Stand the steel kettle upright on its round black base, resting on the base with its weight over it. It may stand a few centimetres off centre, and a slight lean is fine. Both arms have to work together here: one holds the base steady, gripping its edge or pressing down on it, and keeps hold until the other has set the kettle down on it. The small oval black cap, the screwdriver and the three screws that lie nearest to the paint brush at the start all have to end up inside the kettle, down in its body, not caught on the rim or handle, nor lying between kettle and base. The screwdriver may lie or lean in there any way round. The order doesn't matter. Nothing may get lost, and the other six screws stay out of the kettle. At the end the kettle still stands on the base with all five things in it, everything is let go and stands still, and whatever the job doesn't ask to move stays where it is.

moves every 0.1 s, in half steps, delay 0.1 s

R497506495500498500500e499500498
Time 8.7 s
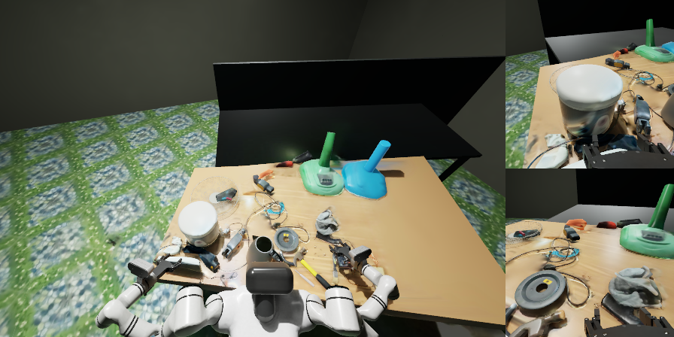C548 R616782355471558576593499536064e598737261 L405755329530560574593498464065e420734251

R487522479497492499500e499500494
R472544458495484498500e496500488
R460560437492478497500e495500482
R449568420491474500500e493498477
R439568410495472503500e492498475
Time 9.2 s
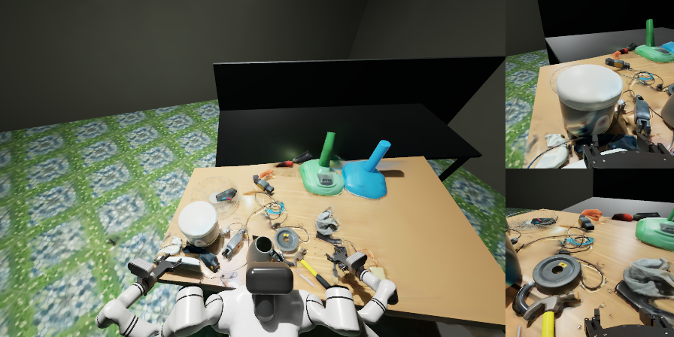C548 R610791346463562569587498548064e597737259 L405755329530560574593498464065e420734251

R434562404497472504500e491498473
R433554402498472505500e492498475
R435542405501474506500e494496479
R440530416504478507500e492496479
R446522429504482507500e494498483
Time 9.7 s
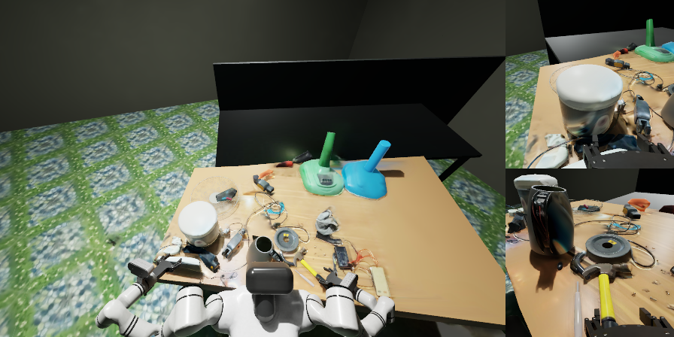C548 R594805322445561557572499570064e596737253 L405755329530560574593498464065e420734251

R460514446503486505500e496498487
R475506468502492504500e498498492
R489502487e498500496
R496500497
hold
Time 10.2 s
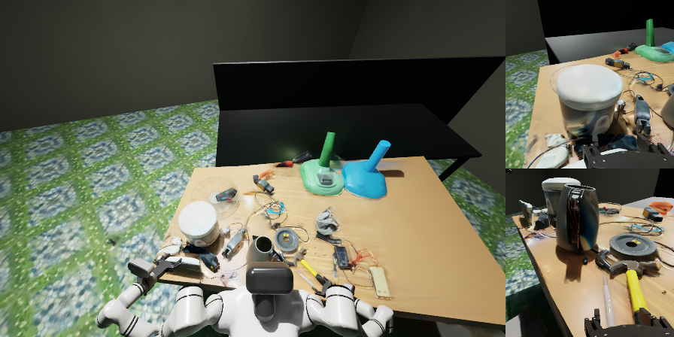C548 R587808313438558553565500576064e594736251 L405755329530560574593498464065e420734251

hold
hold
R477514512501502502464
R455526527500504500464
R452530529500502500476
R461528524501502502494
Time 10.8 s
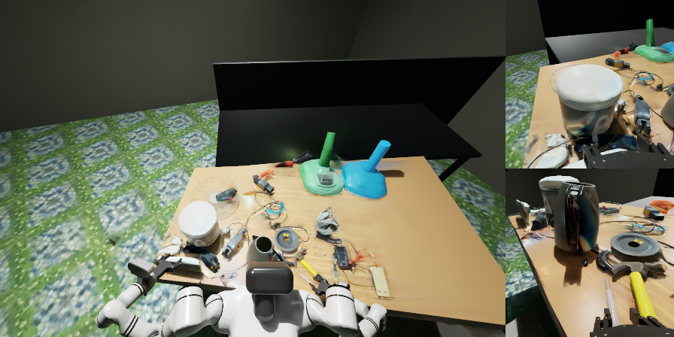C548 R581811316439558554567500575031e591738251 L405755329530560574593498464065e420734251

R477528516
R486524512
R495516507499500498492
R497510504499498498492
R498506501500498500485
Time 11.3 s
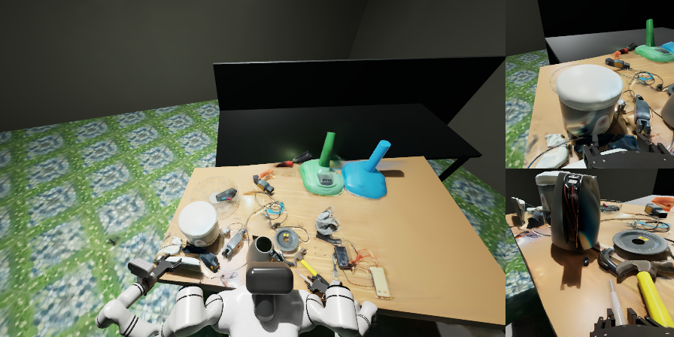C548 R577816319439557555567500574024e588740254 L405755329530560574593498464065e420734251

R499504503500500500489
R500502504500500500482
R502502504500500500487e505496493
R501502502502500499488e507496492
R504502500501502497488
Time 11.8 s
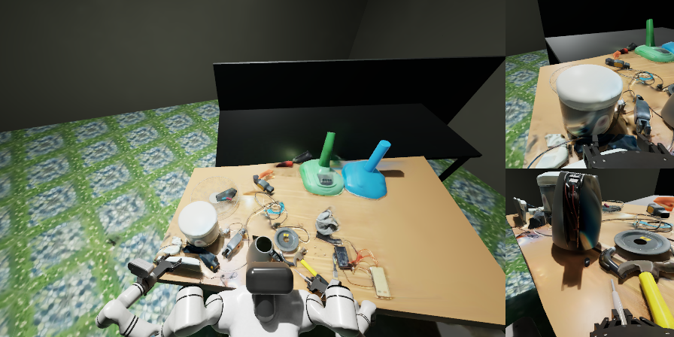C548 R576817319438557555566500575012e589740254 L405755329530560574593498464065e420734251

R504502498499502498488
R501484502494498492490
R498466505487496488490
R483442520484492481490
R472430530479490477490
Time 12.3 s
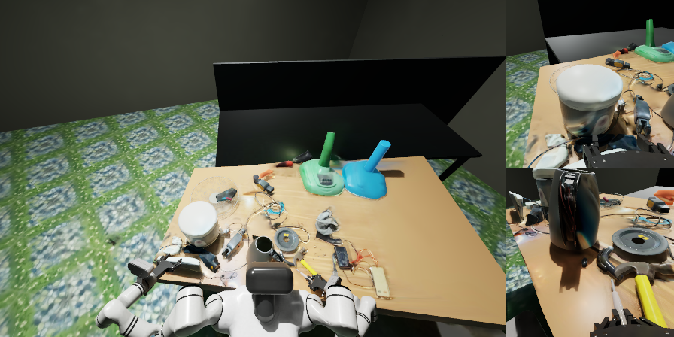C548 R577812321442565550566502575012e587739251 L405755329530560574593498464065e420734251

R463418543482488473490
R459416547482488473490e546494529
R453414553482486473490e567494567
R454414552482484473490
R449414550484484472490
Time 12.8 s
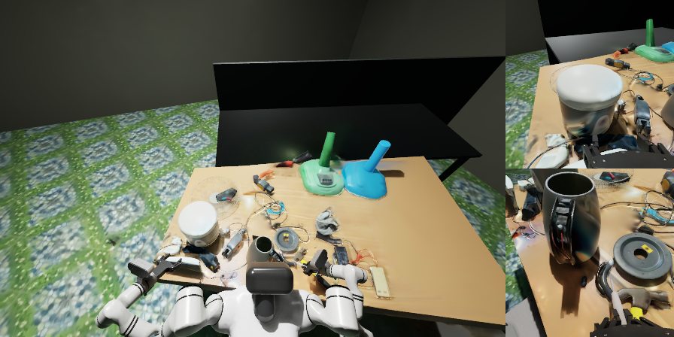C548 R569792332457585531564504577012e593738259 L405755329530560574593498464065e420734251

R444414548486484471490
R439410539488484472490
R438408533491486473490
R434410515496486470490e470420663
R429412502501486470490e479382649
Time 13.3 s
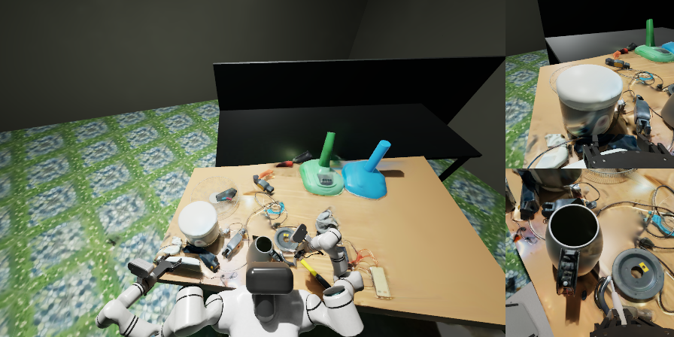C548 R553767342480597515561500580012e593726305 L405755329530560574593498464065e420734251

R429418489505486470490
R428422482510488470490
R424432473512486470490e395366589
R424440473513486469490e370372561
R453468483508488480490
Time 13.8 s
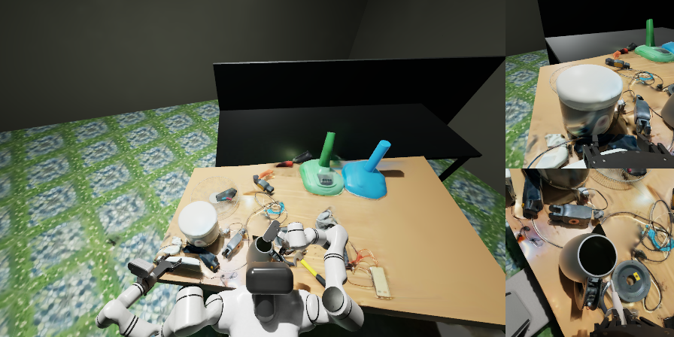C548 R536750339502598521555481581012e579700331 L405755329530560574593498464065e420734251

R484492490503492492490
R505506493
R507506492
R507506492
R505506493
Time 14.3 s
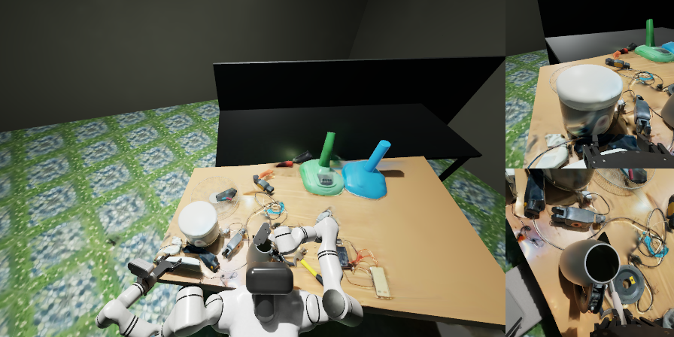C548 R532747338506597525551476582012e569692334 L405755329530560574593498464065e420734251

R504504496
R503502496
hold
hold
hold
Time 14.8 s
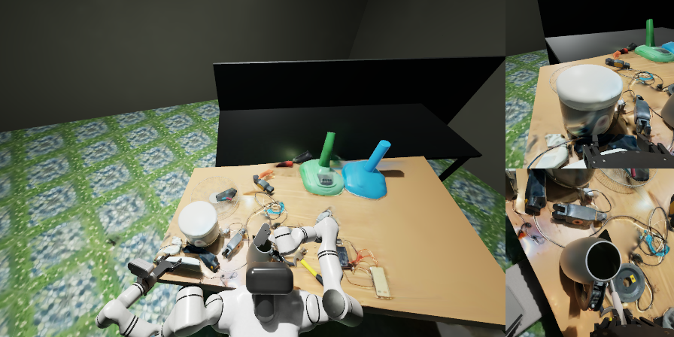C548 R532747337507597524550476583012e569692334 L405755329530560574593498464065e420734251

hold
R487524513
R471546528
R473538522e507496501
R474538524e508486503
R471544535
R476536528
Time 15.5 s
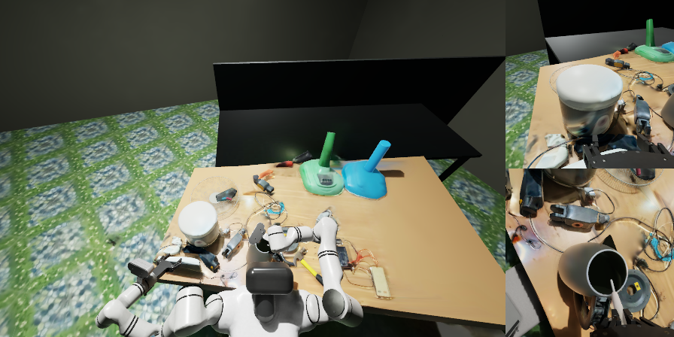C548 R527757343507597524550476583012e569693334 L405755329530560574593498464065e420734251

R473538522
R470548529e487512497
R473540522e490510498
R472536525
R467546532
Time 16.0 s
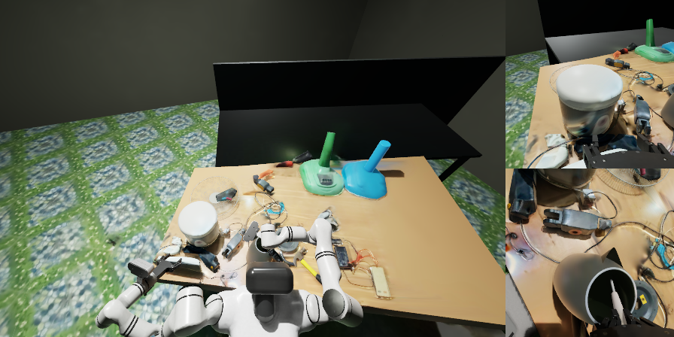C548 R521768350507597524551476583012e566696333 L405755329530560574593498464065e420734251

R474538524
R488538515499498503490
R498548514
R502552508496500502490
R496546500495500503490
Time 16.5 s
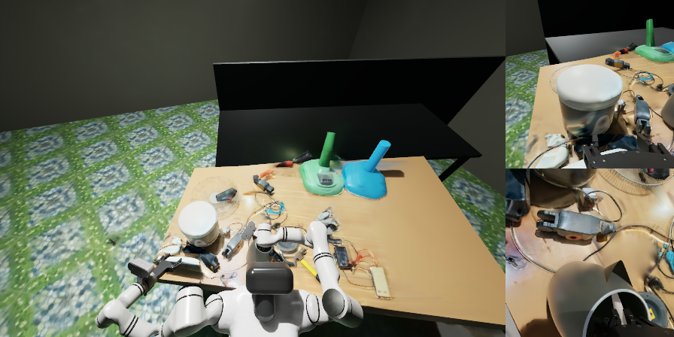C548 R517781355506597523550477584012e564702332 L405755329530560574593498464065e420734251

R492542493493500504490
R489538487493500504490
R486538485487500509490
R484538486481498512490
R486536489474500515490
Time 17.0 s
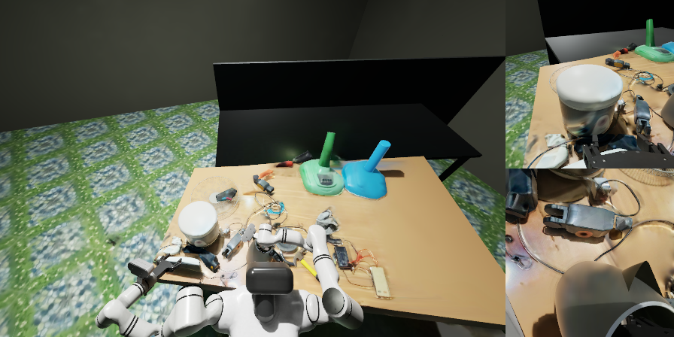C548 R515791352500599513550489586012e565707330 L405755329530560574593498464065e420734251

R484536490471500519490
R485536492472502516490
R481536489474500515490
R479532488481500512490
R479530488490502507490
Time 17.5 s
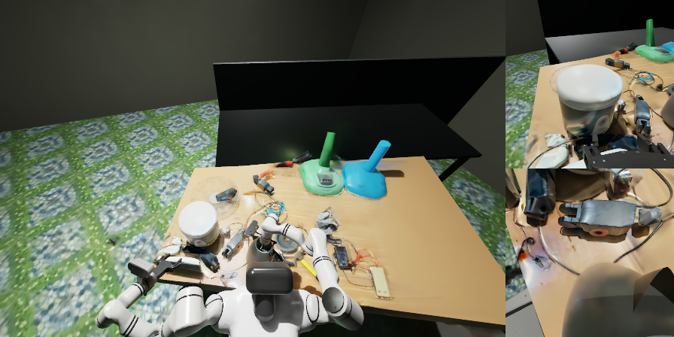C548 R512799351488599491548514586012e565710328 L405755329530560574593498464065e420734251

R482522491
R488514495
R495508498500500500514
R497504499502500499508
R501498502502500499505
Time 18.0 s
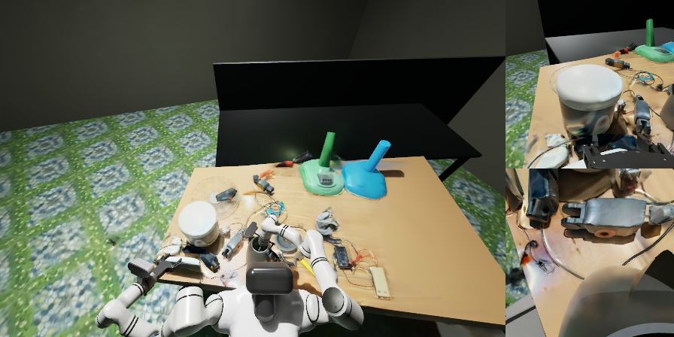C548 R509803349486598489549517586021e562712327 L405755329530560574593498464065e420734251

R501492502
R510480506
R515470508504500498500
R517464512513502491490
R519464511522500487490
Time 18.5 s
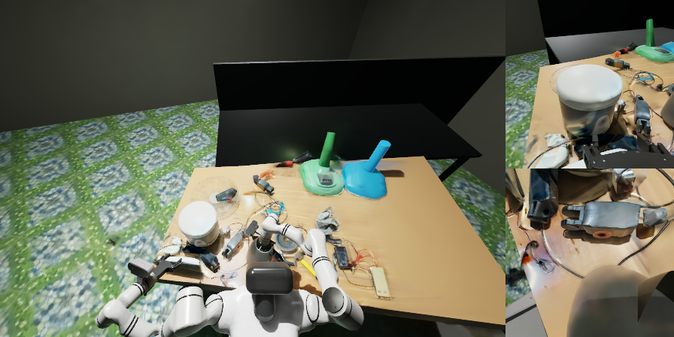C548 R511799350487599492550514586018e564711328 L405755329530560574593498464065e420734251

R517464512528498484493
R518462513531500482500
R516460514528500484500
R514462515524498486500
R514462520517500489500
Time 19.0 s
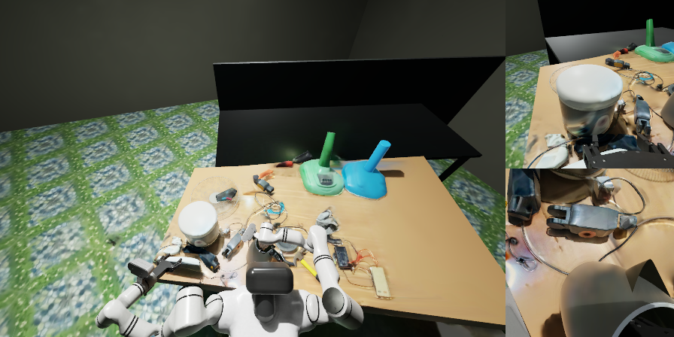C548 R515790352501599515552487585009e566706330 L405755329530560574593498464065e420734251

R511460517510498493500
R510444515509500496500
R505430506507500496500
R507412505505500497521
R511398508504500498521
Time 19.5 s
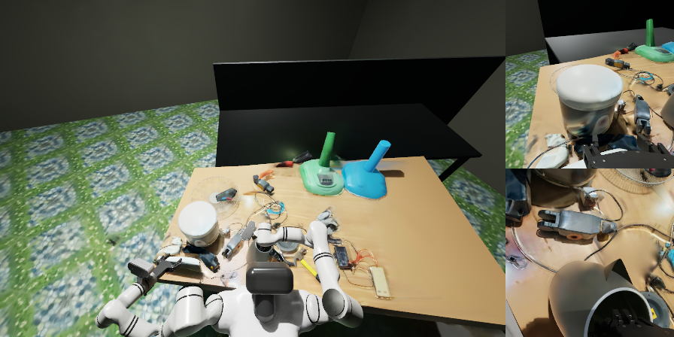C548 R518774354506597523550477583016e568698332 L405755329530560574593498464065e420734251

R542406512504498512514
R572422511503498523500
R603436513502502526500
R606438514503502528500
R567466509503504514500
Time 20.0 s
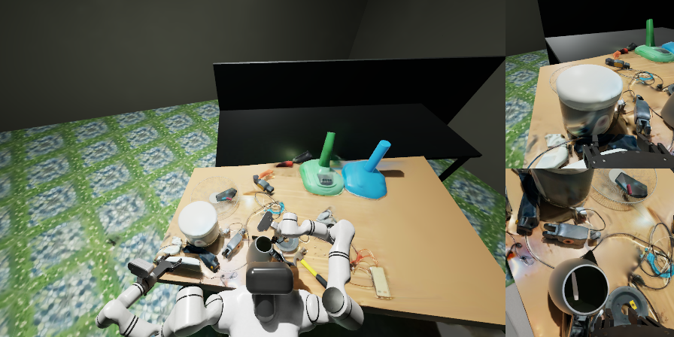C548 R531755356489596524551484585029e586692331 L405755329530560574593498464065e420734251

R528492506e523506488
Re497510499
hold
hold
hold
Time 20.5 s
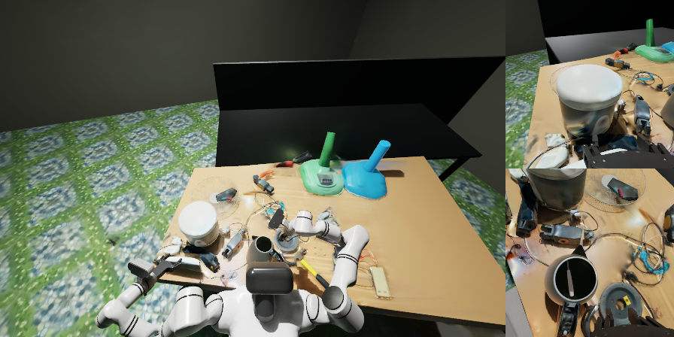C548 R537752357486596525553485584029e597692327 L405755329530560574593498464065e420734251

R501506502e505506497
R504524503497500504500e514516488
R508548503497500508500e529530477
R516572501496504511500e542542463
R522590495495504512500e547550452
R526602489496502513500e552556438
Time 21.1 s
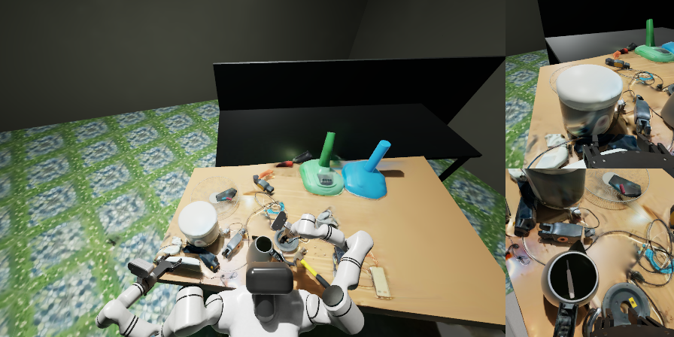C548 R539763358481595524554490584029e603699321 L405755329530560574593498464065e420734251

R529612478498502514500e554558424
R533614463498502514500e552556411
R529608447501500515500e547552402
R524600436501500515500e540544397
R517588427501500515500e531536397
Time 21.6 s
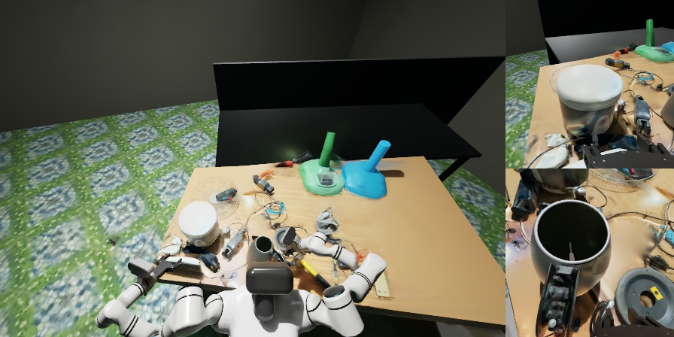C548 R547791349469592524554496584029e615712301 L405755329530560574593498464065e420734251

R510572426503500514500e522526402
R503558425504500513500e515518410
R496540435504500512500e509512424
R495526449502500508500e504508442
R495512471503500505500e501504466
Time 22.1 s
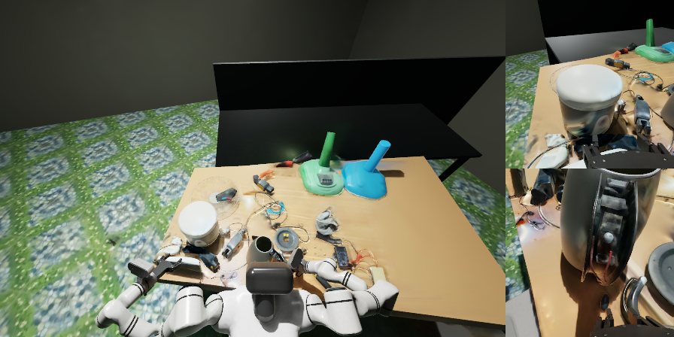C548 R548807332459588526553500585029e620717279 L405755329530560574593498464065e420734251

R494504487e500502487
hold
hold
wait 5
R481514512500508500500
R463528521500516500500
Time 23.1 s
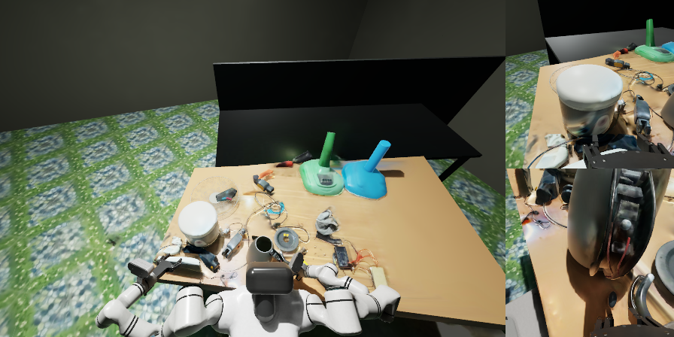C548 R547808330458587527554500584029e619719275 L405755329530560574593498464065e420734251

R461530520500514500500
R468528516498510501500
R483526511
R490522507
R496514504502500499493
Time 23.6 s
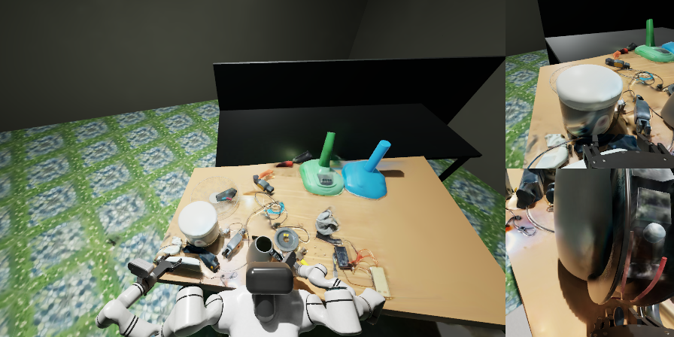C548 R540816333461587530562501579029e611729275 L405755329530560574593498464065e420734251

R497508504503500501493
R498506501501500502483
R500506500498500501487
R500504500499500498481
R500502500499500498485
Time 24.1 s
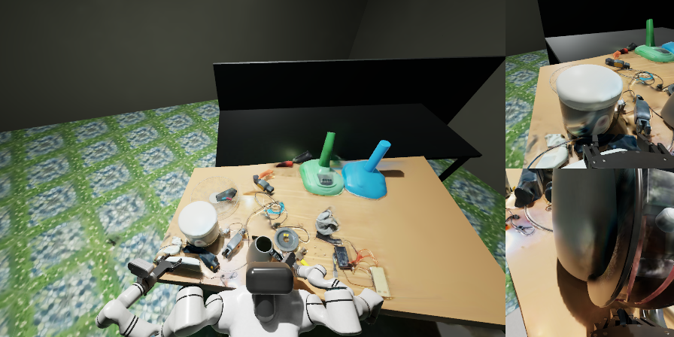C548 R540817334460586531562500579015e610730275 L405755329530560574593498464065e420734251

R502502499500500500486
R502502499500500500486
R504502498
R512488496496498496490
R517472494492496493490
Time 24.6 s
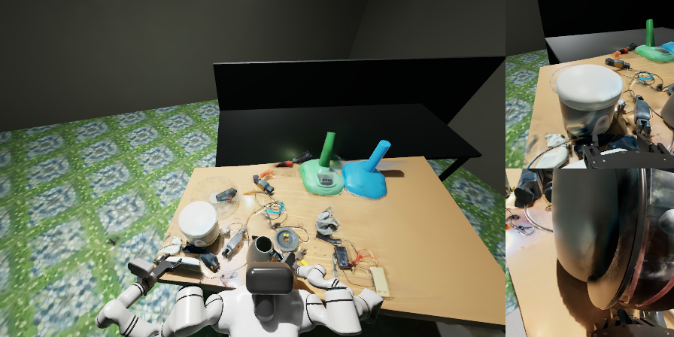C548 R540817333461588529561501579015e611728277 L405755329530560574593498464065e420734251

R530442503490494489490
R543424501486494485490
R545410518487496484490
R539404528490496485490
R523402542496498484490
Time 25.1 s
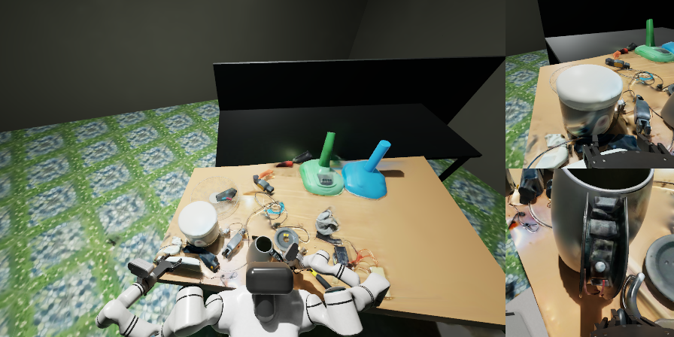C548 R549800334470594518560504580015e615719289 L405755329530560574593498464065e420734251

R513402547500500482490
R486404552505502479490
R469408554506504477490
R436418541506502472490
R418430532506506468490
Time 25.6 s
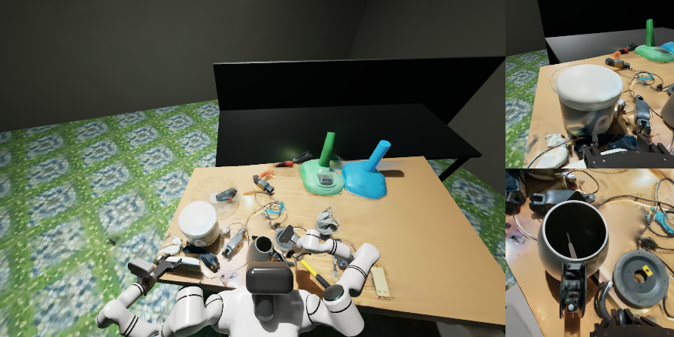C548 R547775347493598520565489575015e602705316 L405755329530560574593498464065e420734251

R403436502503502470490
R405438481499502471490
R441464480499496485490
R475488490500494496490
hold
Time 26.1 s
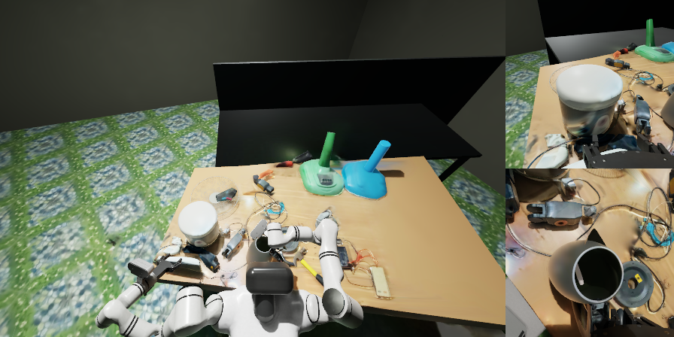C548 R531764346511597520564477574015e572696333 L405755329530560574593498464065e420734251

hold
hold
hold
R477502521
R454504541
R457502535
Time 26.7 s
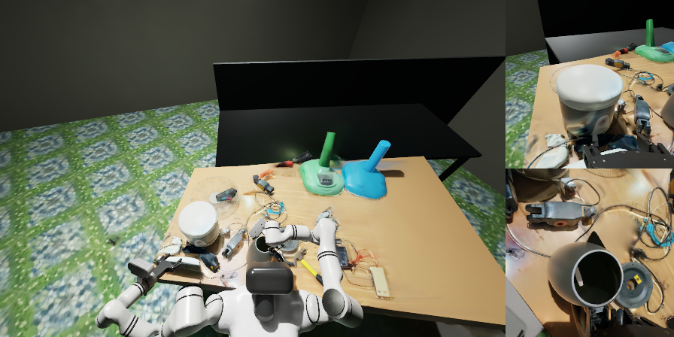C548 R528764348512597520563477574015e569695333 L405755329530560574593498464065e420734251

R461516529
R458532532
R465546520
R479552504
R492556497
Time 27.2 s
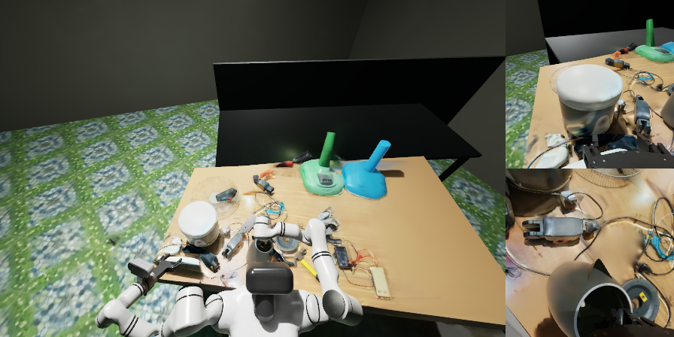C548 R519771355512597520564477574015e561697333 L405755329530560574593498464065e420734251

R495556498496500502490
R494550496496500504490
R494546496496500504490
R492542493494500505490
R487540488494500505490
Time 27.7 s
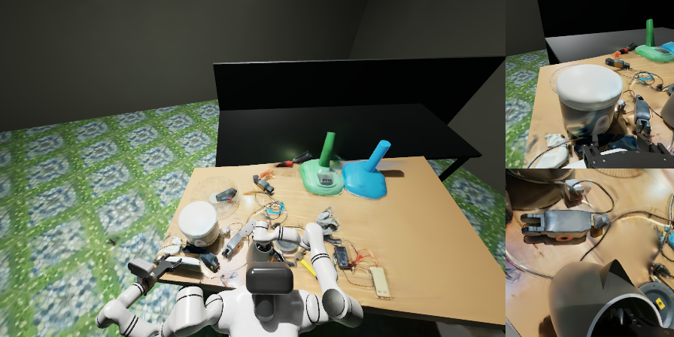C548 R517784355510598517564481575015e561703331 L405755329530560574593498464065e420734251

R485538488489500510490
R483538488483498515490
R487538491477500521490
R485538492473502522490
R487538496475504522490e509510496
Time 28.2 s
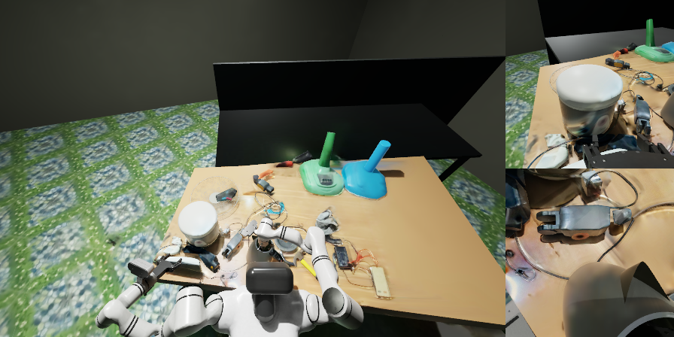C548 R514795352496600500563503577015e563709329 L405755329530560574593498464065e420734251

R483536493479502520490
R483532493486502512490
R480530492490502507490
R481522494496500504490
R488514499
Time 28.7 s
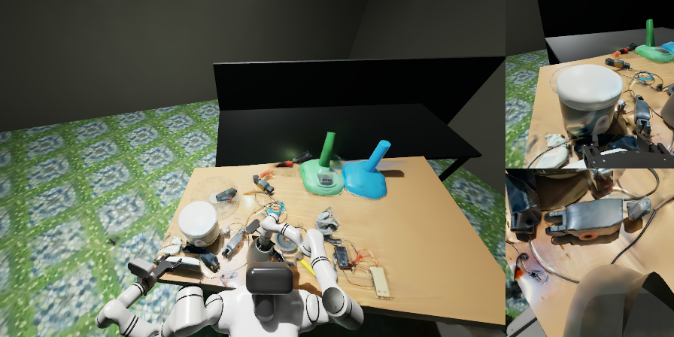C548 R510803350486598488563518575015e562711328 L405755329530560574593498464065e420734251

R494508501503500501514
R496504502503500501508
R500498500500498500505
R503492501
R509478504502500499500
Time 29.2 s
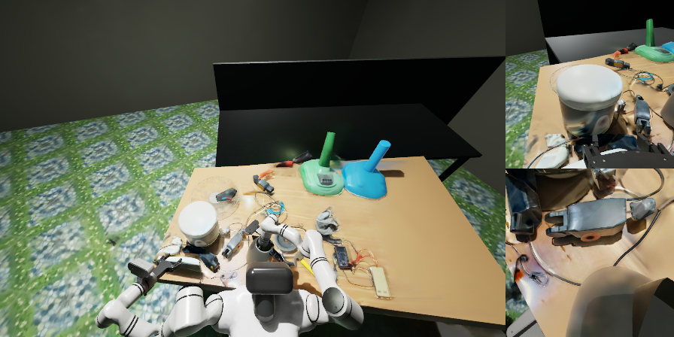C548 R509803350486598488563518576022e562711328 L405755329530560574593498464065e420734251

R515468508505502497500
R519466511513502489487e521472514
R521466510519500484487e512468514
R514460511524498481492
R518462513529498477500
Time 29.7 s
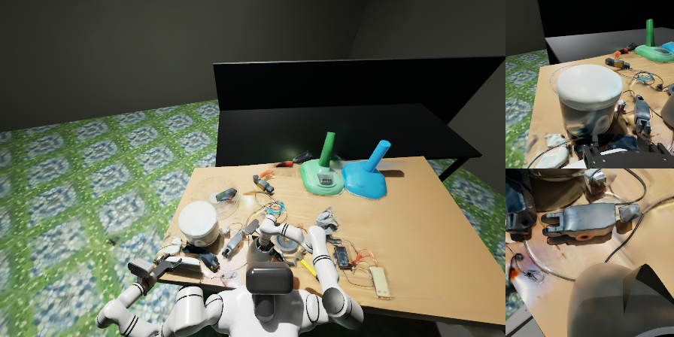C548 R513796351494600498565505575009e564707330 L405755329530560574593498464065e420734251

R515462512526496480500
R513460513521498483500
R515460517514500488500
R513462516510498493500
R512448514508500494500
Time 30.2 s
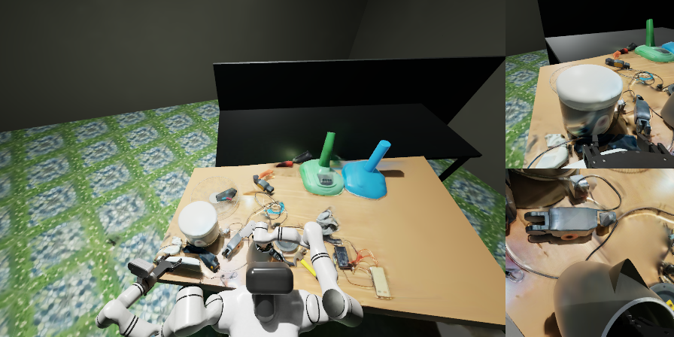C548 R517785354510598517564481574009e561699332 L405755329530560574593498464065e420734251

R506432508507500496500
R505410506504498498509
R511398508504500498509
R543406505501512502506
R574424496498522505500
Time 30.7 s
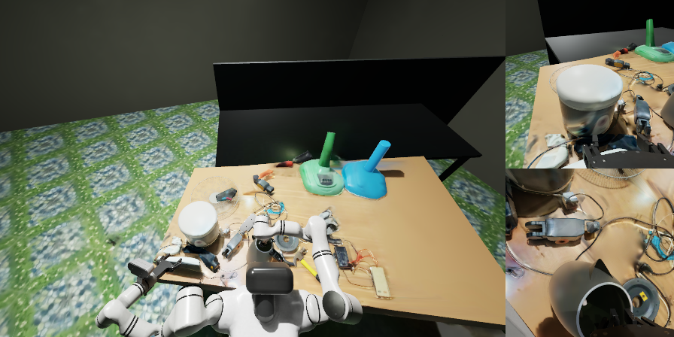C548 R520766355511597519565478573017e562690334 L405755329530560574593498464065e420734251

R558460500499518503500
R521488501
hold
hold
hold
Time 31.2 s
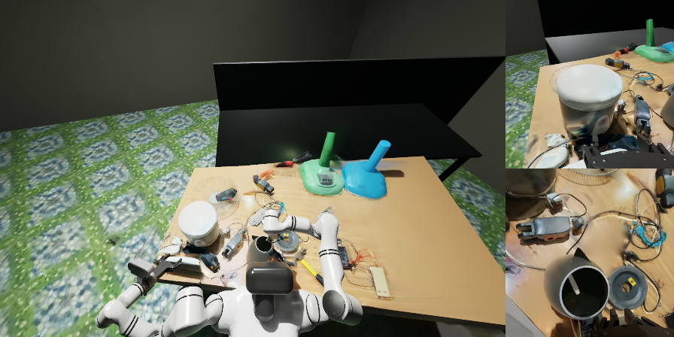C548 R528759354512598517571480567017e570686335 L405755329530560574593498464065e420734251

hold
R504504503e504502500
R513516507496508504500e519512497
R527532513494516510500e539524494
R545548518493524513500e559534488
R561562519491530513500e572540482
R576574518489536514500e582546472
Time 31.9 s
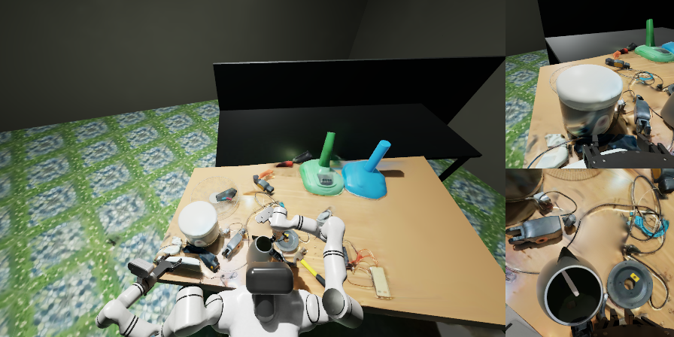C548 R534766357506599511580488558017e579691332 L405755329530560574593498464065e420734251

R594582513491540513500e589550460
R610588505492542511500e592550447
R624592493493544508500e589548437
R631590481494544505500e585542428
R634586468495540503500e576536424
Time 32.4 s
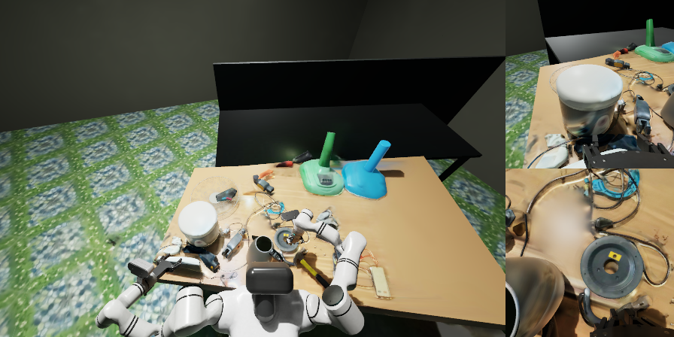C548 R560788358498600503596501527017e601703321 L405755329530560574593498464065e420734251

R630578459496536500500e566528422
R620568453496532497500e554520428
R600554454496526497500e542514436
R576540460498518496500e529508452
R546522475499512498500e518504469
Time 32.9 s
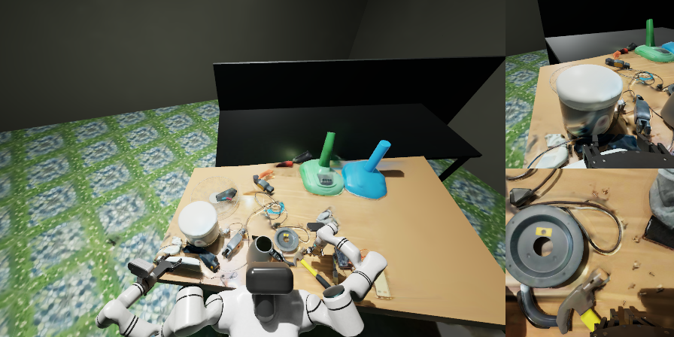C548 R589805347499600500600501499017e615709304 L405755329530560574593498464065e420734251

R518508491e507502487
R503502501
hold
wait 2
R500522509
R501544515
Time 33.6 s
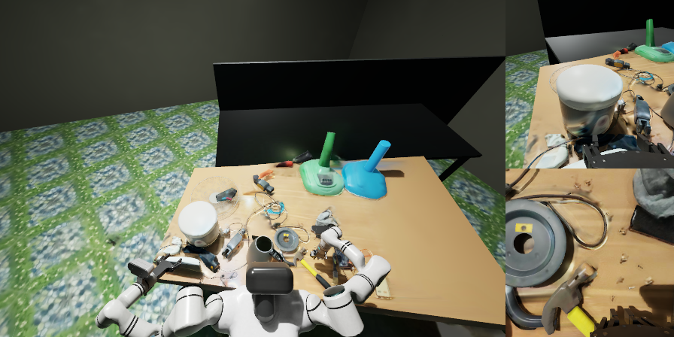C548 R593807345500600500600500495017e616710301 L405755329530560574593498464065e420734251

R498550514
R494546514
R496534509
R496524502
R498516501500498500495
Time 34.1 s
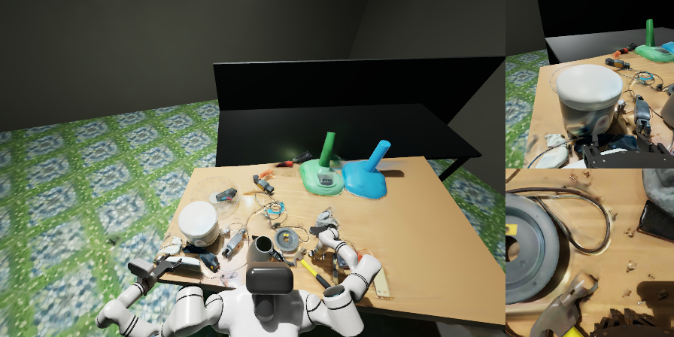C548 R593818348500600500600500495017e612715303 L405755329530560574593498464065e420734251

R500512500500498500495
R500508500500500500492
R498508501500500500495
R494506501500498500491
R492504502500498500494
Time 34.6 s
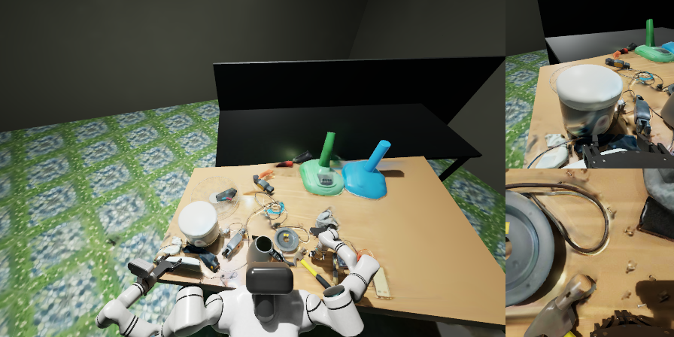C548 R594820348500600500600500495004e611716303 L405755329530560574593498464065e420734251

R493502499
R496502497
R491484500499498498500
R485466501500496496497
R470438511500492491497
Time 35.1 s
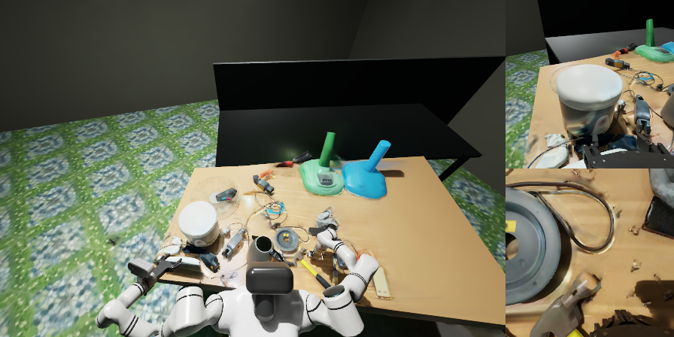C548 R591817348501600499600499496004e609715305 L405755329530560574593498464065e420734251

R456422515498488487497
R436416523501486488497
R428418523500488487497
R420422520500488487497
R411424518498486487497
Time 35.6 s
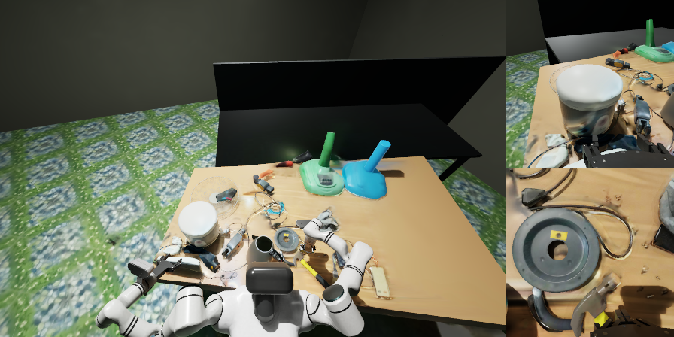C548 R577799351511599499599489503004e604709315 L405755329530560574593498464065e420734251

R410428512498486487497
R408428508499488489497
R409428497498490492497
R406428491498490492497
R410430481498490492497
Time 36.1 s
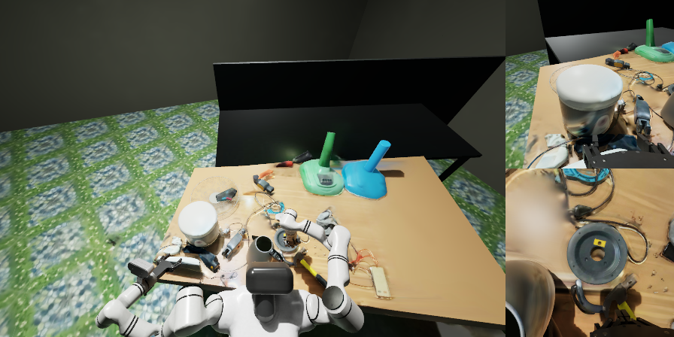C548 R554781352520598498597480513004e584702329 L405755329530560574593498464065e420734251

R410430472499492494497
R417432459499492494497
R419434451501492493497
R453462470500494496497e451464505
R485488492e486476503
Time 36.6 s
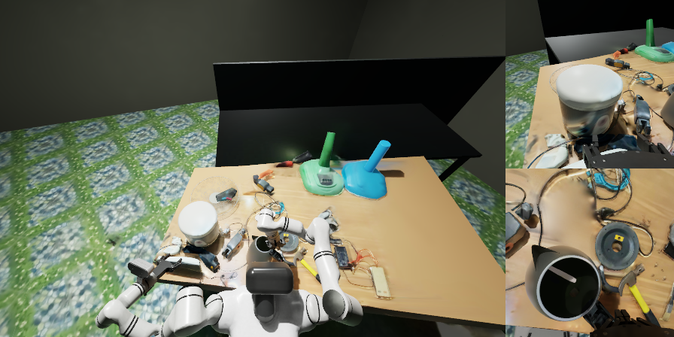C548 R533765343526597498595475519004e563694334 L405755329530560574593498464065e420734251

R504496504
R501496502
hold
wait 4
R479500522
R457500544
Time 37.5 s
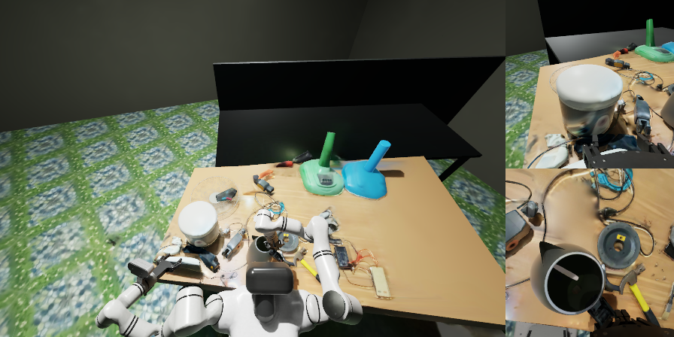C548 R532764343526596498595475519004e561691334 L405755329530560574593498464065e420734251

R458502537
R462518528
R460532531
R470546520
R482554505
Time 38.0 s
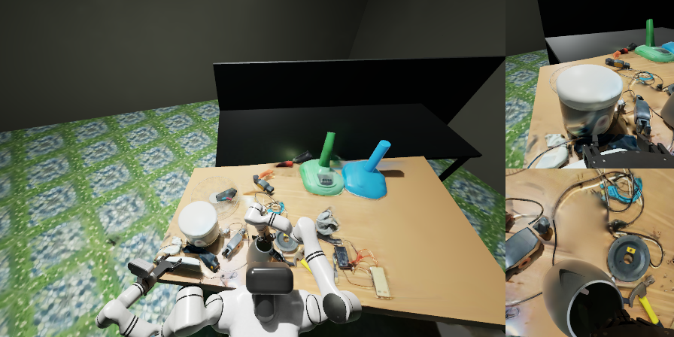C548 R523768352526597498595475519004e549690332 L405755329530560574593498464065e420734251

R496558496
R500558496501500497497
R500552496500502500497
R493548495
R488544495499500507497
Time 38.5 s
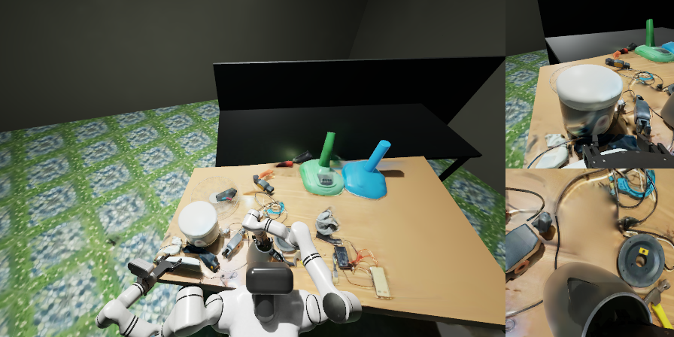C548 R521781352526596499595474519004e546696330 L405755329530560574593498464065e420734251

R479540490496500511497e507512501
R479538493495502521497e533512508
R476538496495502530497
R485540501495504534497
R487540502494504537497
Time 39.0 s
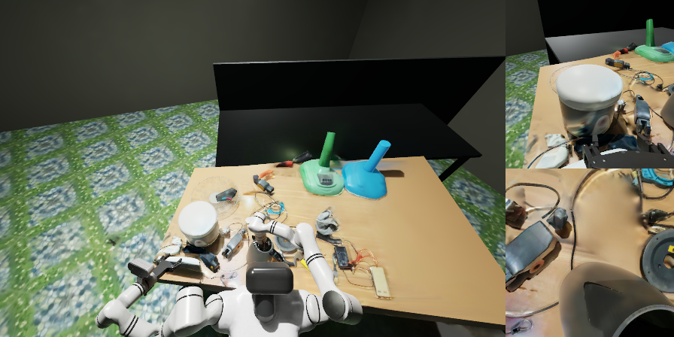C548 R515791350509599495598492519004e553701330 L405755329530560574593498464065e420734251

R489538505493504535497
R488538504492506533497
R485536501495504521497
R487534502498504510497
R486524498499500503497
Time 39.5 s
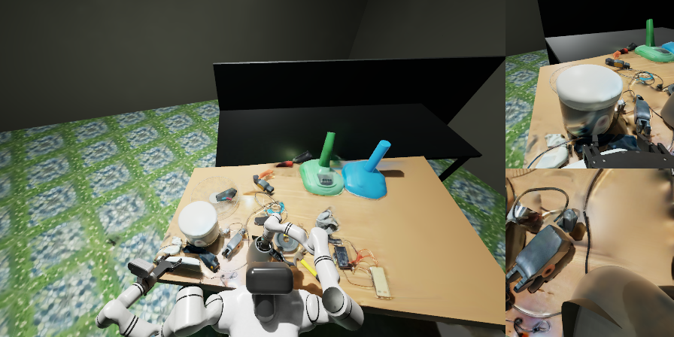C548 R512801351484598491597517517004e567710329 L405755329530560574593498464065e420734251

R495516498
R496508500501500497514
R498506501502500499508
R500498500500500500505
R502492499
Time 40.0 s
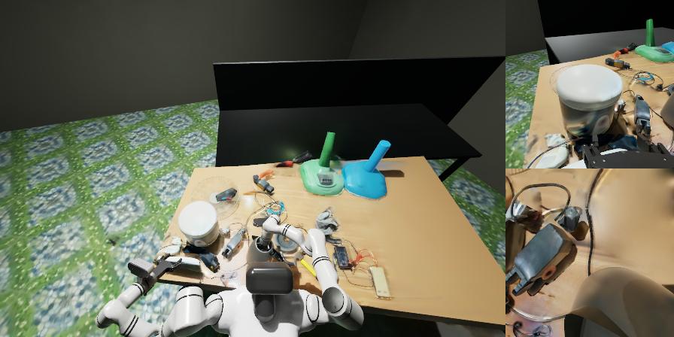C548 R511803351484598491597517516012e564711328 L405755329530560574593498464065e420734251

R511480499501500497500
R513470500502500495500
R519466502504498485500
R518464500505498475500
R513462500507496470500
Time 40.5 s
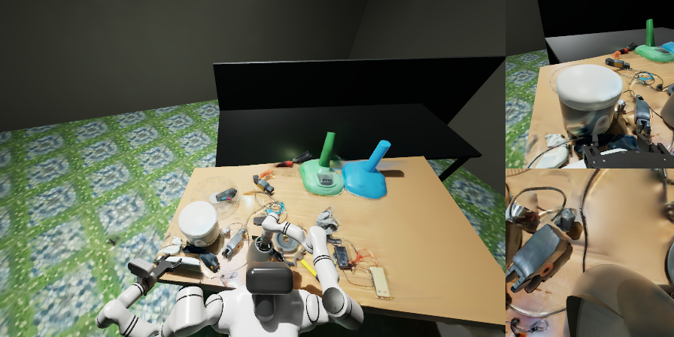C548 R514797351492599492598509516012e564707330 L405755329530560574593498464065e420734251

R512462501507494465500
R513462500507496470500
R513464500505496475500
R518464504502498481500
R515464504501498488500
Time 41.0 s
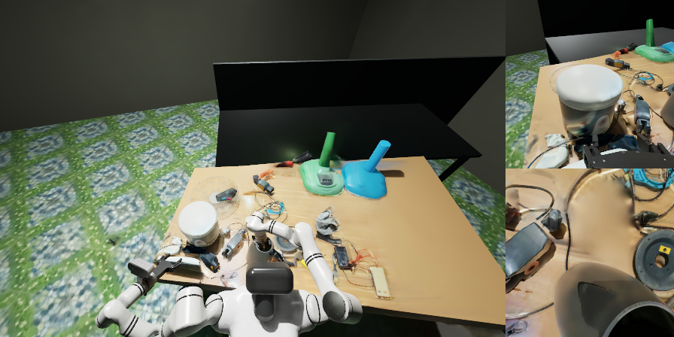C548 R518786351519598497597482518012e550697330 L405755329530560574593498464065e420734251

R511448504503498492500
R507434505504500494500e492452506
R504412509501500497506e497440508
R509398513501500497506
R540408509500488500500
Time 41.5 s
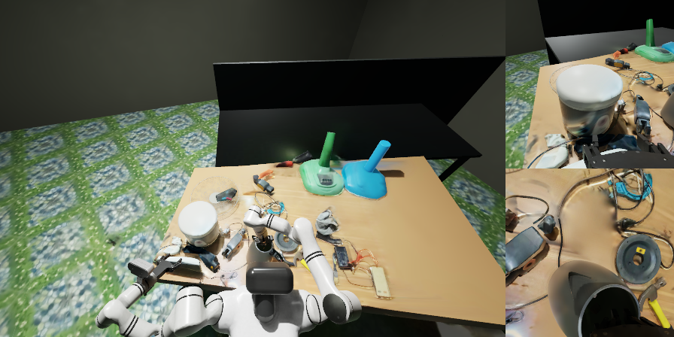C548 R521771352524597498595477519015e549688332 L405755329530560574593498464065e420734251

R572424502497476504500
R558460504498488501500
R521488507
hold
hold
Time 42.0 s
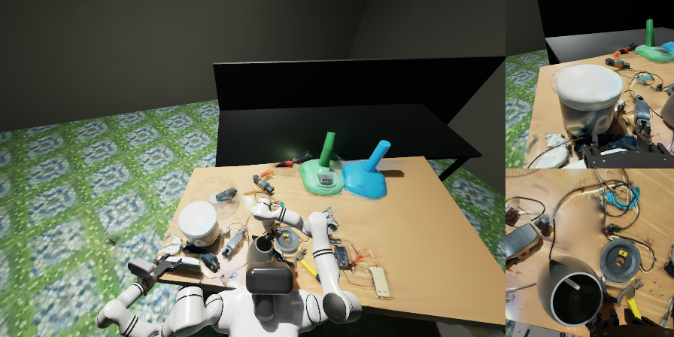C548 R530758353523597500593478529017e560681334 L405755329530560574593498464065e420734251

R500502500e504502500
R503506501499496503500e509504500
R506510504496494504500e514506502
R509512509496492504500e519508502
R513516512495490507500e523512502
R515522512494486510500e530516503
R521524514494486510500e534518501
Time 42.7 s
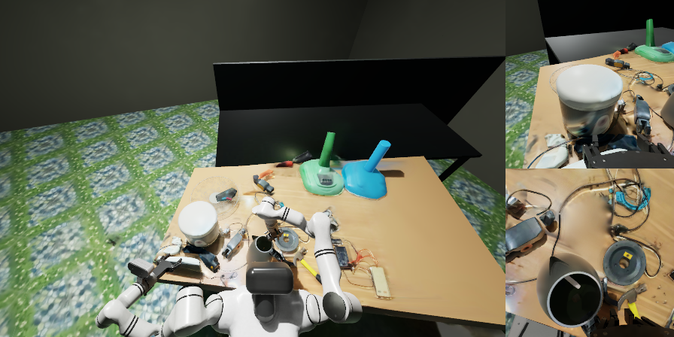C548 R532761354519598498591483538017e563683335 L405755329530560574593498464065e420734251

R523526515494484510500e536520500
R529530517494482510500e539520498
R531534518495480512500e543522496
R538536517495478512500e548524494
R542538517495478512500e549526491
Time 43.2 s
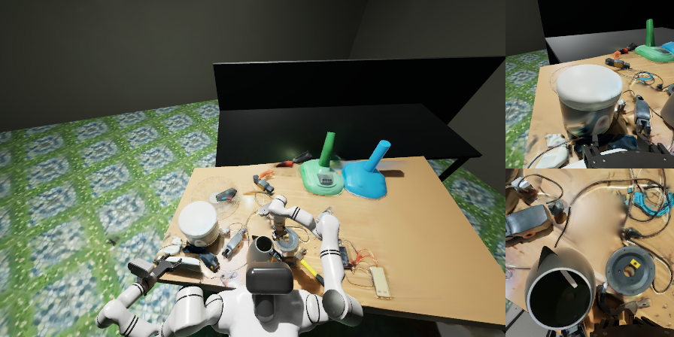C548 R538769358511599495583494556017e573688334 L405755329530560574593498464065e420734251

R547538517497476513500e552528487
R551540517499476512500e555528484
R555542512498476510500e554528482
R559544511498474510500e554526478
R564544508501474511500e556526474
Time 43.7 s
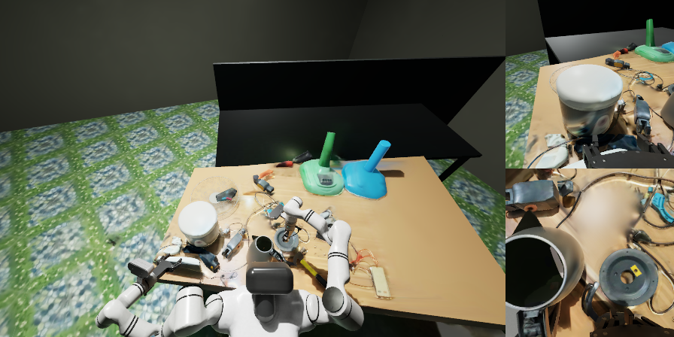C548 R550779362502600493565504576017e586695330 L405755329530560574593498464065e420734251

R570544505502476508500e556526469
R572544502503476505500e553524467
R573544499504474504500e552522465
R576542495504474504500e550522461
R578540490504476504500e547520461
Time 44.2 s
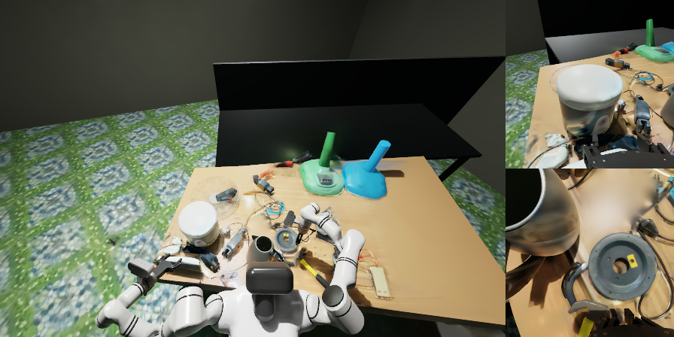C548 R568791363497600496542505591017e599701323 L405755329530560574593498464065e420734251

R576538486504476503500e543516461
R577536484504476500500e539514462
R574532483504478498500e535514462
R572530477504478498500e530512462
R565528478504480498500e529510463
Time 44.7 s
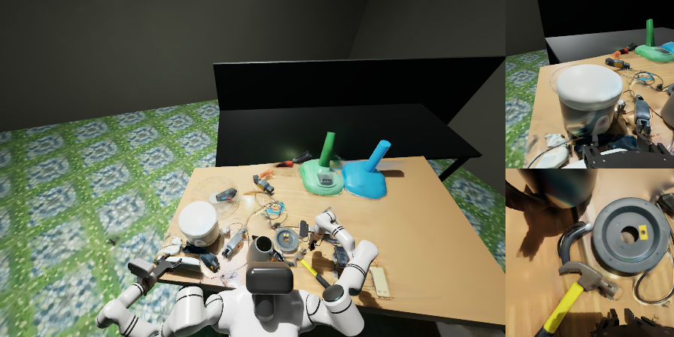C548 R586800359497600498518502598017e609705313 L405755329530560574593498464065e420734251

R563524478501482497500e526508467
R555520479501484497500e521506471
R548518480503486496500e520504472
R542516481503488496500e518504473
R535512485502490499500e512502480
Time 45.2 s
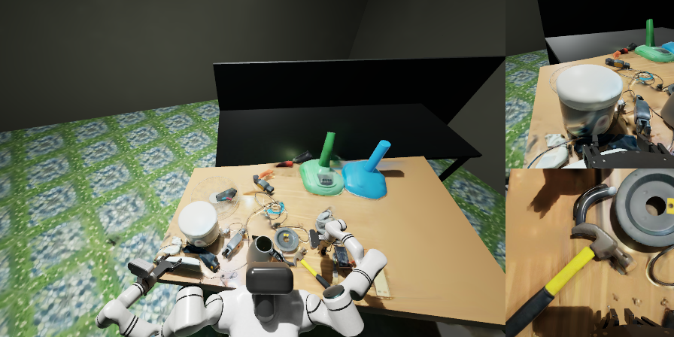C548 R600805353499600500501500600017e614707306 L405755329530560574593498464065e420734251

R526508489500494500500e509502487
R515504495e505500493
R506500499e503500496
R503500501
hold
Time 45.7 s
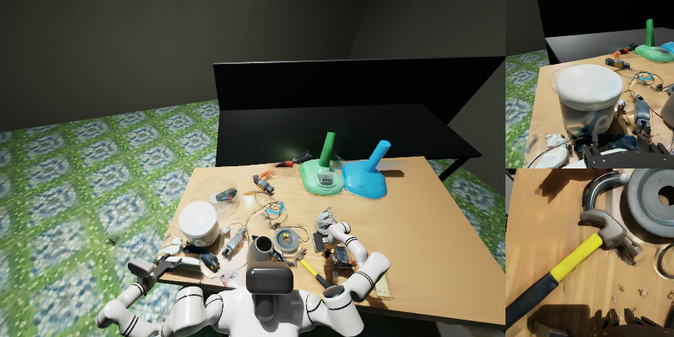C548 R604807351500600500497500600017e616708303 L405755329530560574593498464065e420734251

hold
hold
R495522498
R486544498
R480552496
R482548500
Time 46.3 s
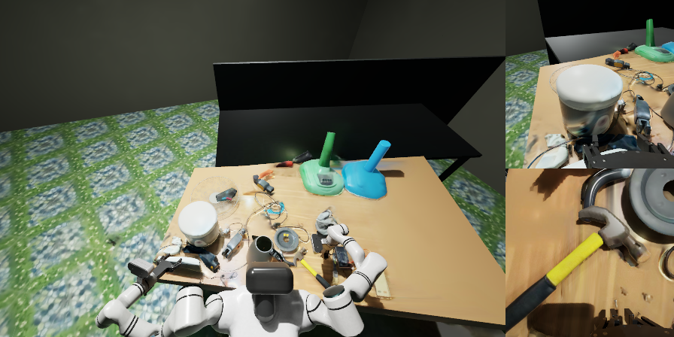C548 R603814351500600500498500600017e614711304 L405755329530560574593498464065e420734251

R489534501
R492524502
R497514504502498499495
R499510503502498499495
R498508501500498500492
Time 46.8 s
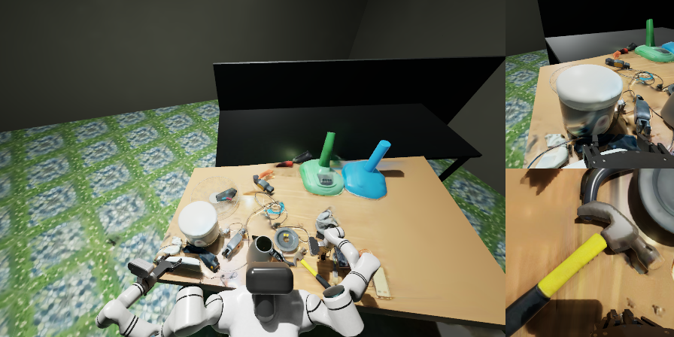C548 R601819351500600500497500600014e611715304 L405755329530560574593498464065e420734251

R499510498500500500495
R500506496498500501490
R499504494498500501493
R499502494
R499502494
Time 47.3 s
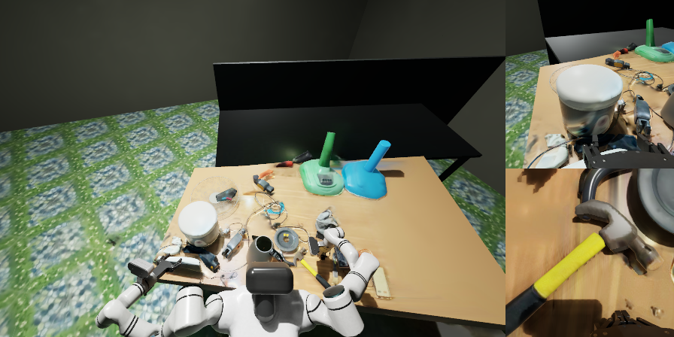C548 R601820352500600501496499600004e611715304 L405755329530560574593498464065e420734251

R493486495500502500500
R485470496503504501497
R470448506509504500497
R457432508512506501497
R440426510511504504497
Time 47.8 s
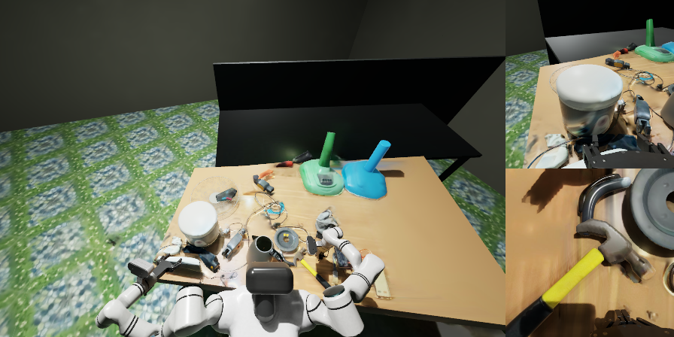C548 R595813351499600504501497600004e614712303 L405755329530560574593498464065e420734251

R436428510510506502497
R425430511512506501497
R420430514512504501497
R420434514512502501497
R416434515513504503497
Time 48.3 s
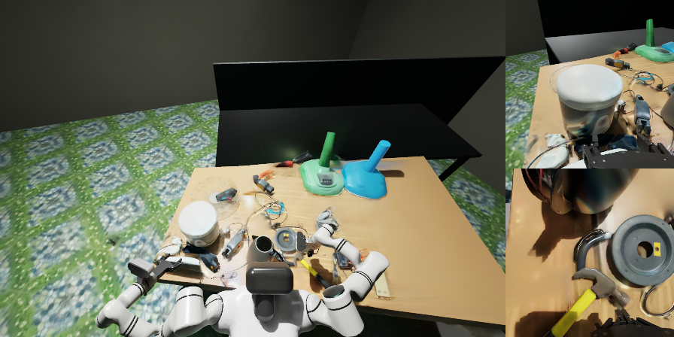C548 R576795352497599512508488599004e614708305 L405755329530560574593498464065e420734251

R412436513513504503497
R411436514513502503497
R410436512511502504497
R410434512511504504497
R407436511511504504497
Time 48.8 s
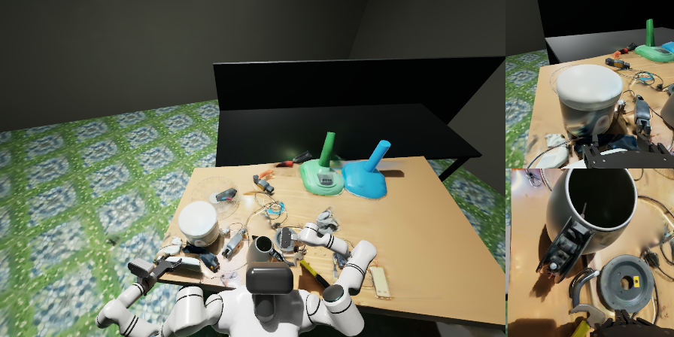C548 R553778354496598522516479596004e603705317 L405755329530560574593498464065e420734251

R406436509511502504497
R406436509510502502497
R405436507510502502497
R442460505508500503497
R479486502
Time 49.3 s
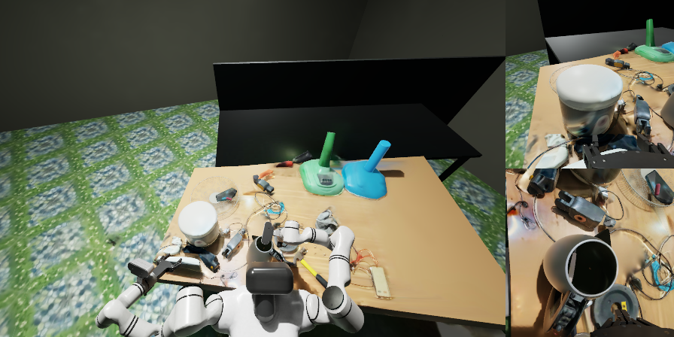C548 R532764356495595529520472594004e587701329 L405755329530560574593498464065e420734251

hold
hold
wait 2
R469500505
R439500508
R442500505
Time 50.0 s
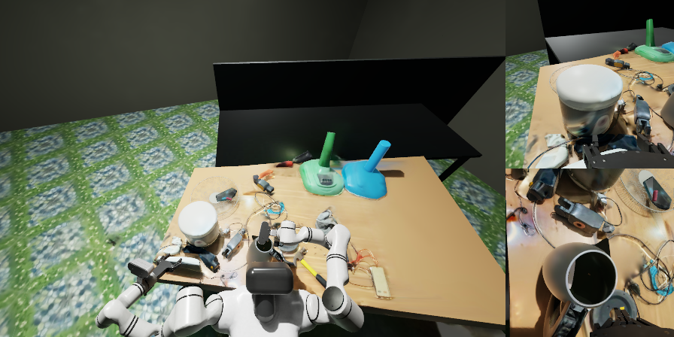C548 R529764357496595530521472594004e583701330 L405755329530560574593498464065e420734251

R445516503
R445532503
R454544498
R474552497
R488556499
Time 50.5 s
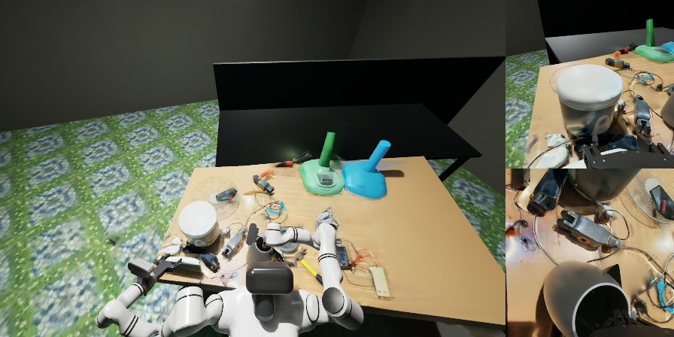C548 R517771358495595530520471594004e572703331 L405755329530560574593498464065e420734251

R494554501
R492550497
R492546493497500499497
R491542487492498502497
R491538482488498504497
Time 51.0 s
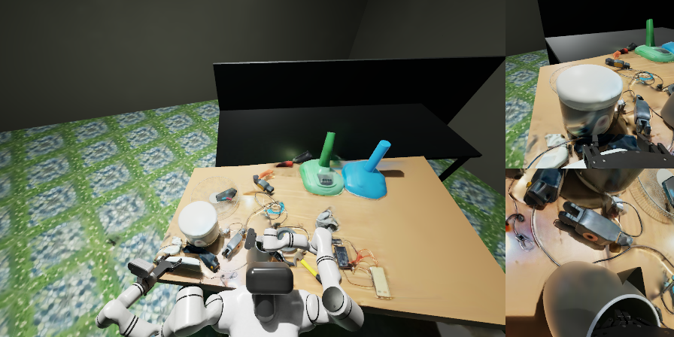C548 R515784357496596529520472594004e570710328 L405755329530560574593498464065e420734251

R491538478479500504497
R487538475471498505497
R486536480466498508497
R485536483462498508497
R483534488463500507497
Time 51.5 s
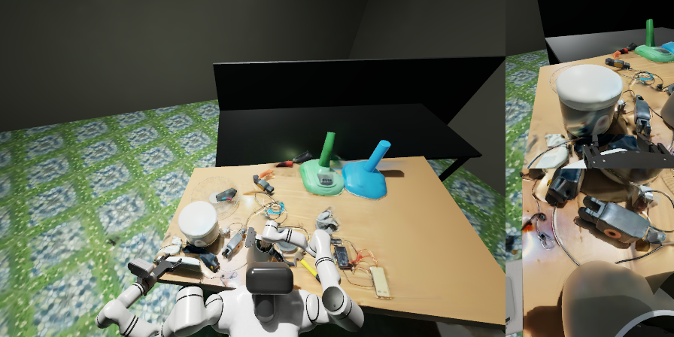C548 R513795352491600502517500599004e567712327 L405755329530560574593498464065e420734251

R478534487468500507497
R479530484480500505497
R479528486491500504497
R485520492499500503497
R489514496
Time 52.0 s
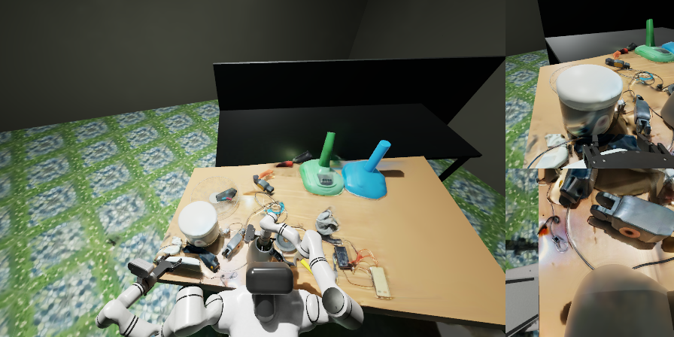C548 R509802349487598487517515597004e560712327 L405755329530560574593498464065e420734251

R495508498502498499514
R498504501502500499508e503492505
R501496502501500502505e506488508
R502488504
R506480508503500501500
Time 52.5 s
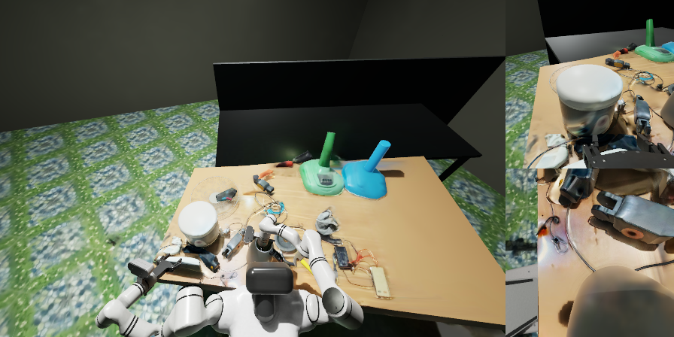C548 R509803349488598488516514598012e560712327 L405755329530560574593498464065e420734251

R513472512505500497500
R514466515516502496500
R517464516525502496500
R518464513530502494500
R519464515534504492500
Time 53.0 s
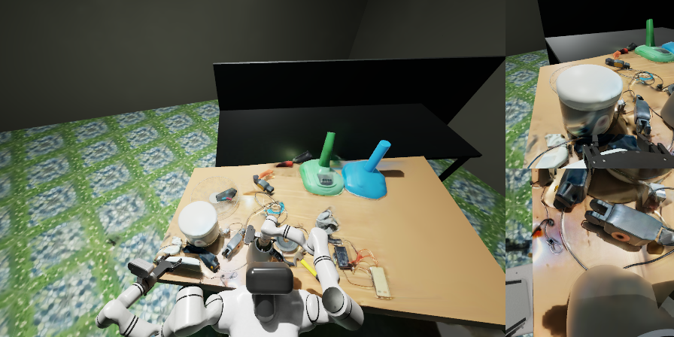C548 R512794352491599504519498598011e567709329 L405755329530560574593498464065e420734251

R513464516531500495500
R516464519527500495500
R514462520518500495500
R509462518510500497500
R507446514508502498500
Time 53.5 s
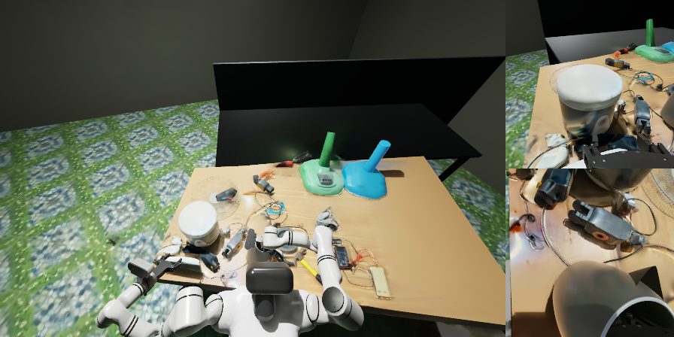C548 R514786355494597523520478596011e571706330 L405755329530560574593498464065e420734251

R508432507508500498500
R509412504506498499506
R513398507503500501506
R545408509496512500505
R577424506489520501500
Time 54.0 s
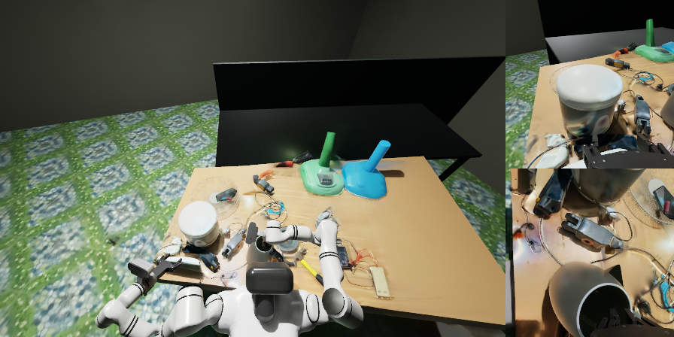C548 R518766356495596526521475595017e573697333 L405755329530560574593498464065e420734251

R556458505493514499500
R521488505
hold
hold
hold
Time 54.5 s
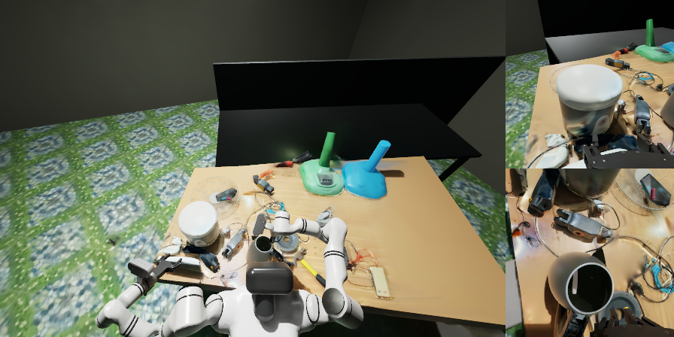C548 R526758357497597523528479594018e579692333 L405755329530560574593498464065e420734251

R503504501e504502498
R515518508494504501500e515508495
R534536519488508504500e531516491
R556552528482514505500e546522484
R579568532480518505500e555528479
R600580535481522507500e562532471
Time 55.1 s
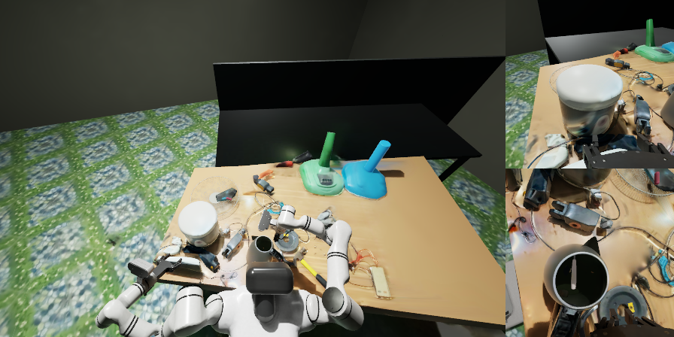C548 R534767362496599514533488594018e585695331 L405755329530560574593498464065e420734251

R623590532483524506500e567532464
R648596527487526504500e566530458
R665598513490528503500e565530452
R680598497491528500500e560528450
R685590481493526495500e552522452
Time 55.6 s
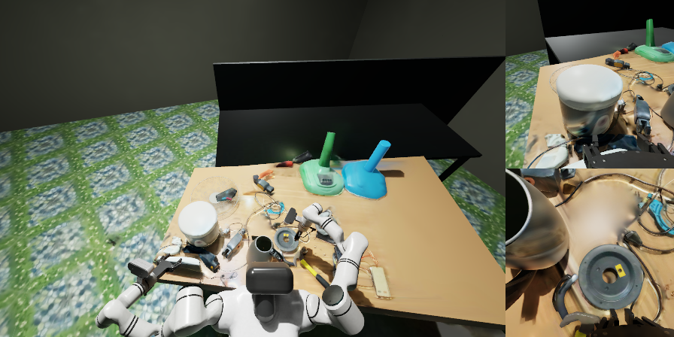C548 R574793368493600502552502585018e602703320 L405755329530560574593498464065e420734251

R676576467496524491500e544518453
R653560461496518493500e537514459
R620544462496514493500e527508469
R572524475499510494500e517504480
R526508489e508502489
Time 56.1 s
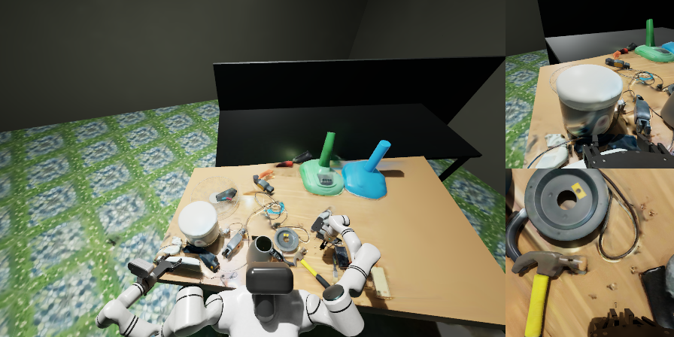C548 R607806360500600500564500577018e610707311 L405755329530560574593498464065e420734251

R506502499
hold
hold
hold
hold
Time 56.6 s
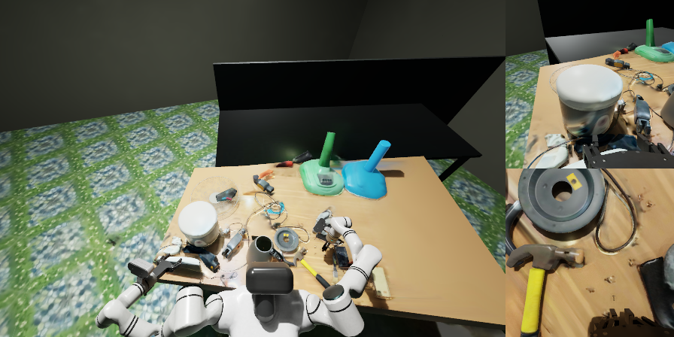C548 R609807359500600500564500577018e611707310 L405755329530560574593498464065e420734251

hold
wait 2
R496522504
R488544508
R481550507
R481546507
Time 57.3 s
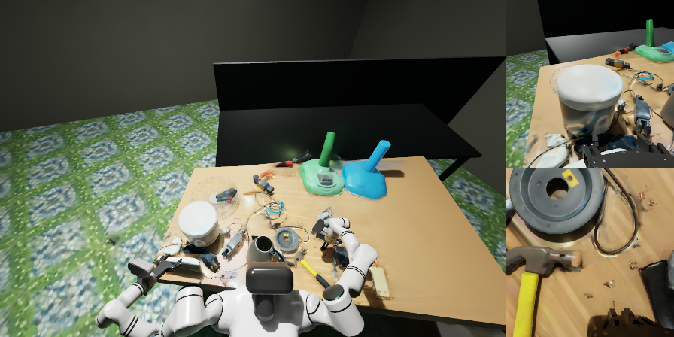C548 R608812361500600500565499576018e608710312 L405755329530560574593498464065e420734251

R490534503
R494524501
R498516501500500500495
R496512500501500502495
R497508499499500503491
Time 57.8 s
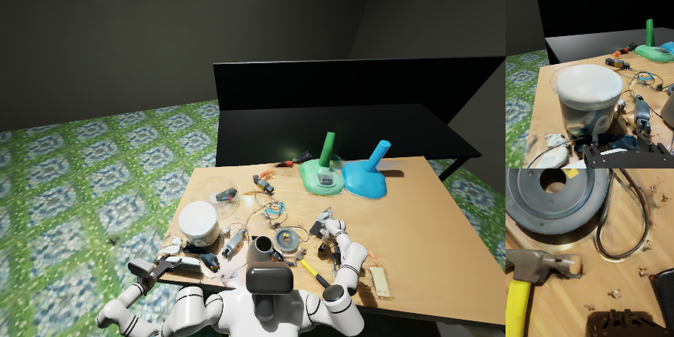C548 R607819362501600500564499577015e602713315 L405755329530560574593498464065e420734251

R497508499498500501494
R494506496498500501490
R493504495498500501494
R496502496
R496502496
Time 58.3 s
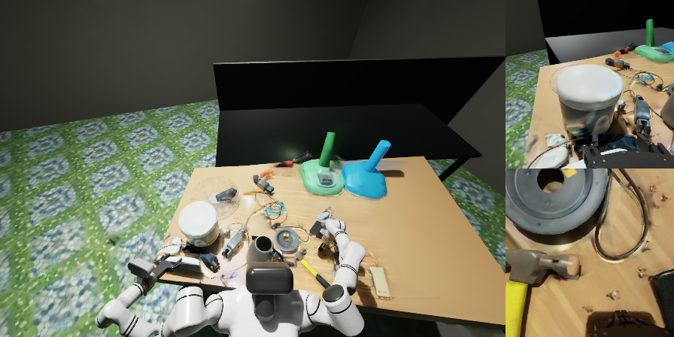C548 R607820362500600500564500577004e601713315 L405755329530560574593498464065e420734251

R487486493500500500500
R479470493502500499497
R471448492504498496497
R458434488505500493497
R437430487506498495497
R433434487508498494497
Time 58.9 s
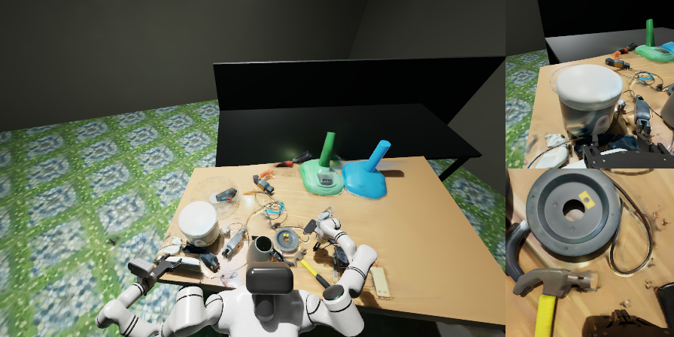C548 R595809361501600504565496576004e609709311 L405755329530560574593498464065e420734251

R426438486508496494497
R422438488505496493497
R419436491505498493497
R415436491508496494497
R414438489508496494497
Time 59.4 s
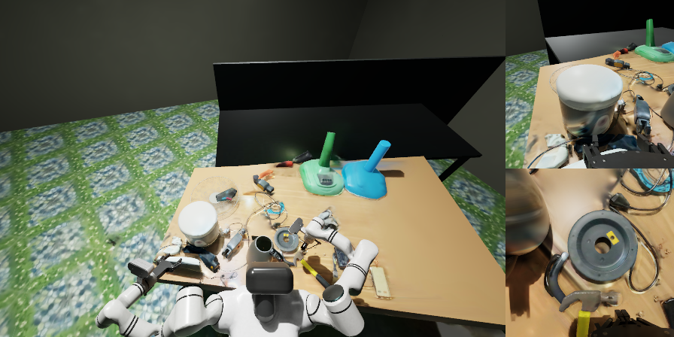C548 R574793357506599510565489575004e607704315 L405755329530560574593498464065e420734251

R414438489506496495497
R412438490507496496497
R411438491507498496497
R411438489506498495497
R409436488509496496497
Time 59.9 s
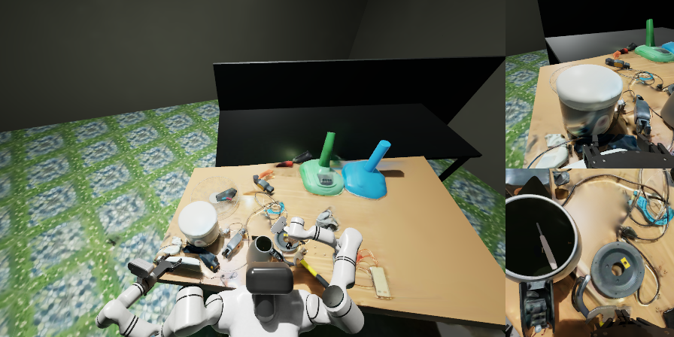C548 R552777354510598516565481574004e593700326 L405755329530560574593498464065e420734251

R409436488509496496497
R409436488506496495497
R445462494
R483488497
R504500500
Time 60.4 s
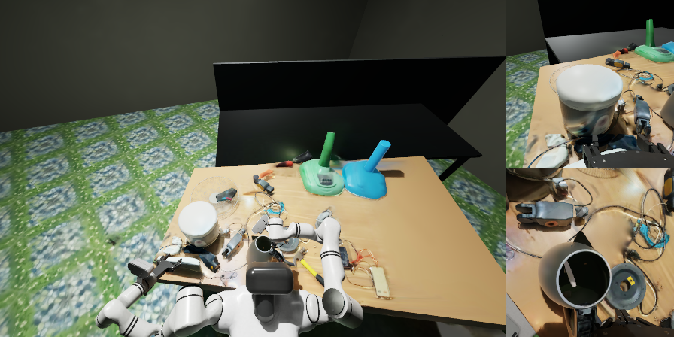C548 R533764352513597521563476574004e574693333 L405755329530560574593498464065e420734251

hold
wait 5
R472500512
R445502521
R443502515
R449518510
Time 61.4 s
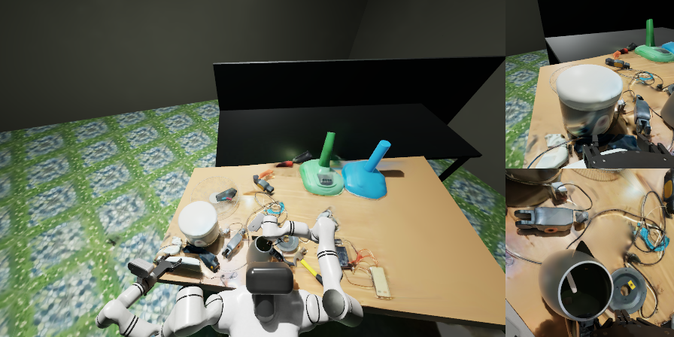C548 R528764354514597521563475573004e568693334 L405755329530560574593498464065e420734251

R446534514
R458546505
R477552498
R491556496
R494556496500500500497
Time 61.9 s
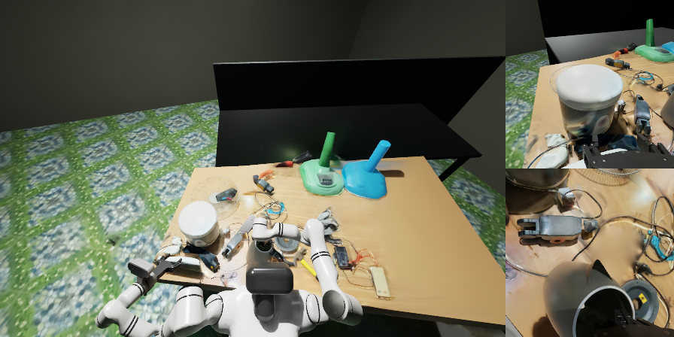C548 R519774357514597521563475573004e560697333 L405755329530560574593498464065e420734251

R493552495
R489548492497500504497
R487542487495500507497
R485540483491500509497
R480540483482498513497
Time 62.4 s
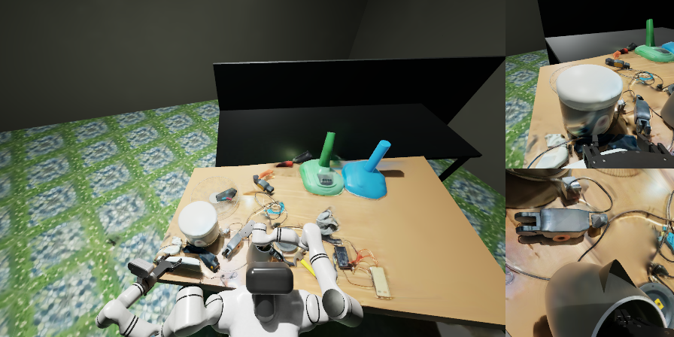C548 R517786355512597519564478574004e560703331 L405755329530560574593498464065e420734251

R479538481476498519497
R481538485474502524497
R482538491471502526497
R484538495471502523497
R480536492475502522497
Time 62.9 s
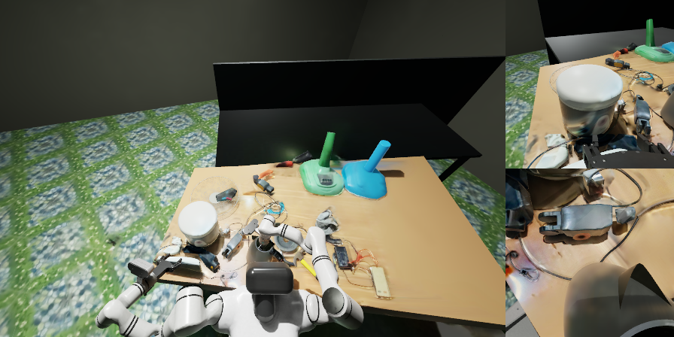C548 R513796352494600497563506577004e563709329 L405755329530560574593498464065e420734251

R478534487483502515497
R479530488493502508497
R482522491
R489516496500500500497
R495510498502502499514
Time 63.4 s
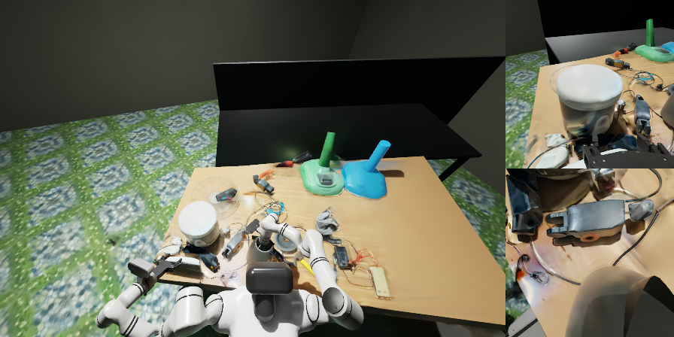C548 R510803350486598488563519576004e561712327 L405755329530560574593498464065e420734251

R495504498503500501508e502492504
R498498501501500502505e505488506
R500488504
R505478506502500499500
R513470504503498496500
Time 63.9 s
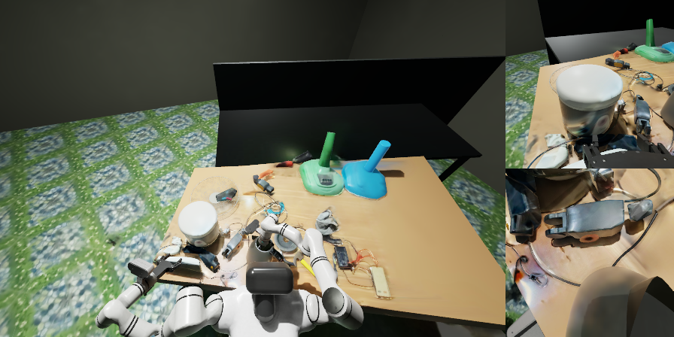C548 R510802350486598489563518575012e562710328 L405755329530560574593498464065e420734251

R515464508513500491500
R516464510521500485500
R515464508524498481500
R516462510527498478500
R514462511523498479500
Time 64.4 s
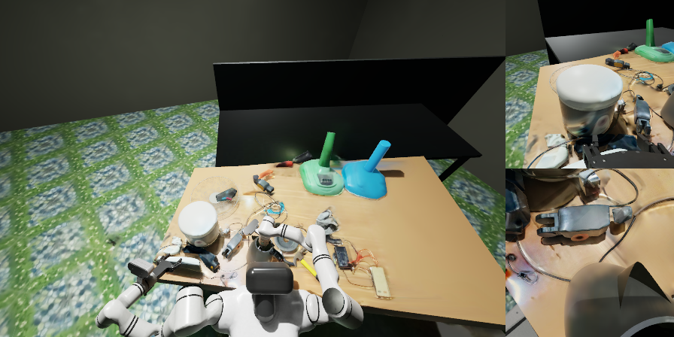C548 R514794352499600504566498575012e564705330 L405755329530560574593498464065e420734251

R513462513521498483500
R512462514514498488500
R511462513510498493500
R510446511507500496500
R505432506505498497500
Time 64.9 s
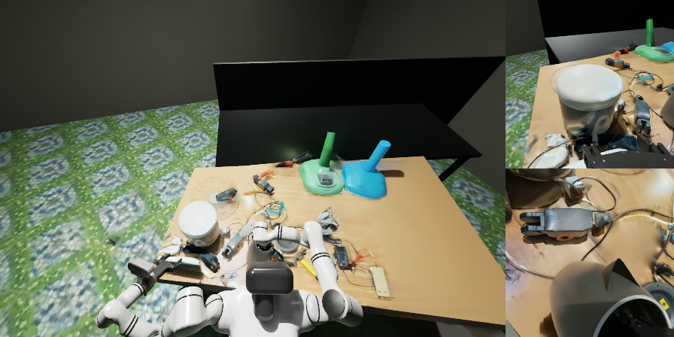C548 R518784355511598517564480574012e561699332 L405755329530560574593498464065e420734251

R504412507504500498488
R507398505502500499488
R538406514507498510500
R570424519511496521500
R599436524510500524500
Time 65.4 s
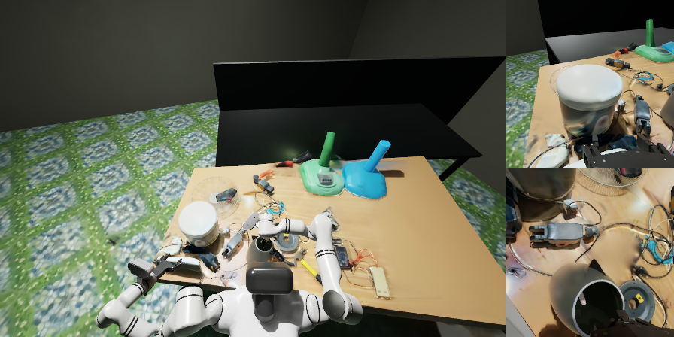C548 R522762356506597522563479575000e568688334 L405755329530560574593498464065e420734251

R602438525511500526500
R564466515507502514500
R525492505
hold
hold
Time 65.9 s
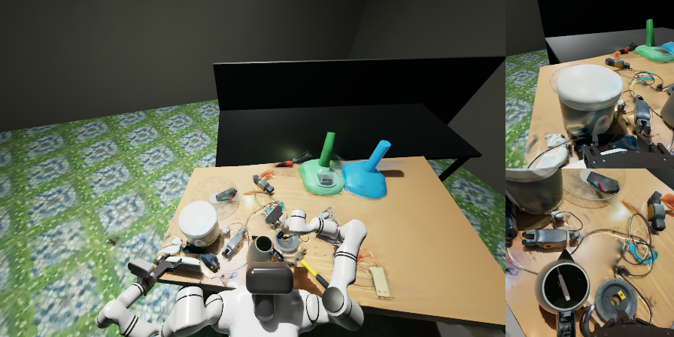C548 R537752360494596528565483574000e593686329 L405755329530560574593498464065e420734251

hold
R497502499e504504498
R493506499497496504500e505510497
R488512499495494507500e509518496
R484516499494494510500e510528493
R481522498493492513500e513536489
R479526502493490517500e515544486
R479528506492490520500e516550483
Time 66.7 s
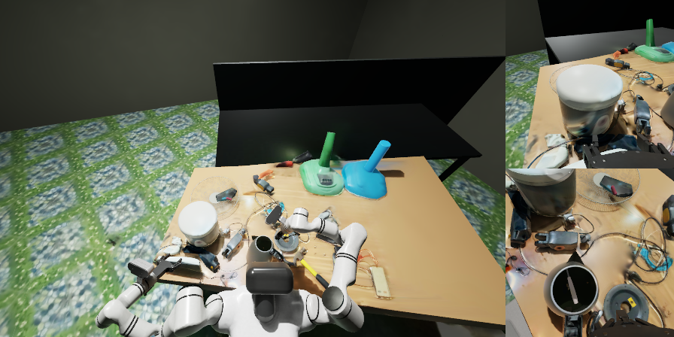C548 R533756360484596522560491579000e595691328 L405755329530560574593498464065e420734251

R479530508492490520500e514554479
R481532512494490523500e514558475
R485536514495492525500e515562468
R494538519496496524500e515564463
R500540522499496525500e512566458
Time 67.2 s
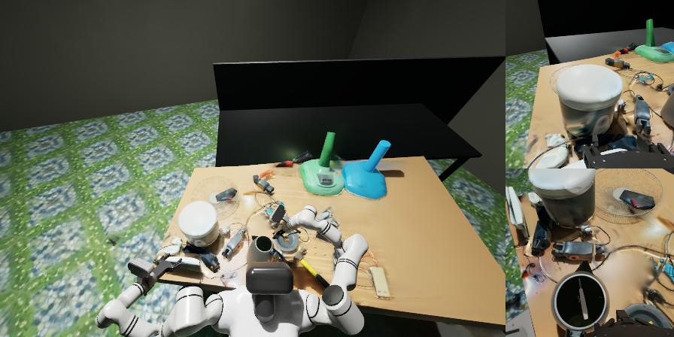C548 R529763363463592515551506586000e599705321 L405755329530560574593498464065e420734251

R510544524504498525500e513566451
R522548525505502524500e511564445
R530552525506506521500e507562443
R540558522507510519500e502558441
R549562518508510516500e498554438
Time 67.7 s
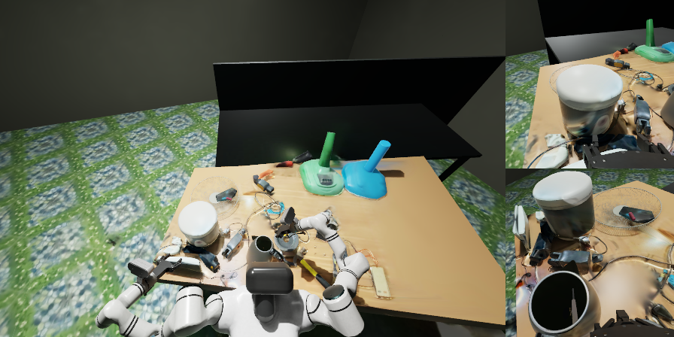C548 R534776371444580521548510587000e601722307 L405755329530560574593498464065e420734251

R558566513508512512500e496548439
R562570507509514509500e494544438
R564572499508514507500e491540437
R567572491506516504500e488534441
R566570485507514501500e487530444
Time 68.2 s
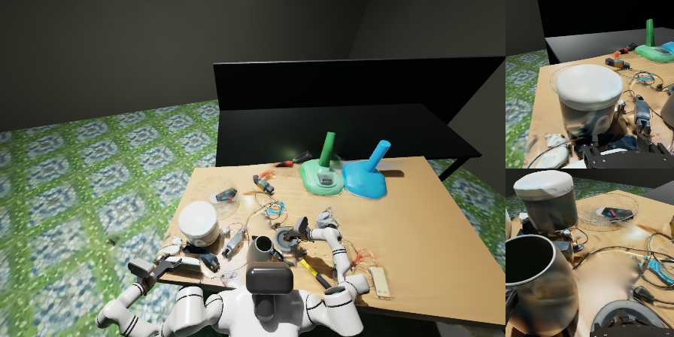C548 R548791373441574533554506584000e600732293 L405755329530560574593498464065e420734251

R561566478506514499500e487524448
R556560474502514499500e488520454
R547552474501510497500e488516463
R540542478501508497500e490512471
R527532482502508499500e491508478
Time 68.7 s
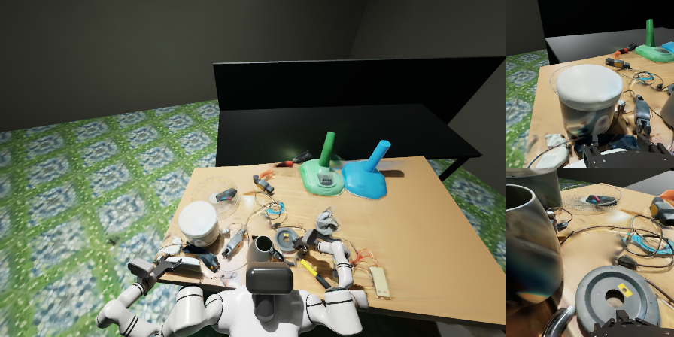C548 R562806368446573542562501578000e597738282 L405755329530560574593498464065e420734251

R517520489e495506485
R506508495e497502495
hold
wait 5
L504500503e499500503
L512500510503506501500e499502507
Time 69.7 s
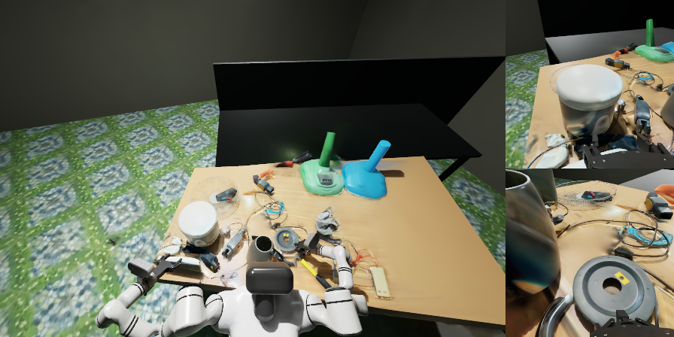C548 R565809366448573544564500577000e596739280 L405754329530560574593498464065e420734251

L522502522505514502500e497504517
L538502535507520501500e496506527
L551500544510526502500e496508533
L565498553515532504500e498510541
L576496558518538504500e498510550
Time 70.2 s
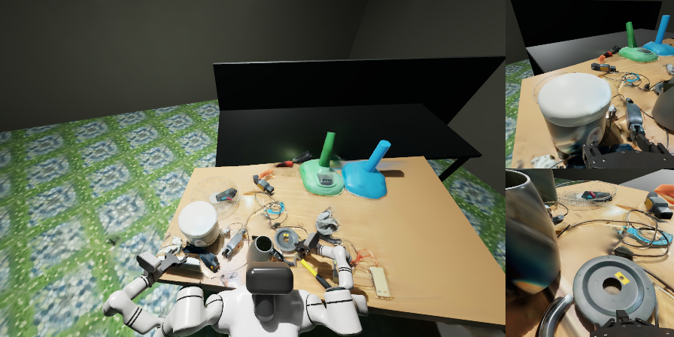C548 R565809366448573544564500577000e596739280 L414755337541556572586503448065e420735257

L590494562518542504500e500510558
L603490562521548507500e501508564
L616486561526552507500e506508569
L627482557529556508500e508504574
L637478550531560509500e514502580
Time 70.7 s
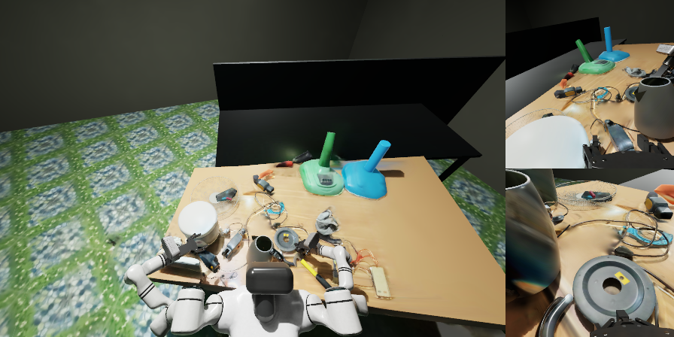C548 R565809366448573544564500577000e596739280 L443752353569545556551525417065e421737274

L647476538536562509500e518498585
L654474526538566510500e524494584
L659474514539568512500e529488588
L659474501544570512500e533482588
L659476483546572511500e541476587
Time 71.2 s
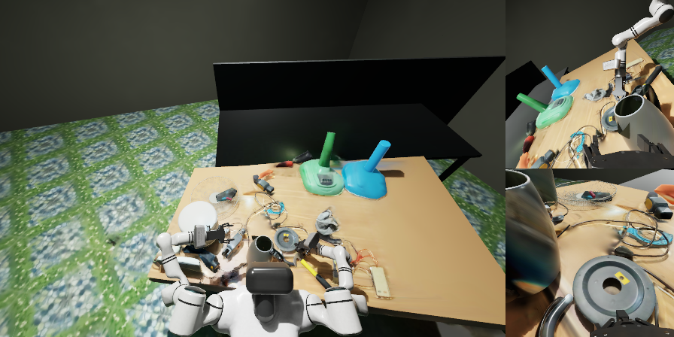C548 R565809366448573544564500577000e596739280 L483747358589539521493559419065e427734295

L651480467547574512500e547470584
L645484454549576513500e553464583
L634490442551576512500e558460576
L622498432550578511500e564456569
L606508426550578511500e567450562
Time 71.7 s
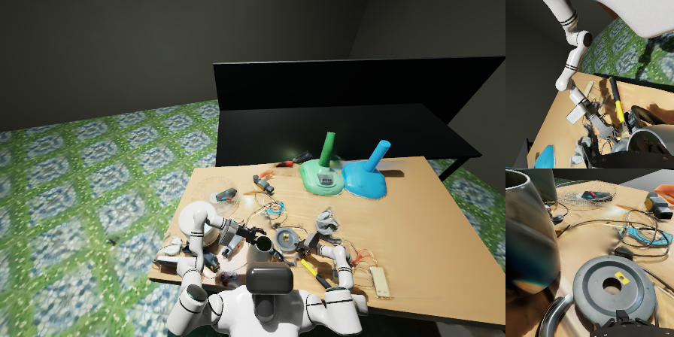C548 R565809366448573544564500577000e596739280 L515744347586548483449580468065e438727314

L590516426553578512500e570448554
L572522426553578512500e573444546
L556528429551578512500e575442538
L543534438549576513500e578440530
L528538448547576514500e578440521
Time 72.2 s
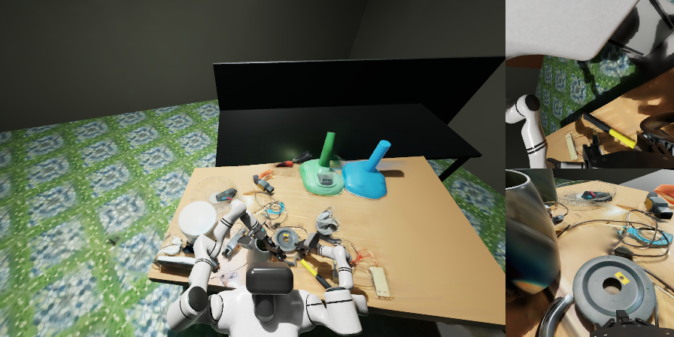C548 R565809366448573544564500577000e596739280 L534751328556571458447570547065e456713326

L516538461546574515500e576440513
L507538474544572516500e574440505
L498534487544570516500e572444497
L493528499542566517500e567448491
L489524510538562519500e564450486
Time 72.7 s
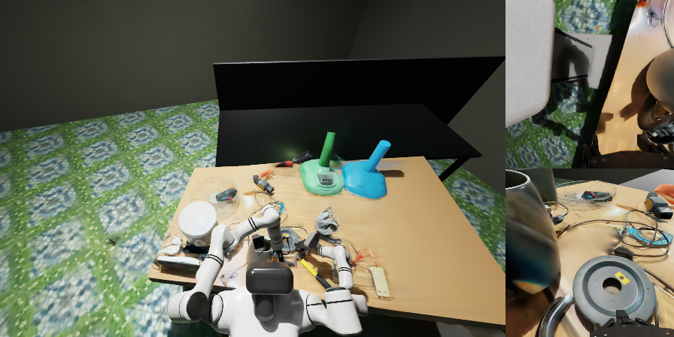C548 R565809366448573544564500577000e596739280 L535761320518593467489535593065e474699328

L490516521537560520500e562452480
L492510529534556519500e557456476
L494502532533550517500e550462475
L493496535531546518500e543468474
L496492536527542518500e540470473
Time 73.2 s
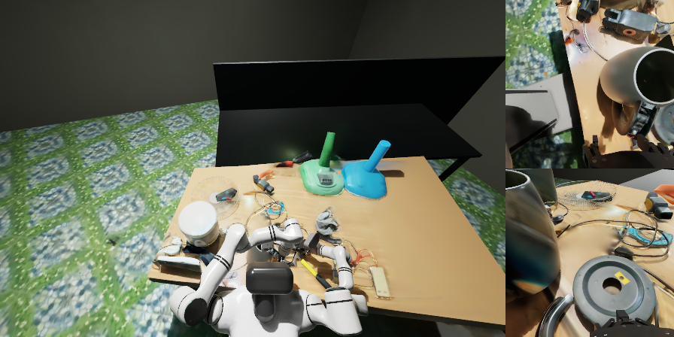C548 R565809366448573544564500577000e596739280 L532764328489599499539506592065e489687322

L497490535523536515500e534474474
L500486531521530514500e527478478
L502486526517524512500e525484478
L501488520513520509500e518488482
L501492515510514506500e512490487
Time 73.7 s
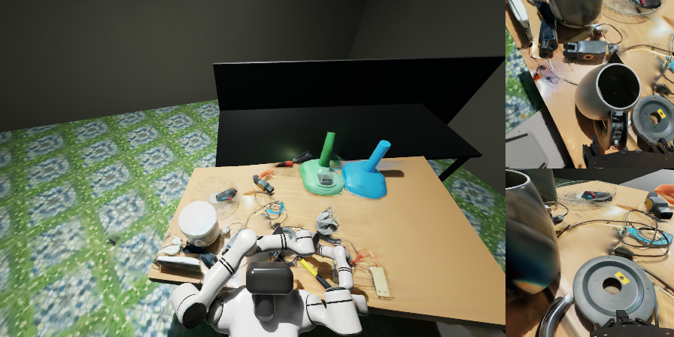C548 R565809366448573544564500577000e596739280 L532761335480596518560498580065e496682317

L503494510506508504500e509494491
L502496504e506498495
hold
hold
hold
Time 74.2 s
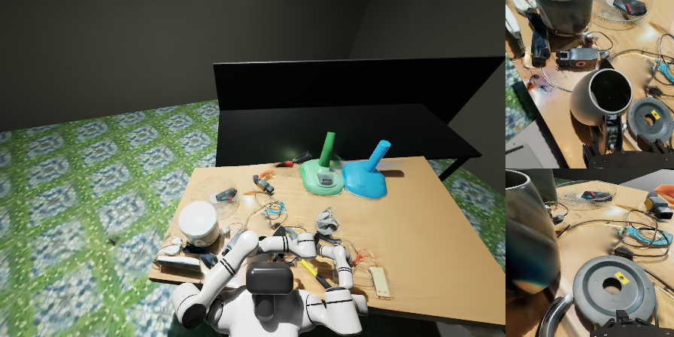C548 R565809366448573544564500577000e596739280 L532760337479595522564496577065e497681316

hold
R500504500 L496512502500500500487
R500506500 L496524504500498500487
R500506500 L495530507500498500491
R500506504 L495528507
R500506504 L495520507
R500502504 L496522506
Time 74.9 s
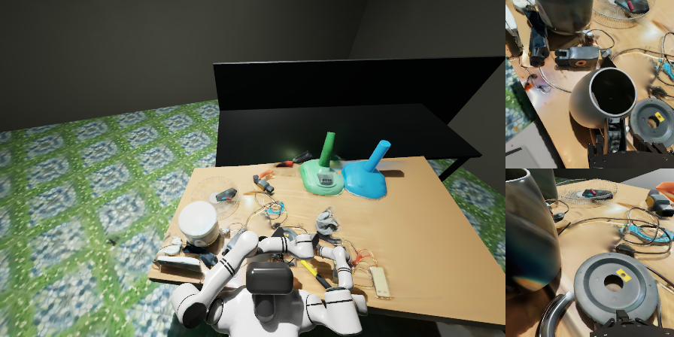C548 R565811365447573543564501577000e596739280 L530765338478595522564496577052e496684317

R500500504 L495526507e500500500
R500502504 L495530507500498500500e500500500
R500502504 L496526506
R500502504 L496526506
R500500504 L494528505
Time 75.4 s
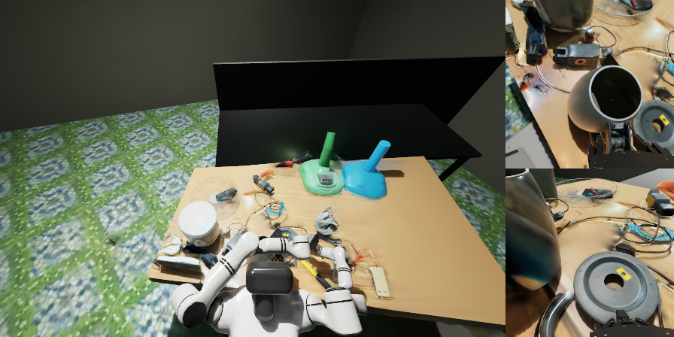C548 R565812365447573544564501577000e595739280 L529772340478595523563496577052e496685317

R499502503 L494524505
L497516504500498500460
R501502502 L499510503500498500460e504494498
L499506503500500500460e504490498
R501502502 L498506501500500500466
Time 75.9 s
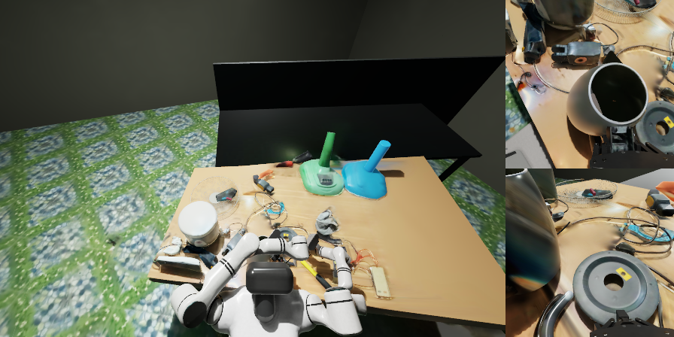C548 R565812366447573544564501577000e595739280 L528776341478595522563496578035e495687317

L498504501500500500466
L497502499498500501466
L490494498
L482488496
L479480497
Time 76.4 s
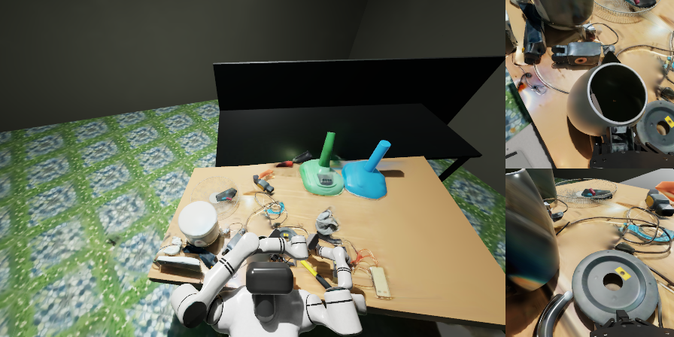C548 R565812366447573544564500576000e595739280 L527775340478595522563497577034e495686318

L481476503e481468516
L485480505e487470511
L493478504
L496478504
L496478504
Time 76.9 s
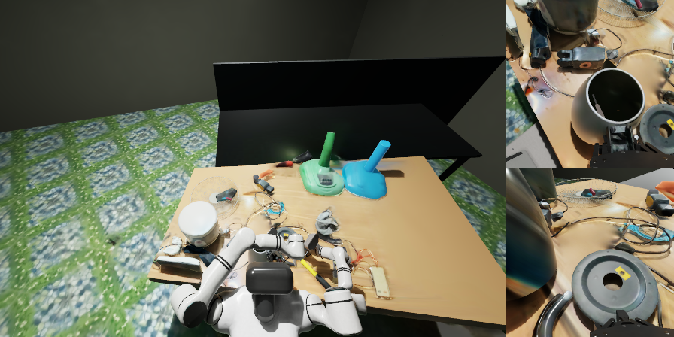C548 R565812366447573544564500576000e595739280 L524771339478595521563497578033e491681321

L495480503
L496480504
L496482504
L497486504
L496488502
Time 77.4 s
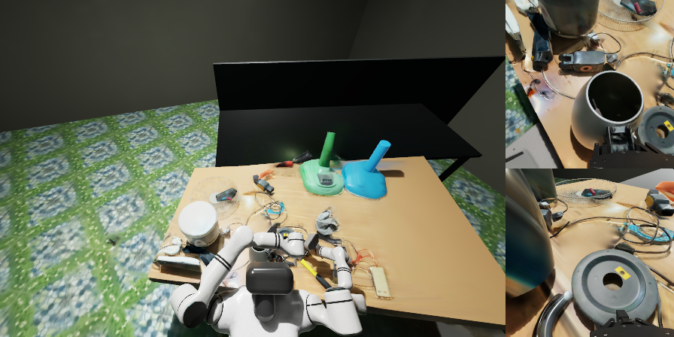C548 R565812366448573544564500576000e595739280 L523767339478595521563497578033e490678322

Re509496500 L496486502
Re509496500 L497486504
L497486504
L497488504e497482499
L497488504e499482498
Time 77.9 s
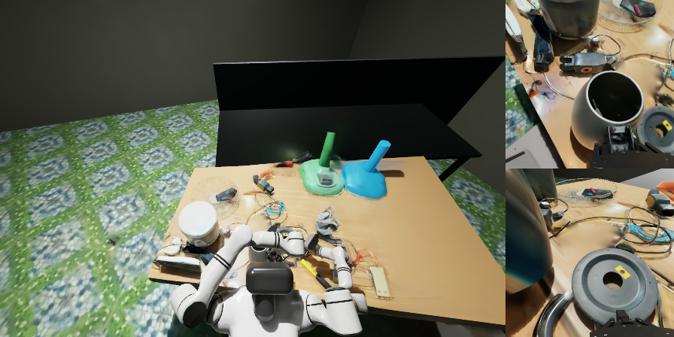C548 R565812366447573544564500577000e596738280 L523765339478595521563497578033e490677322

L500486504
L499486503
L499488503
L497488504
L497486504
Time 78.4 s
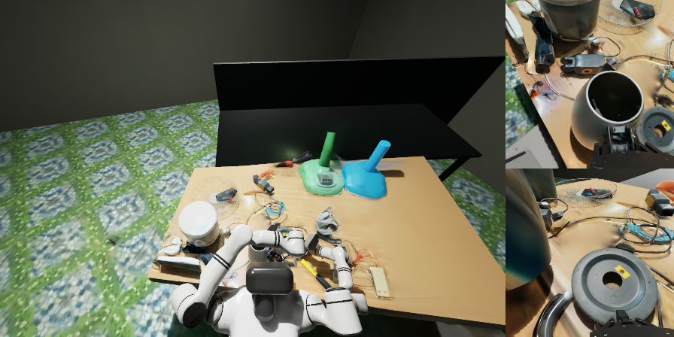C548 R565812366447573544564500577000e596738280 L522763339478595521563497578033e489674322

L497486504
L499490503
L499494503
L499496503
L499496503
L498496501
hold
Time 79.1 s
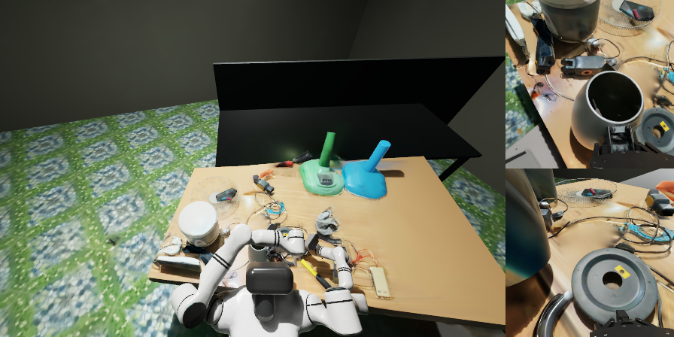C548 R565812366447573544564500577000e596738280 L522761339478595522563497578033e489673322

hold
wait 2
L506494508502510499490
L513486516503522501490
L518482522503526501490
L521486523503526501490
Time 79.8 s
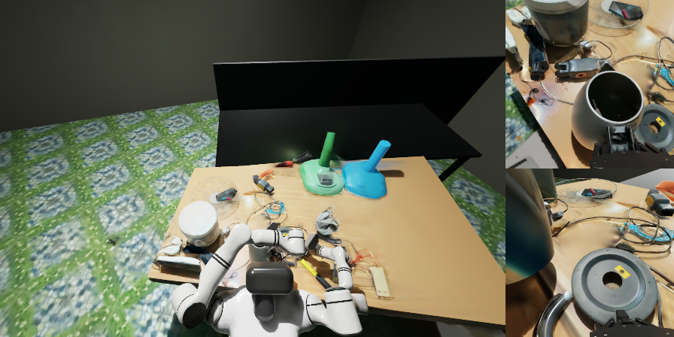C548 R565812366447573544564500577000e596738280 L523759341479595524571497571033e489672322

L522490525503526501490
L517492521502522499490
L517496521502524499490
L519498524501528502490
L516500523503522501490
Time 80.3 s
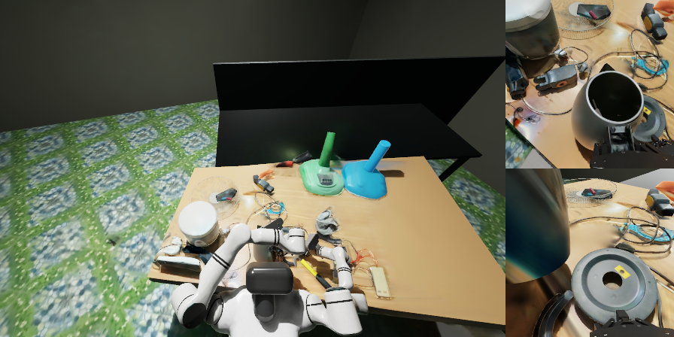C548 R565812366447573544564500577000e596738280 L528757346485594529586498552033e489671322

L515502521503522501490
L520502521503528501490
L515500521503522501490
L515500521503522501490
L517500525503526501490
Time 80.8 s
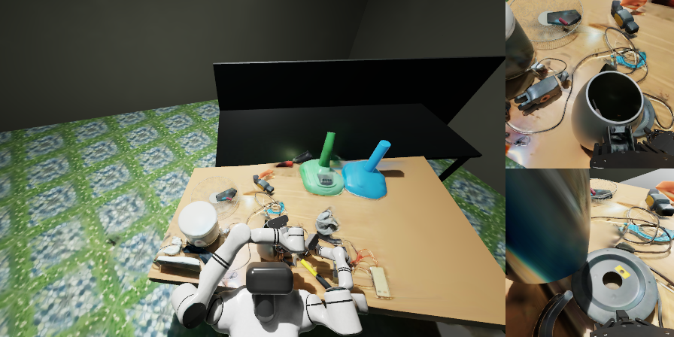C548 R565812366447573544564500577000e596738280 L532757350490594533595499531033e488671322

L516500523502522499490
L516500523503522501490
L520500526503528501490
L516500523502522499490
L513500522502520499490
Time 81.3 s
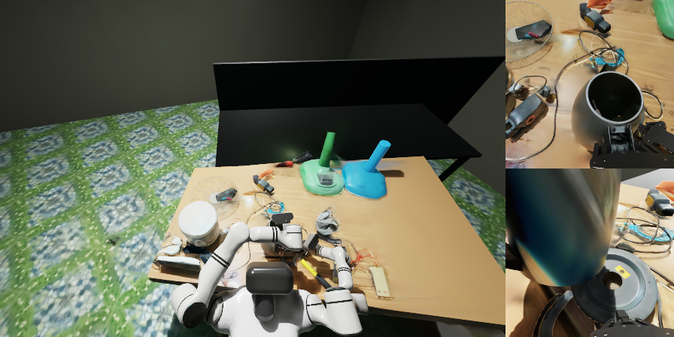C548 R565812366447573544564500577000e596738280 L536758355497593535600500508033e487672323

L518500527503526501490
L519500524503522501490
L518500522503522501490
L520502521503528501490
L517500521502522499490
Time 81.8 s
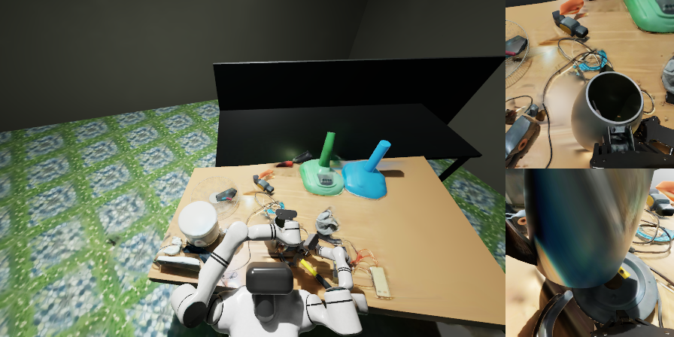C548 R565812366447573544564500577000e596738280 L540758360503593536599502486033e486673324

L516498523502522499490
L520498526502528499490
L520498521502522499490
L518500522502520499490
L522502522502528499490
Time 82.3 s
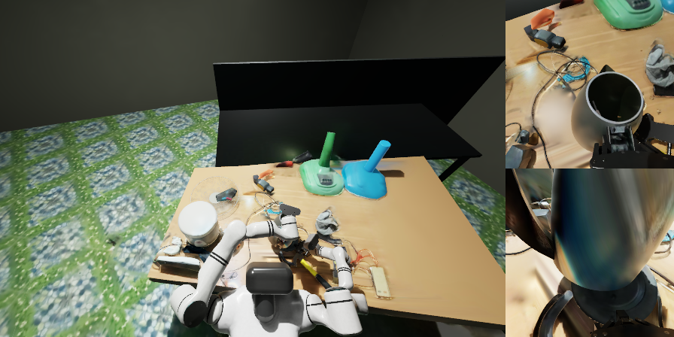C548 R565812366447573544564500577000e596738280 L543758365510593536593504464033e484674325

L520502517501522497490
L518500518502520499490
L522500521500528500490
L522500518500522500490
L520504517502520499490
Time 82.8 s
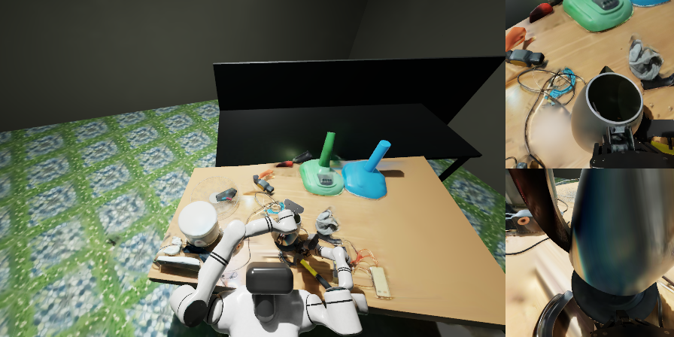C548 R565812366447573544564500577000e596738280 L547758370517593533582506443033e484677326

L524506517502528499490
L522506518501522497490
L514516511501510497490
L511524504499506498490
L501522497
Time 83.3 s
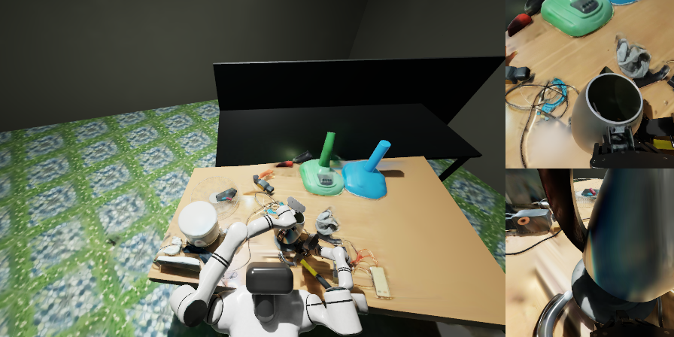C548 R565812366447573544564500577000e596738280 L551760373521593531572507430033e486680325

L493518490
L490512489
L488508495
L487510493
L487510491
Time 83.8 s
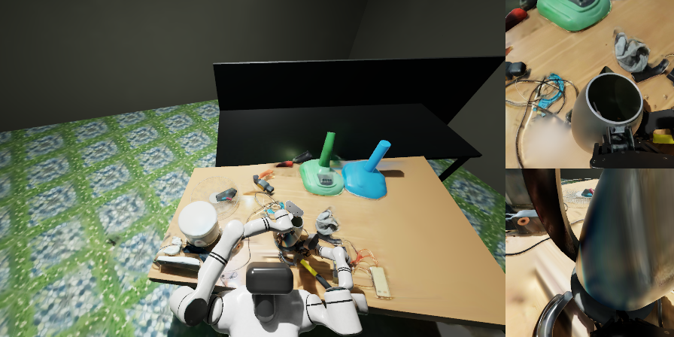C548 R565812366447573544564500576000e596738280 L549764370522593530571506430033e482681327

L487512491
L486512489
L486514489
L486514489
L487516488
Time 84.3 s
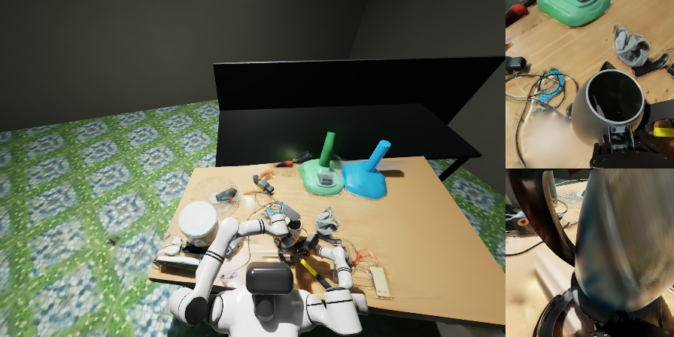C548 R565812366447573544564500576000e596738280 L545767367522593530571506430033e477681330

L487518487
L491516491
L493516495
L495514494498502501521
L495512494498502501521
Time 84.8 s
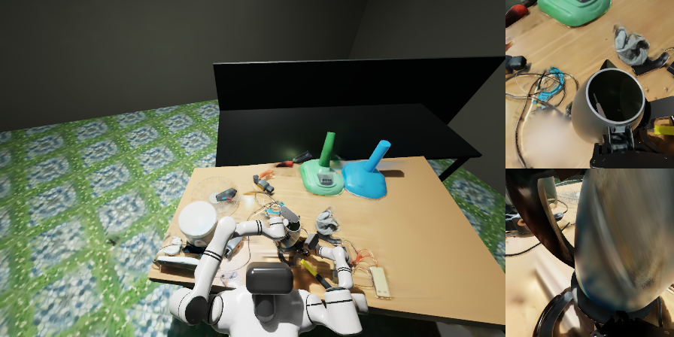C548 R565812366447573544564500576000e596738280 L544768366523592531571506430035e474681331

L495506494498500501518
L499496494500500500505
L496486493
L496476491
L496474491
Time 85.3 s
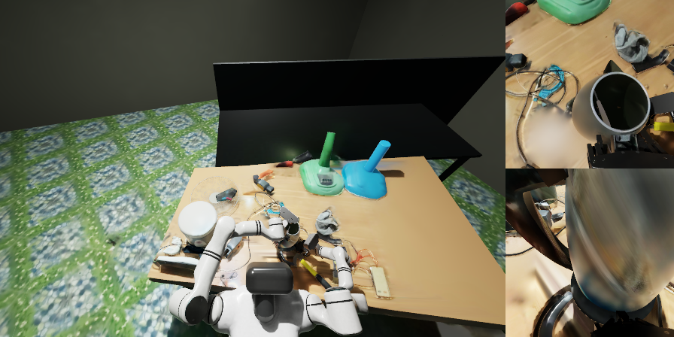C548 R565812366447573544564500577000e596738280 L542767364522592531571506430053e473680331

L496474491
L494474492
L494474492
L496474491
L496474491
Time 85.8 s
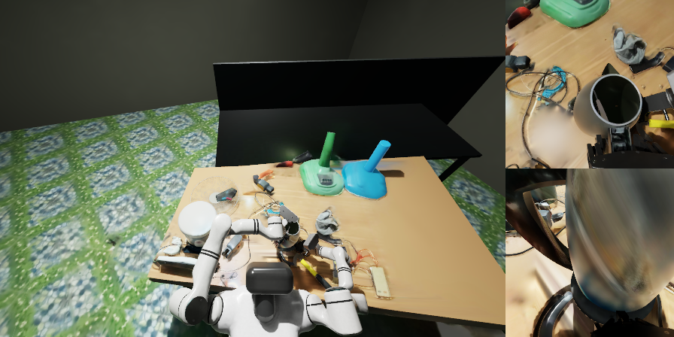C548 R565812366447573544564500577000e596738280 L541760362522592531571507430053e471675331

L496476491
L494476492
L495474489
L496474491
L497484495
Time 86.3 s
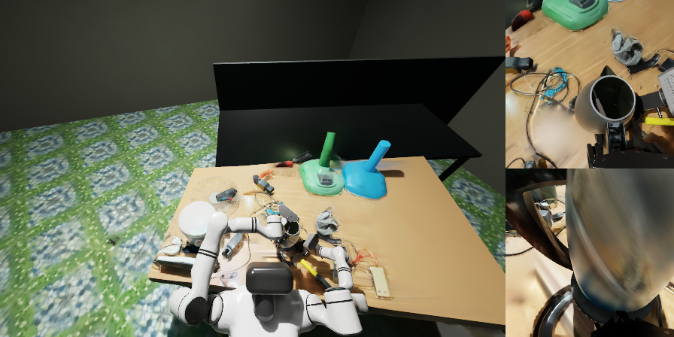C548 R565812366447573544564500577000e596738280 L539754360522592531571507430053e469671331

L499496498
hold
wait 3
R506494495
R511486490
R521458483
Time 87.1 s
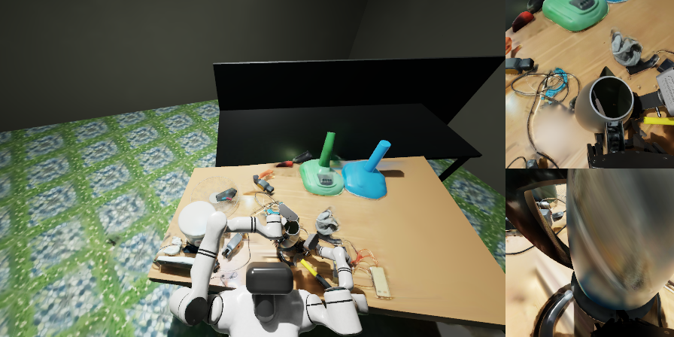C548 R566812365448573544564500577000e597738279 L539753360522592531571506430053e468670331

R525432483
R532420479
R530416476
R518448487
R505482497
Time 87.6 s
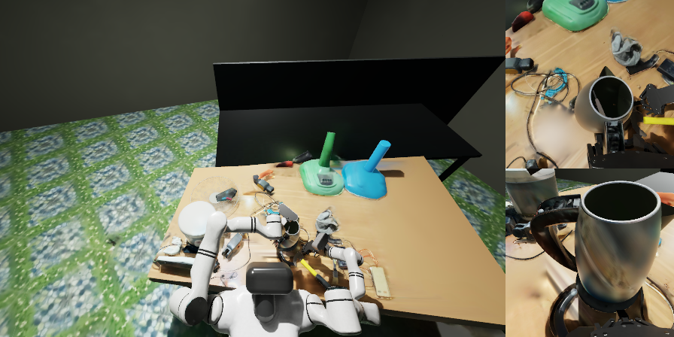C548 R574796359448574544565500576000e603735273 L539753360523592531571506430053e468670331

R494494501
R495492503
R495492503
R495492503
R495494503
R496496502
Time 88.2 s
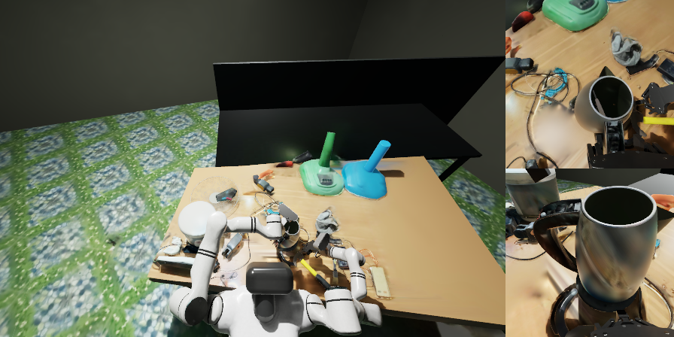C548 R573795359448573544564500576000e604734272 L539753360523592531571506430053e468670331

hold
hold
hold
hold
hold
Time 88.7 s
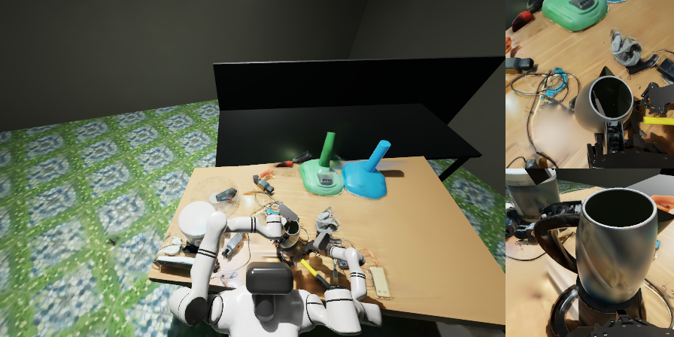C548 R573795359448573544564500577000e604734272 L539753360523592531571506430053e468670331

hold
hold
hold
hold
hold
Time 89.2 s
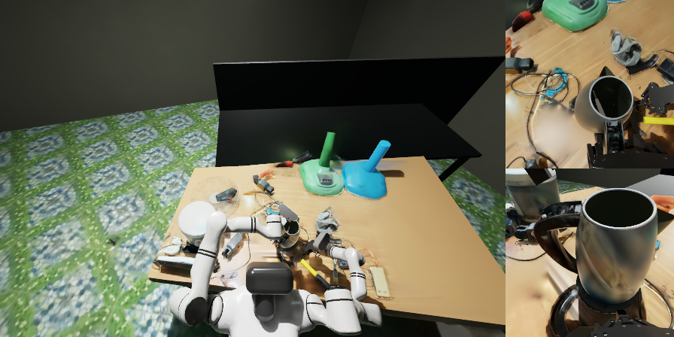C548 R573795359448573544564500577000e604734272 L539753360523592531571506430053e468670331

hold
hold
hold
hold
hold
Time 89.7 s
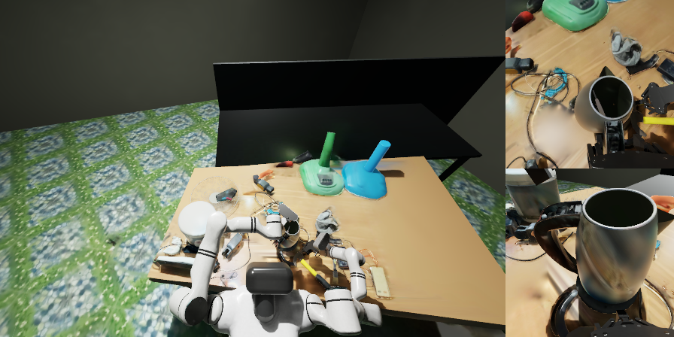C548 R573795359448573544564500577000e604734272 L539753360523592531571506430053e468670331

done
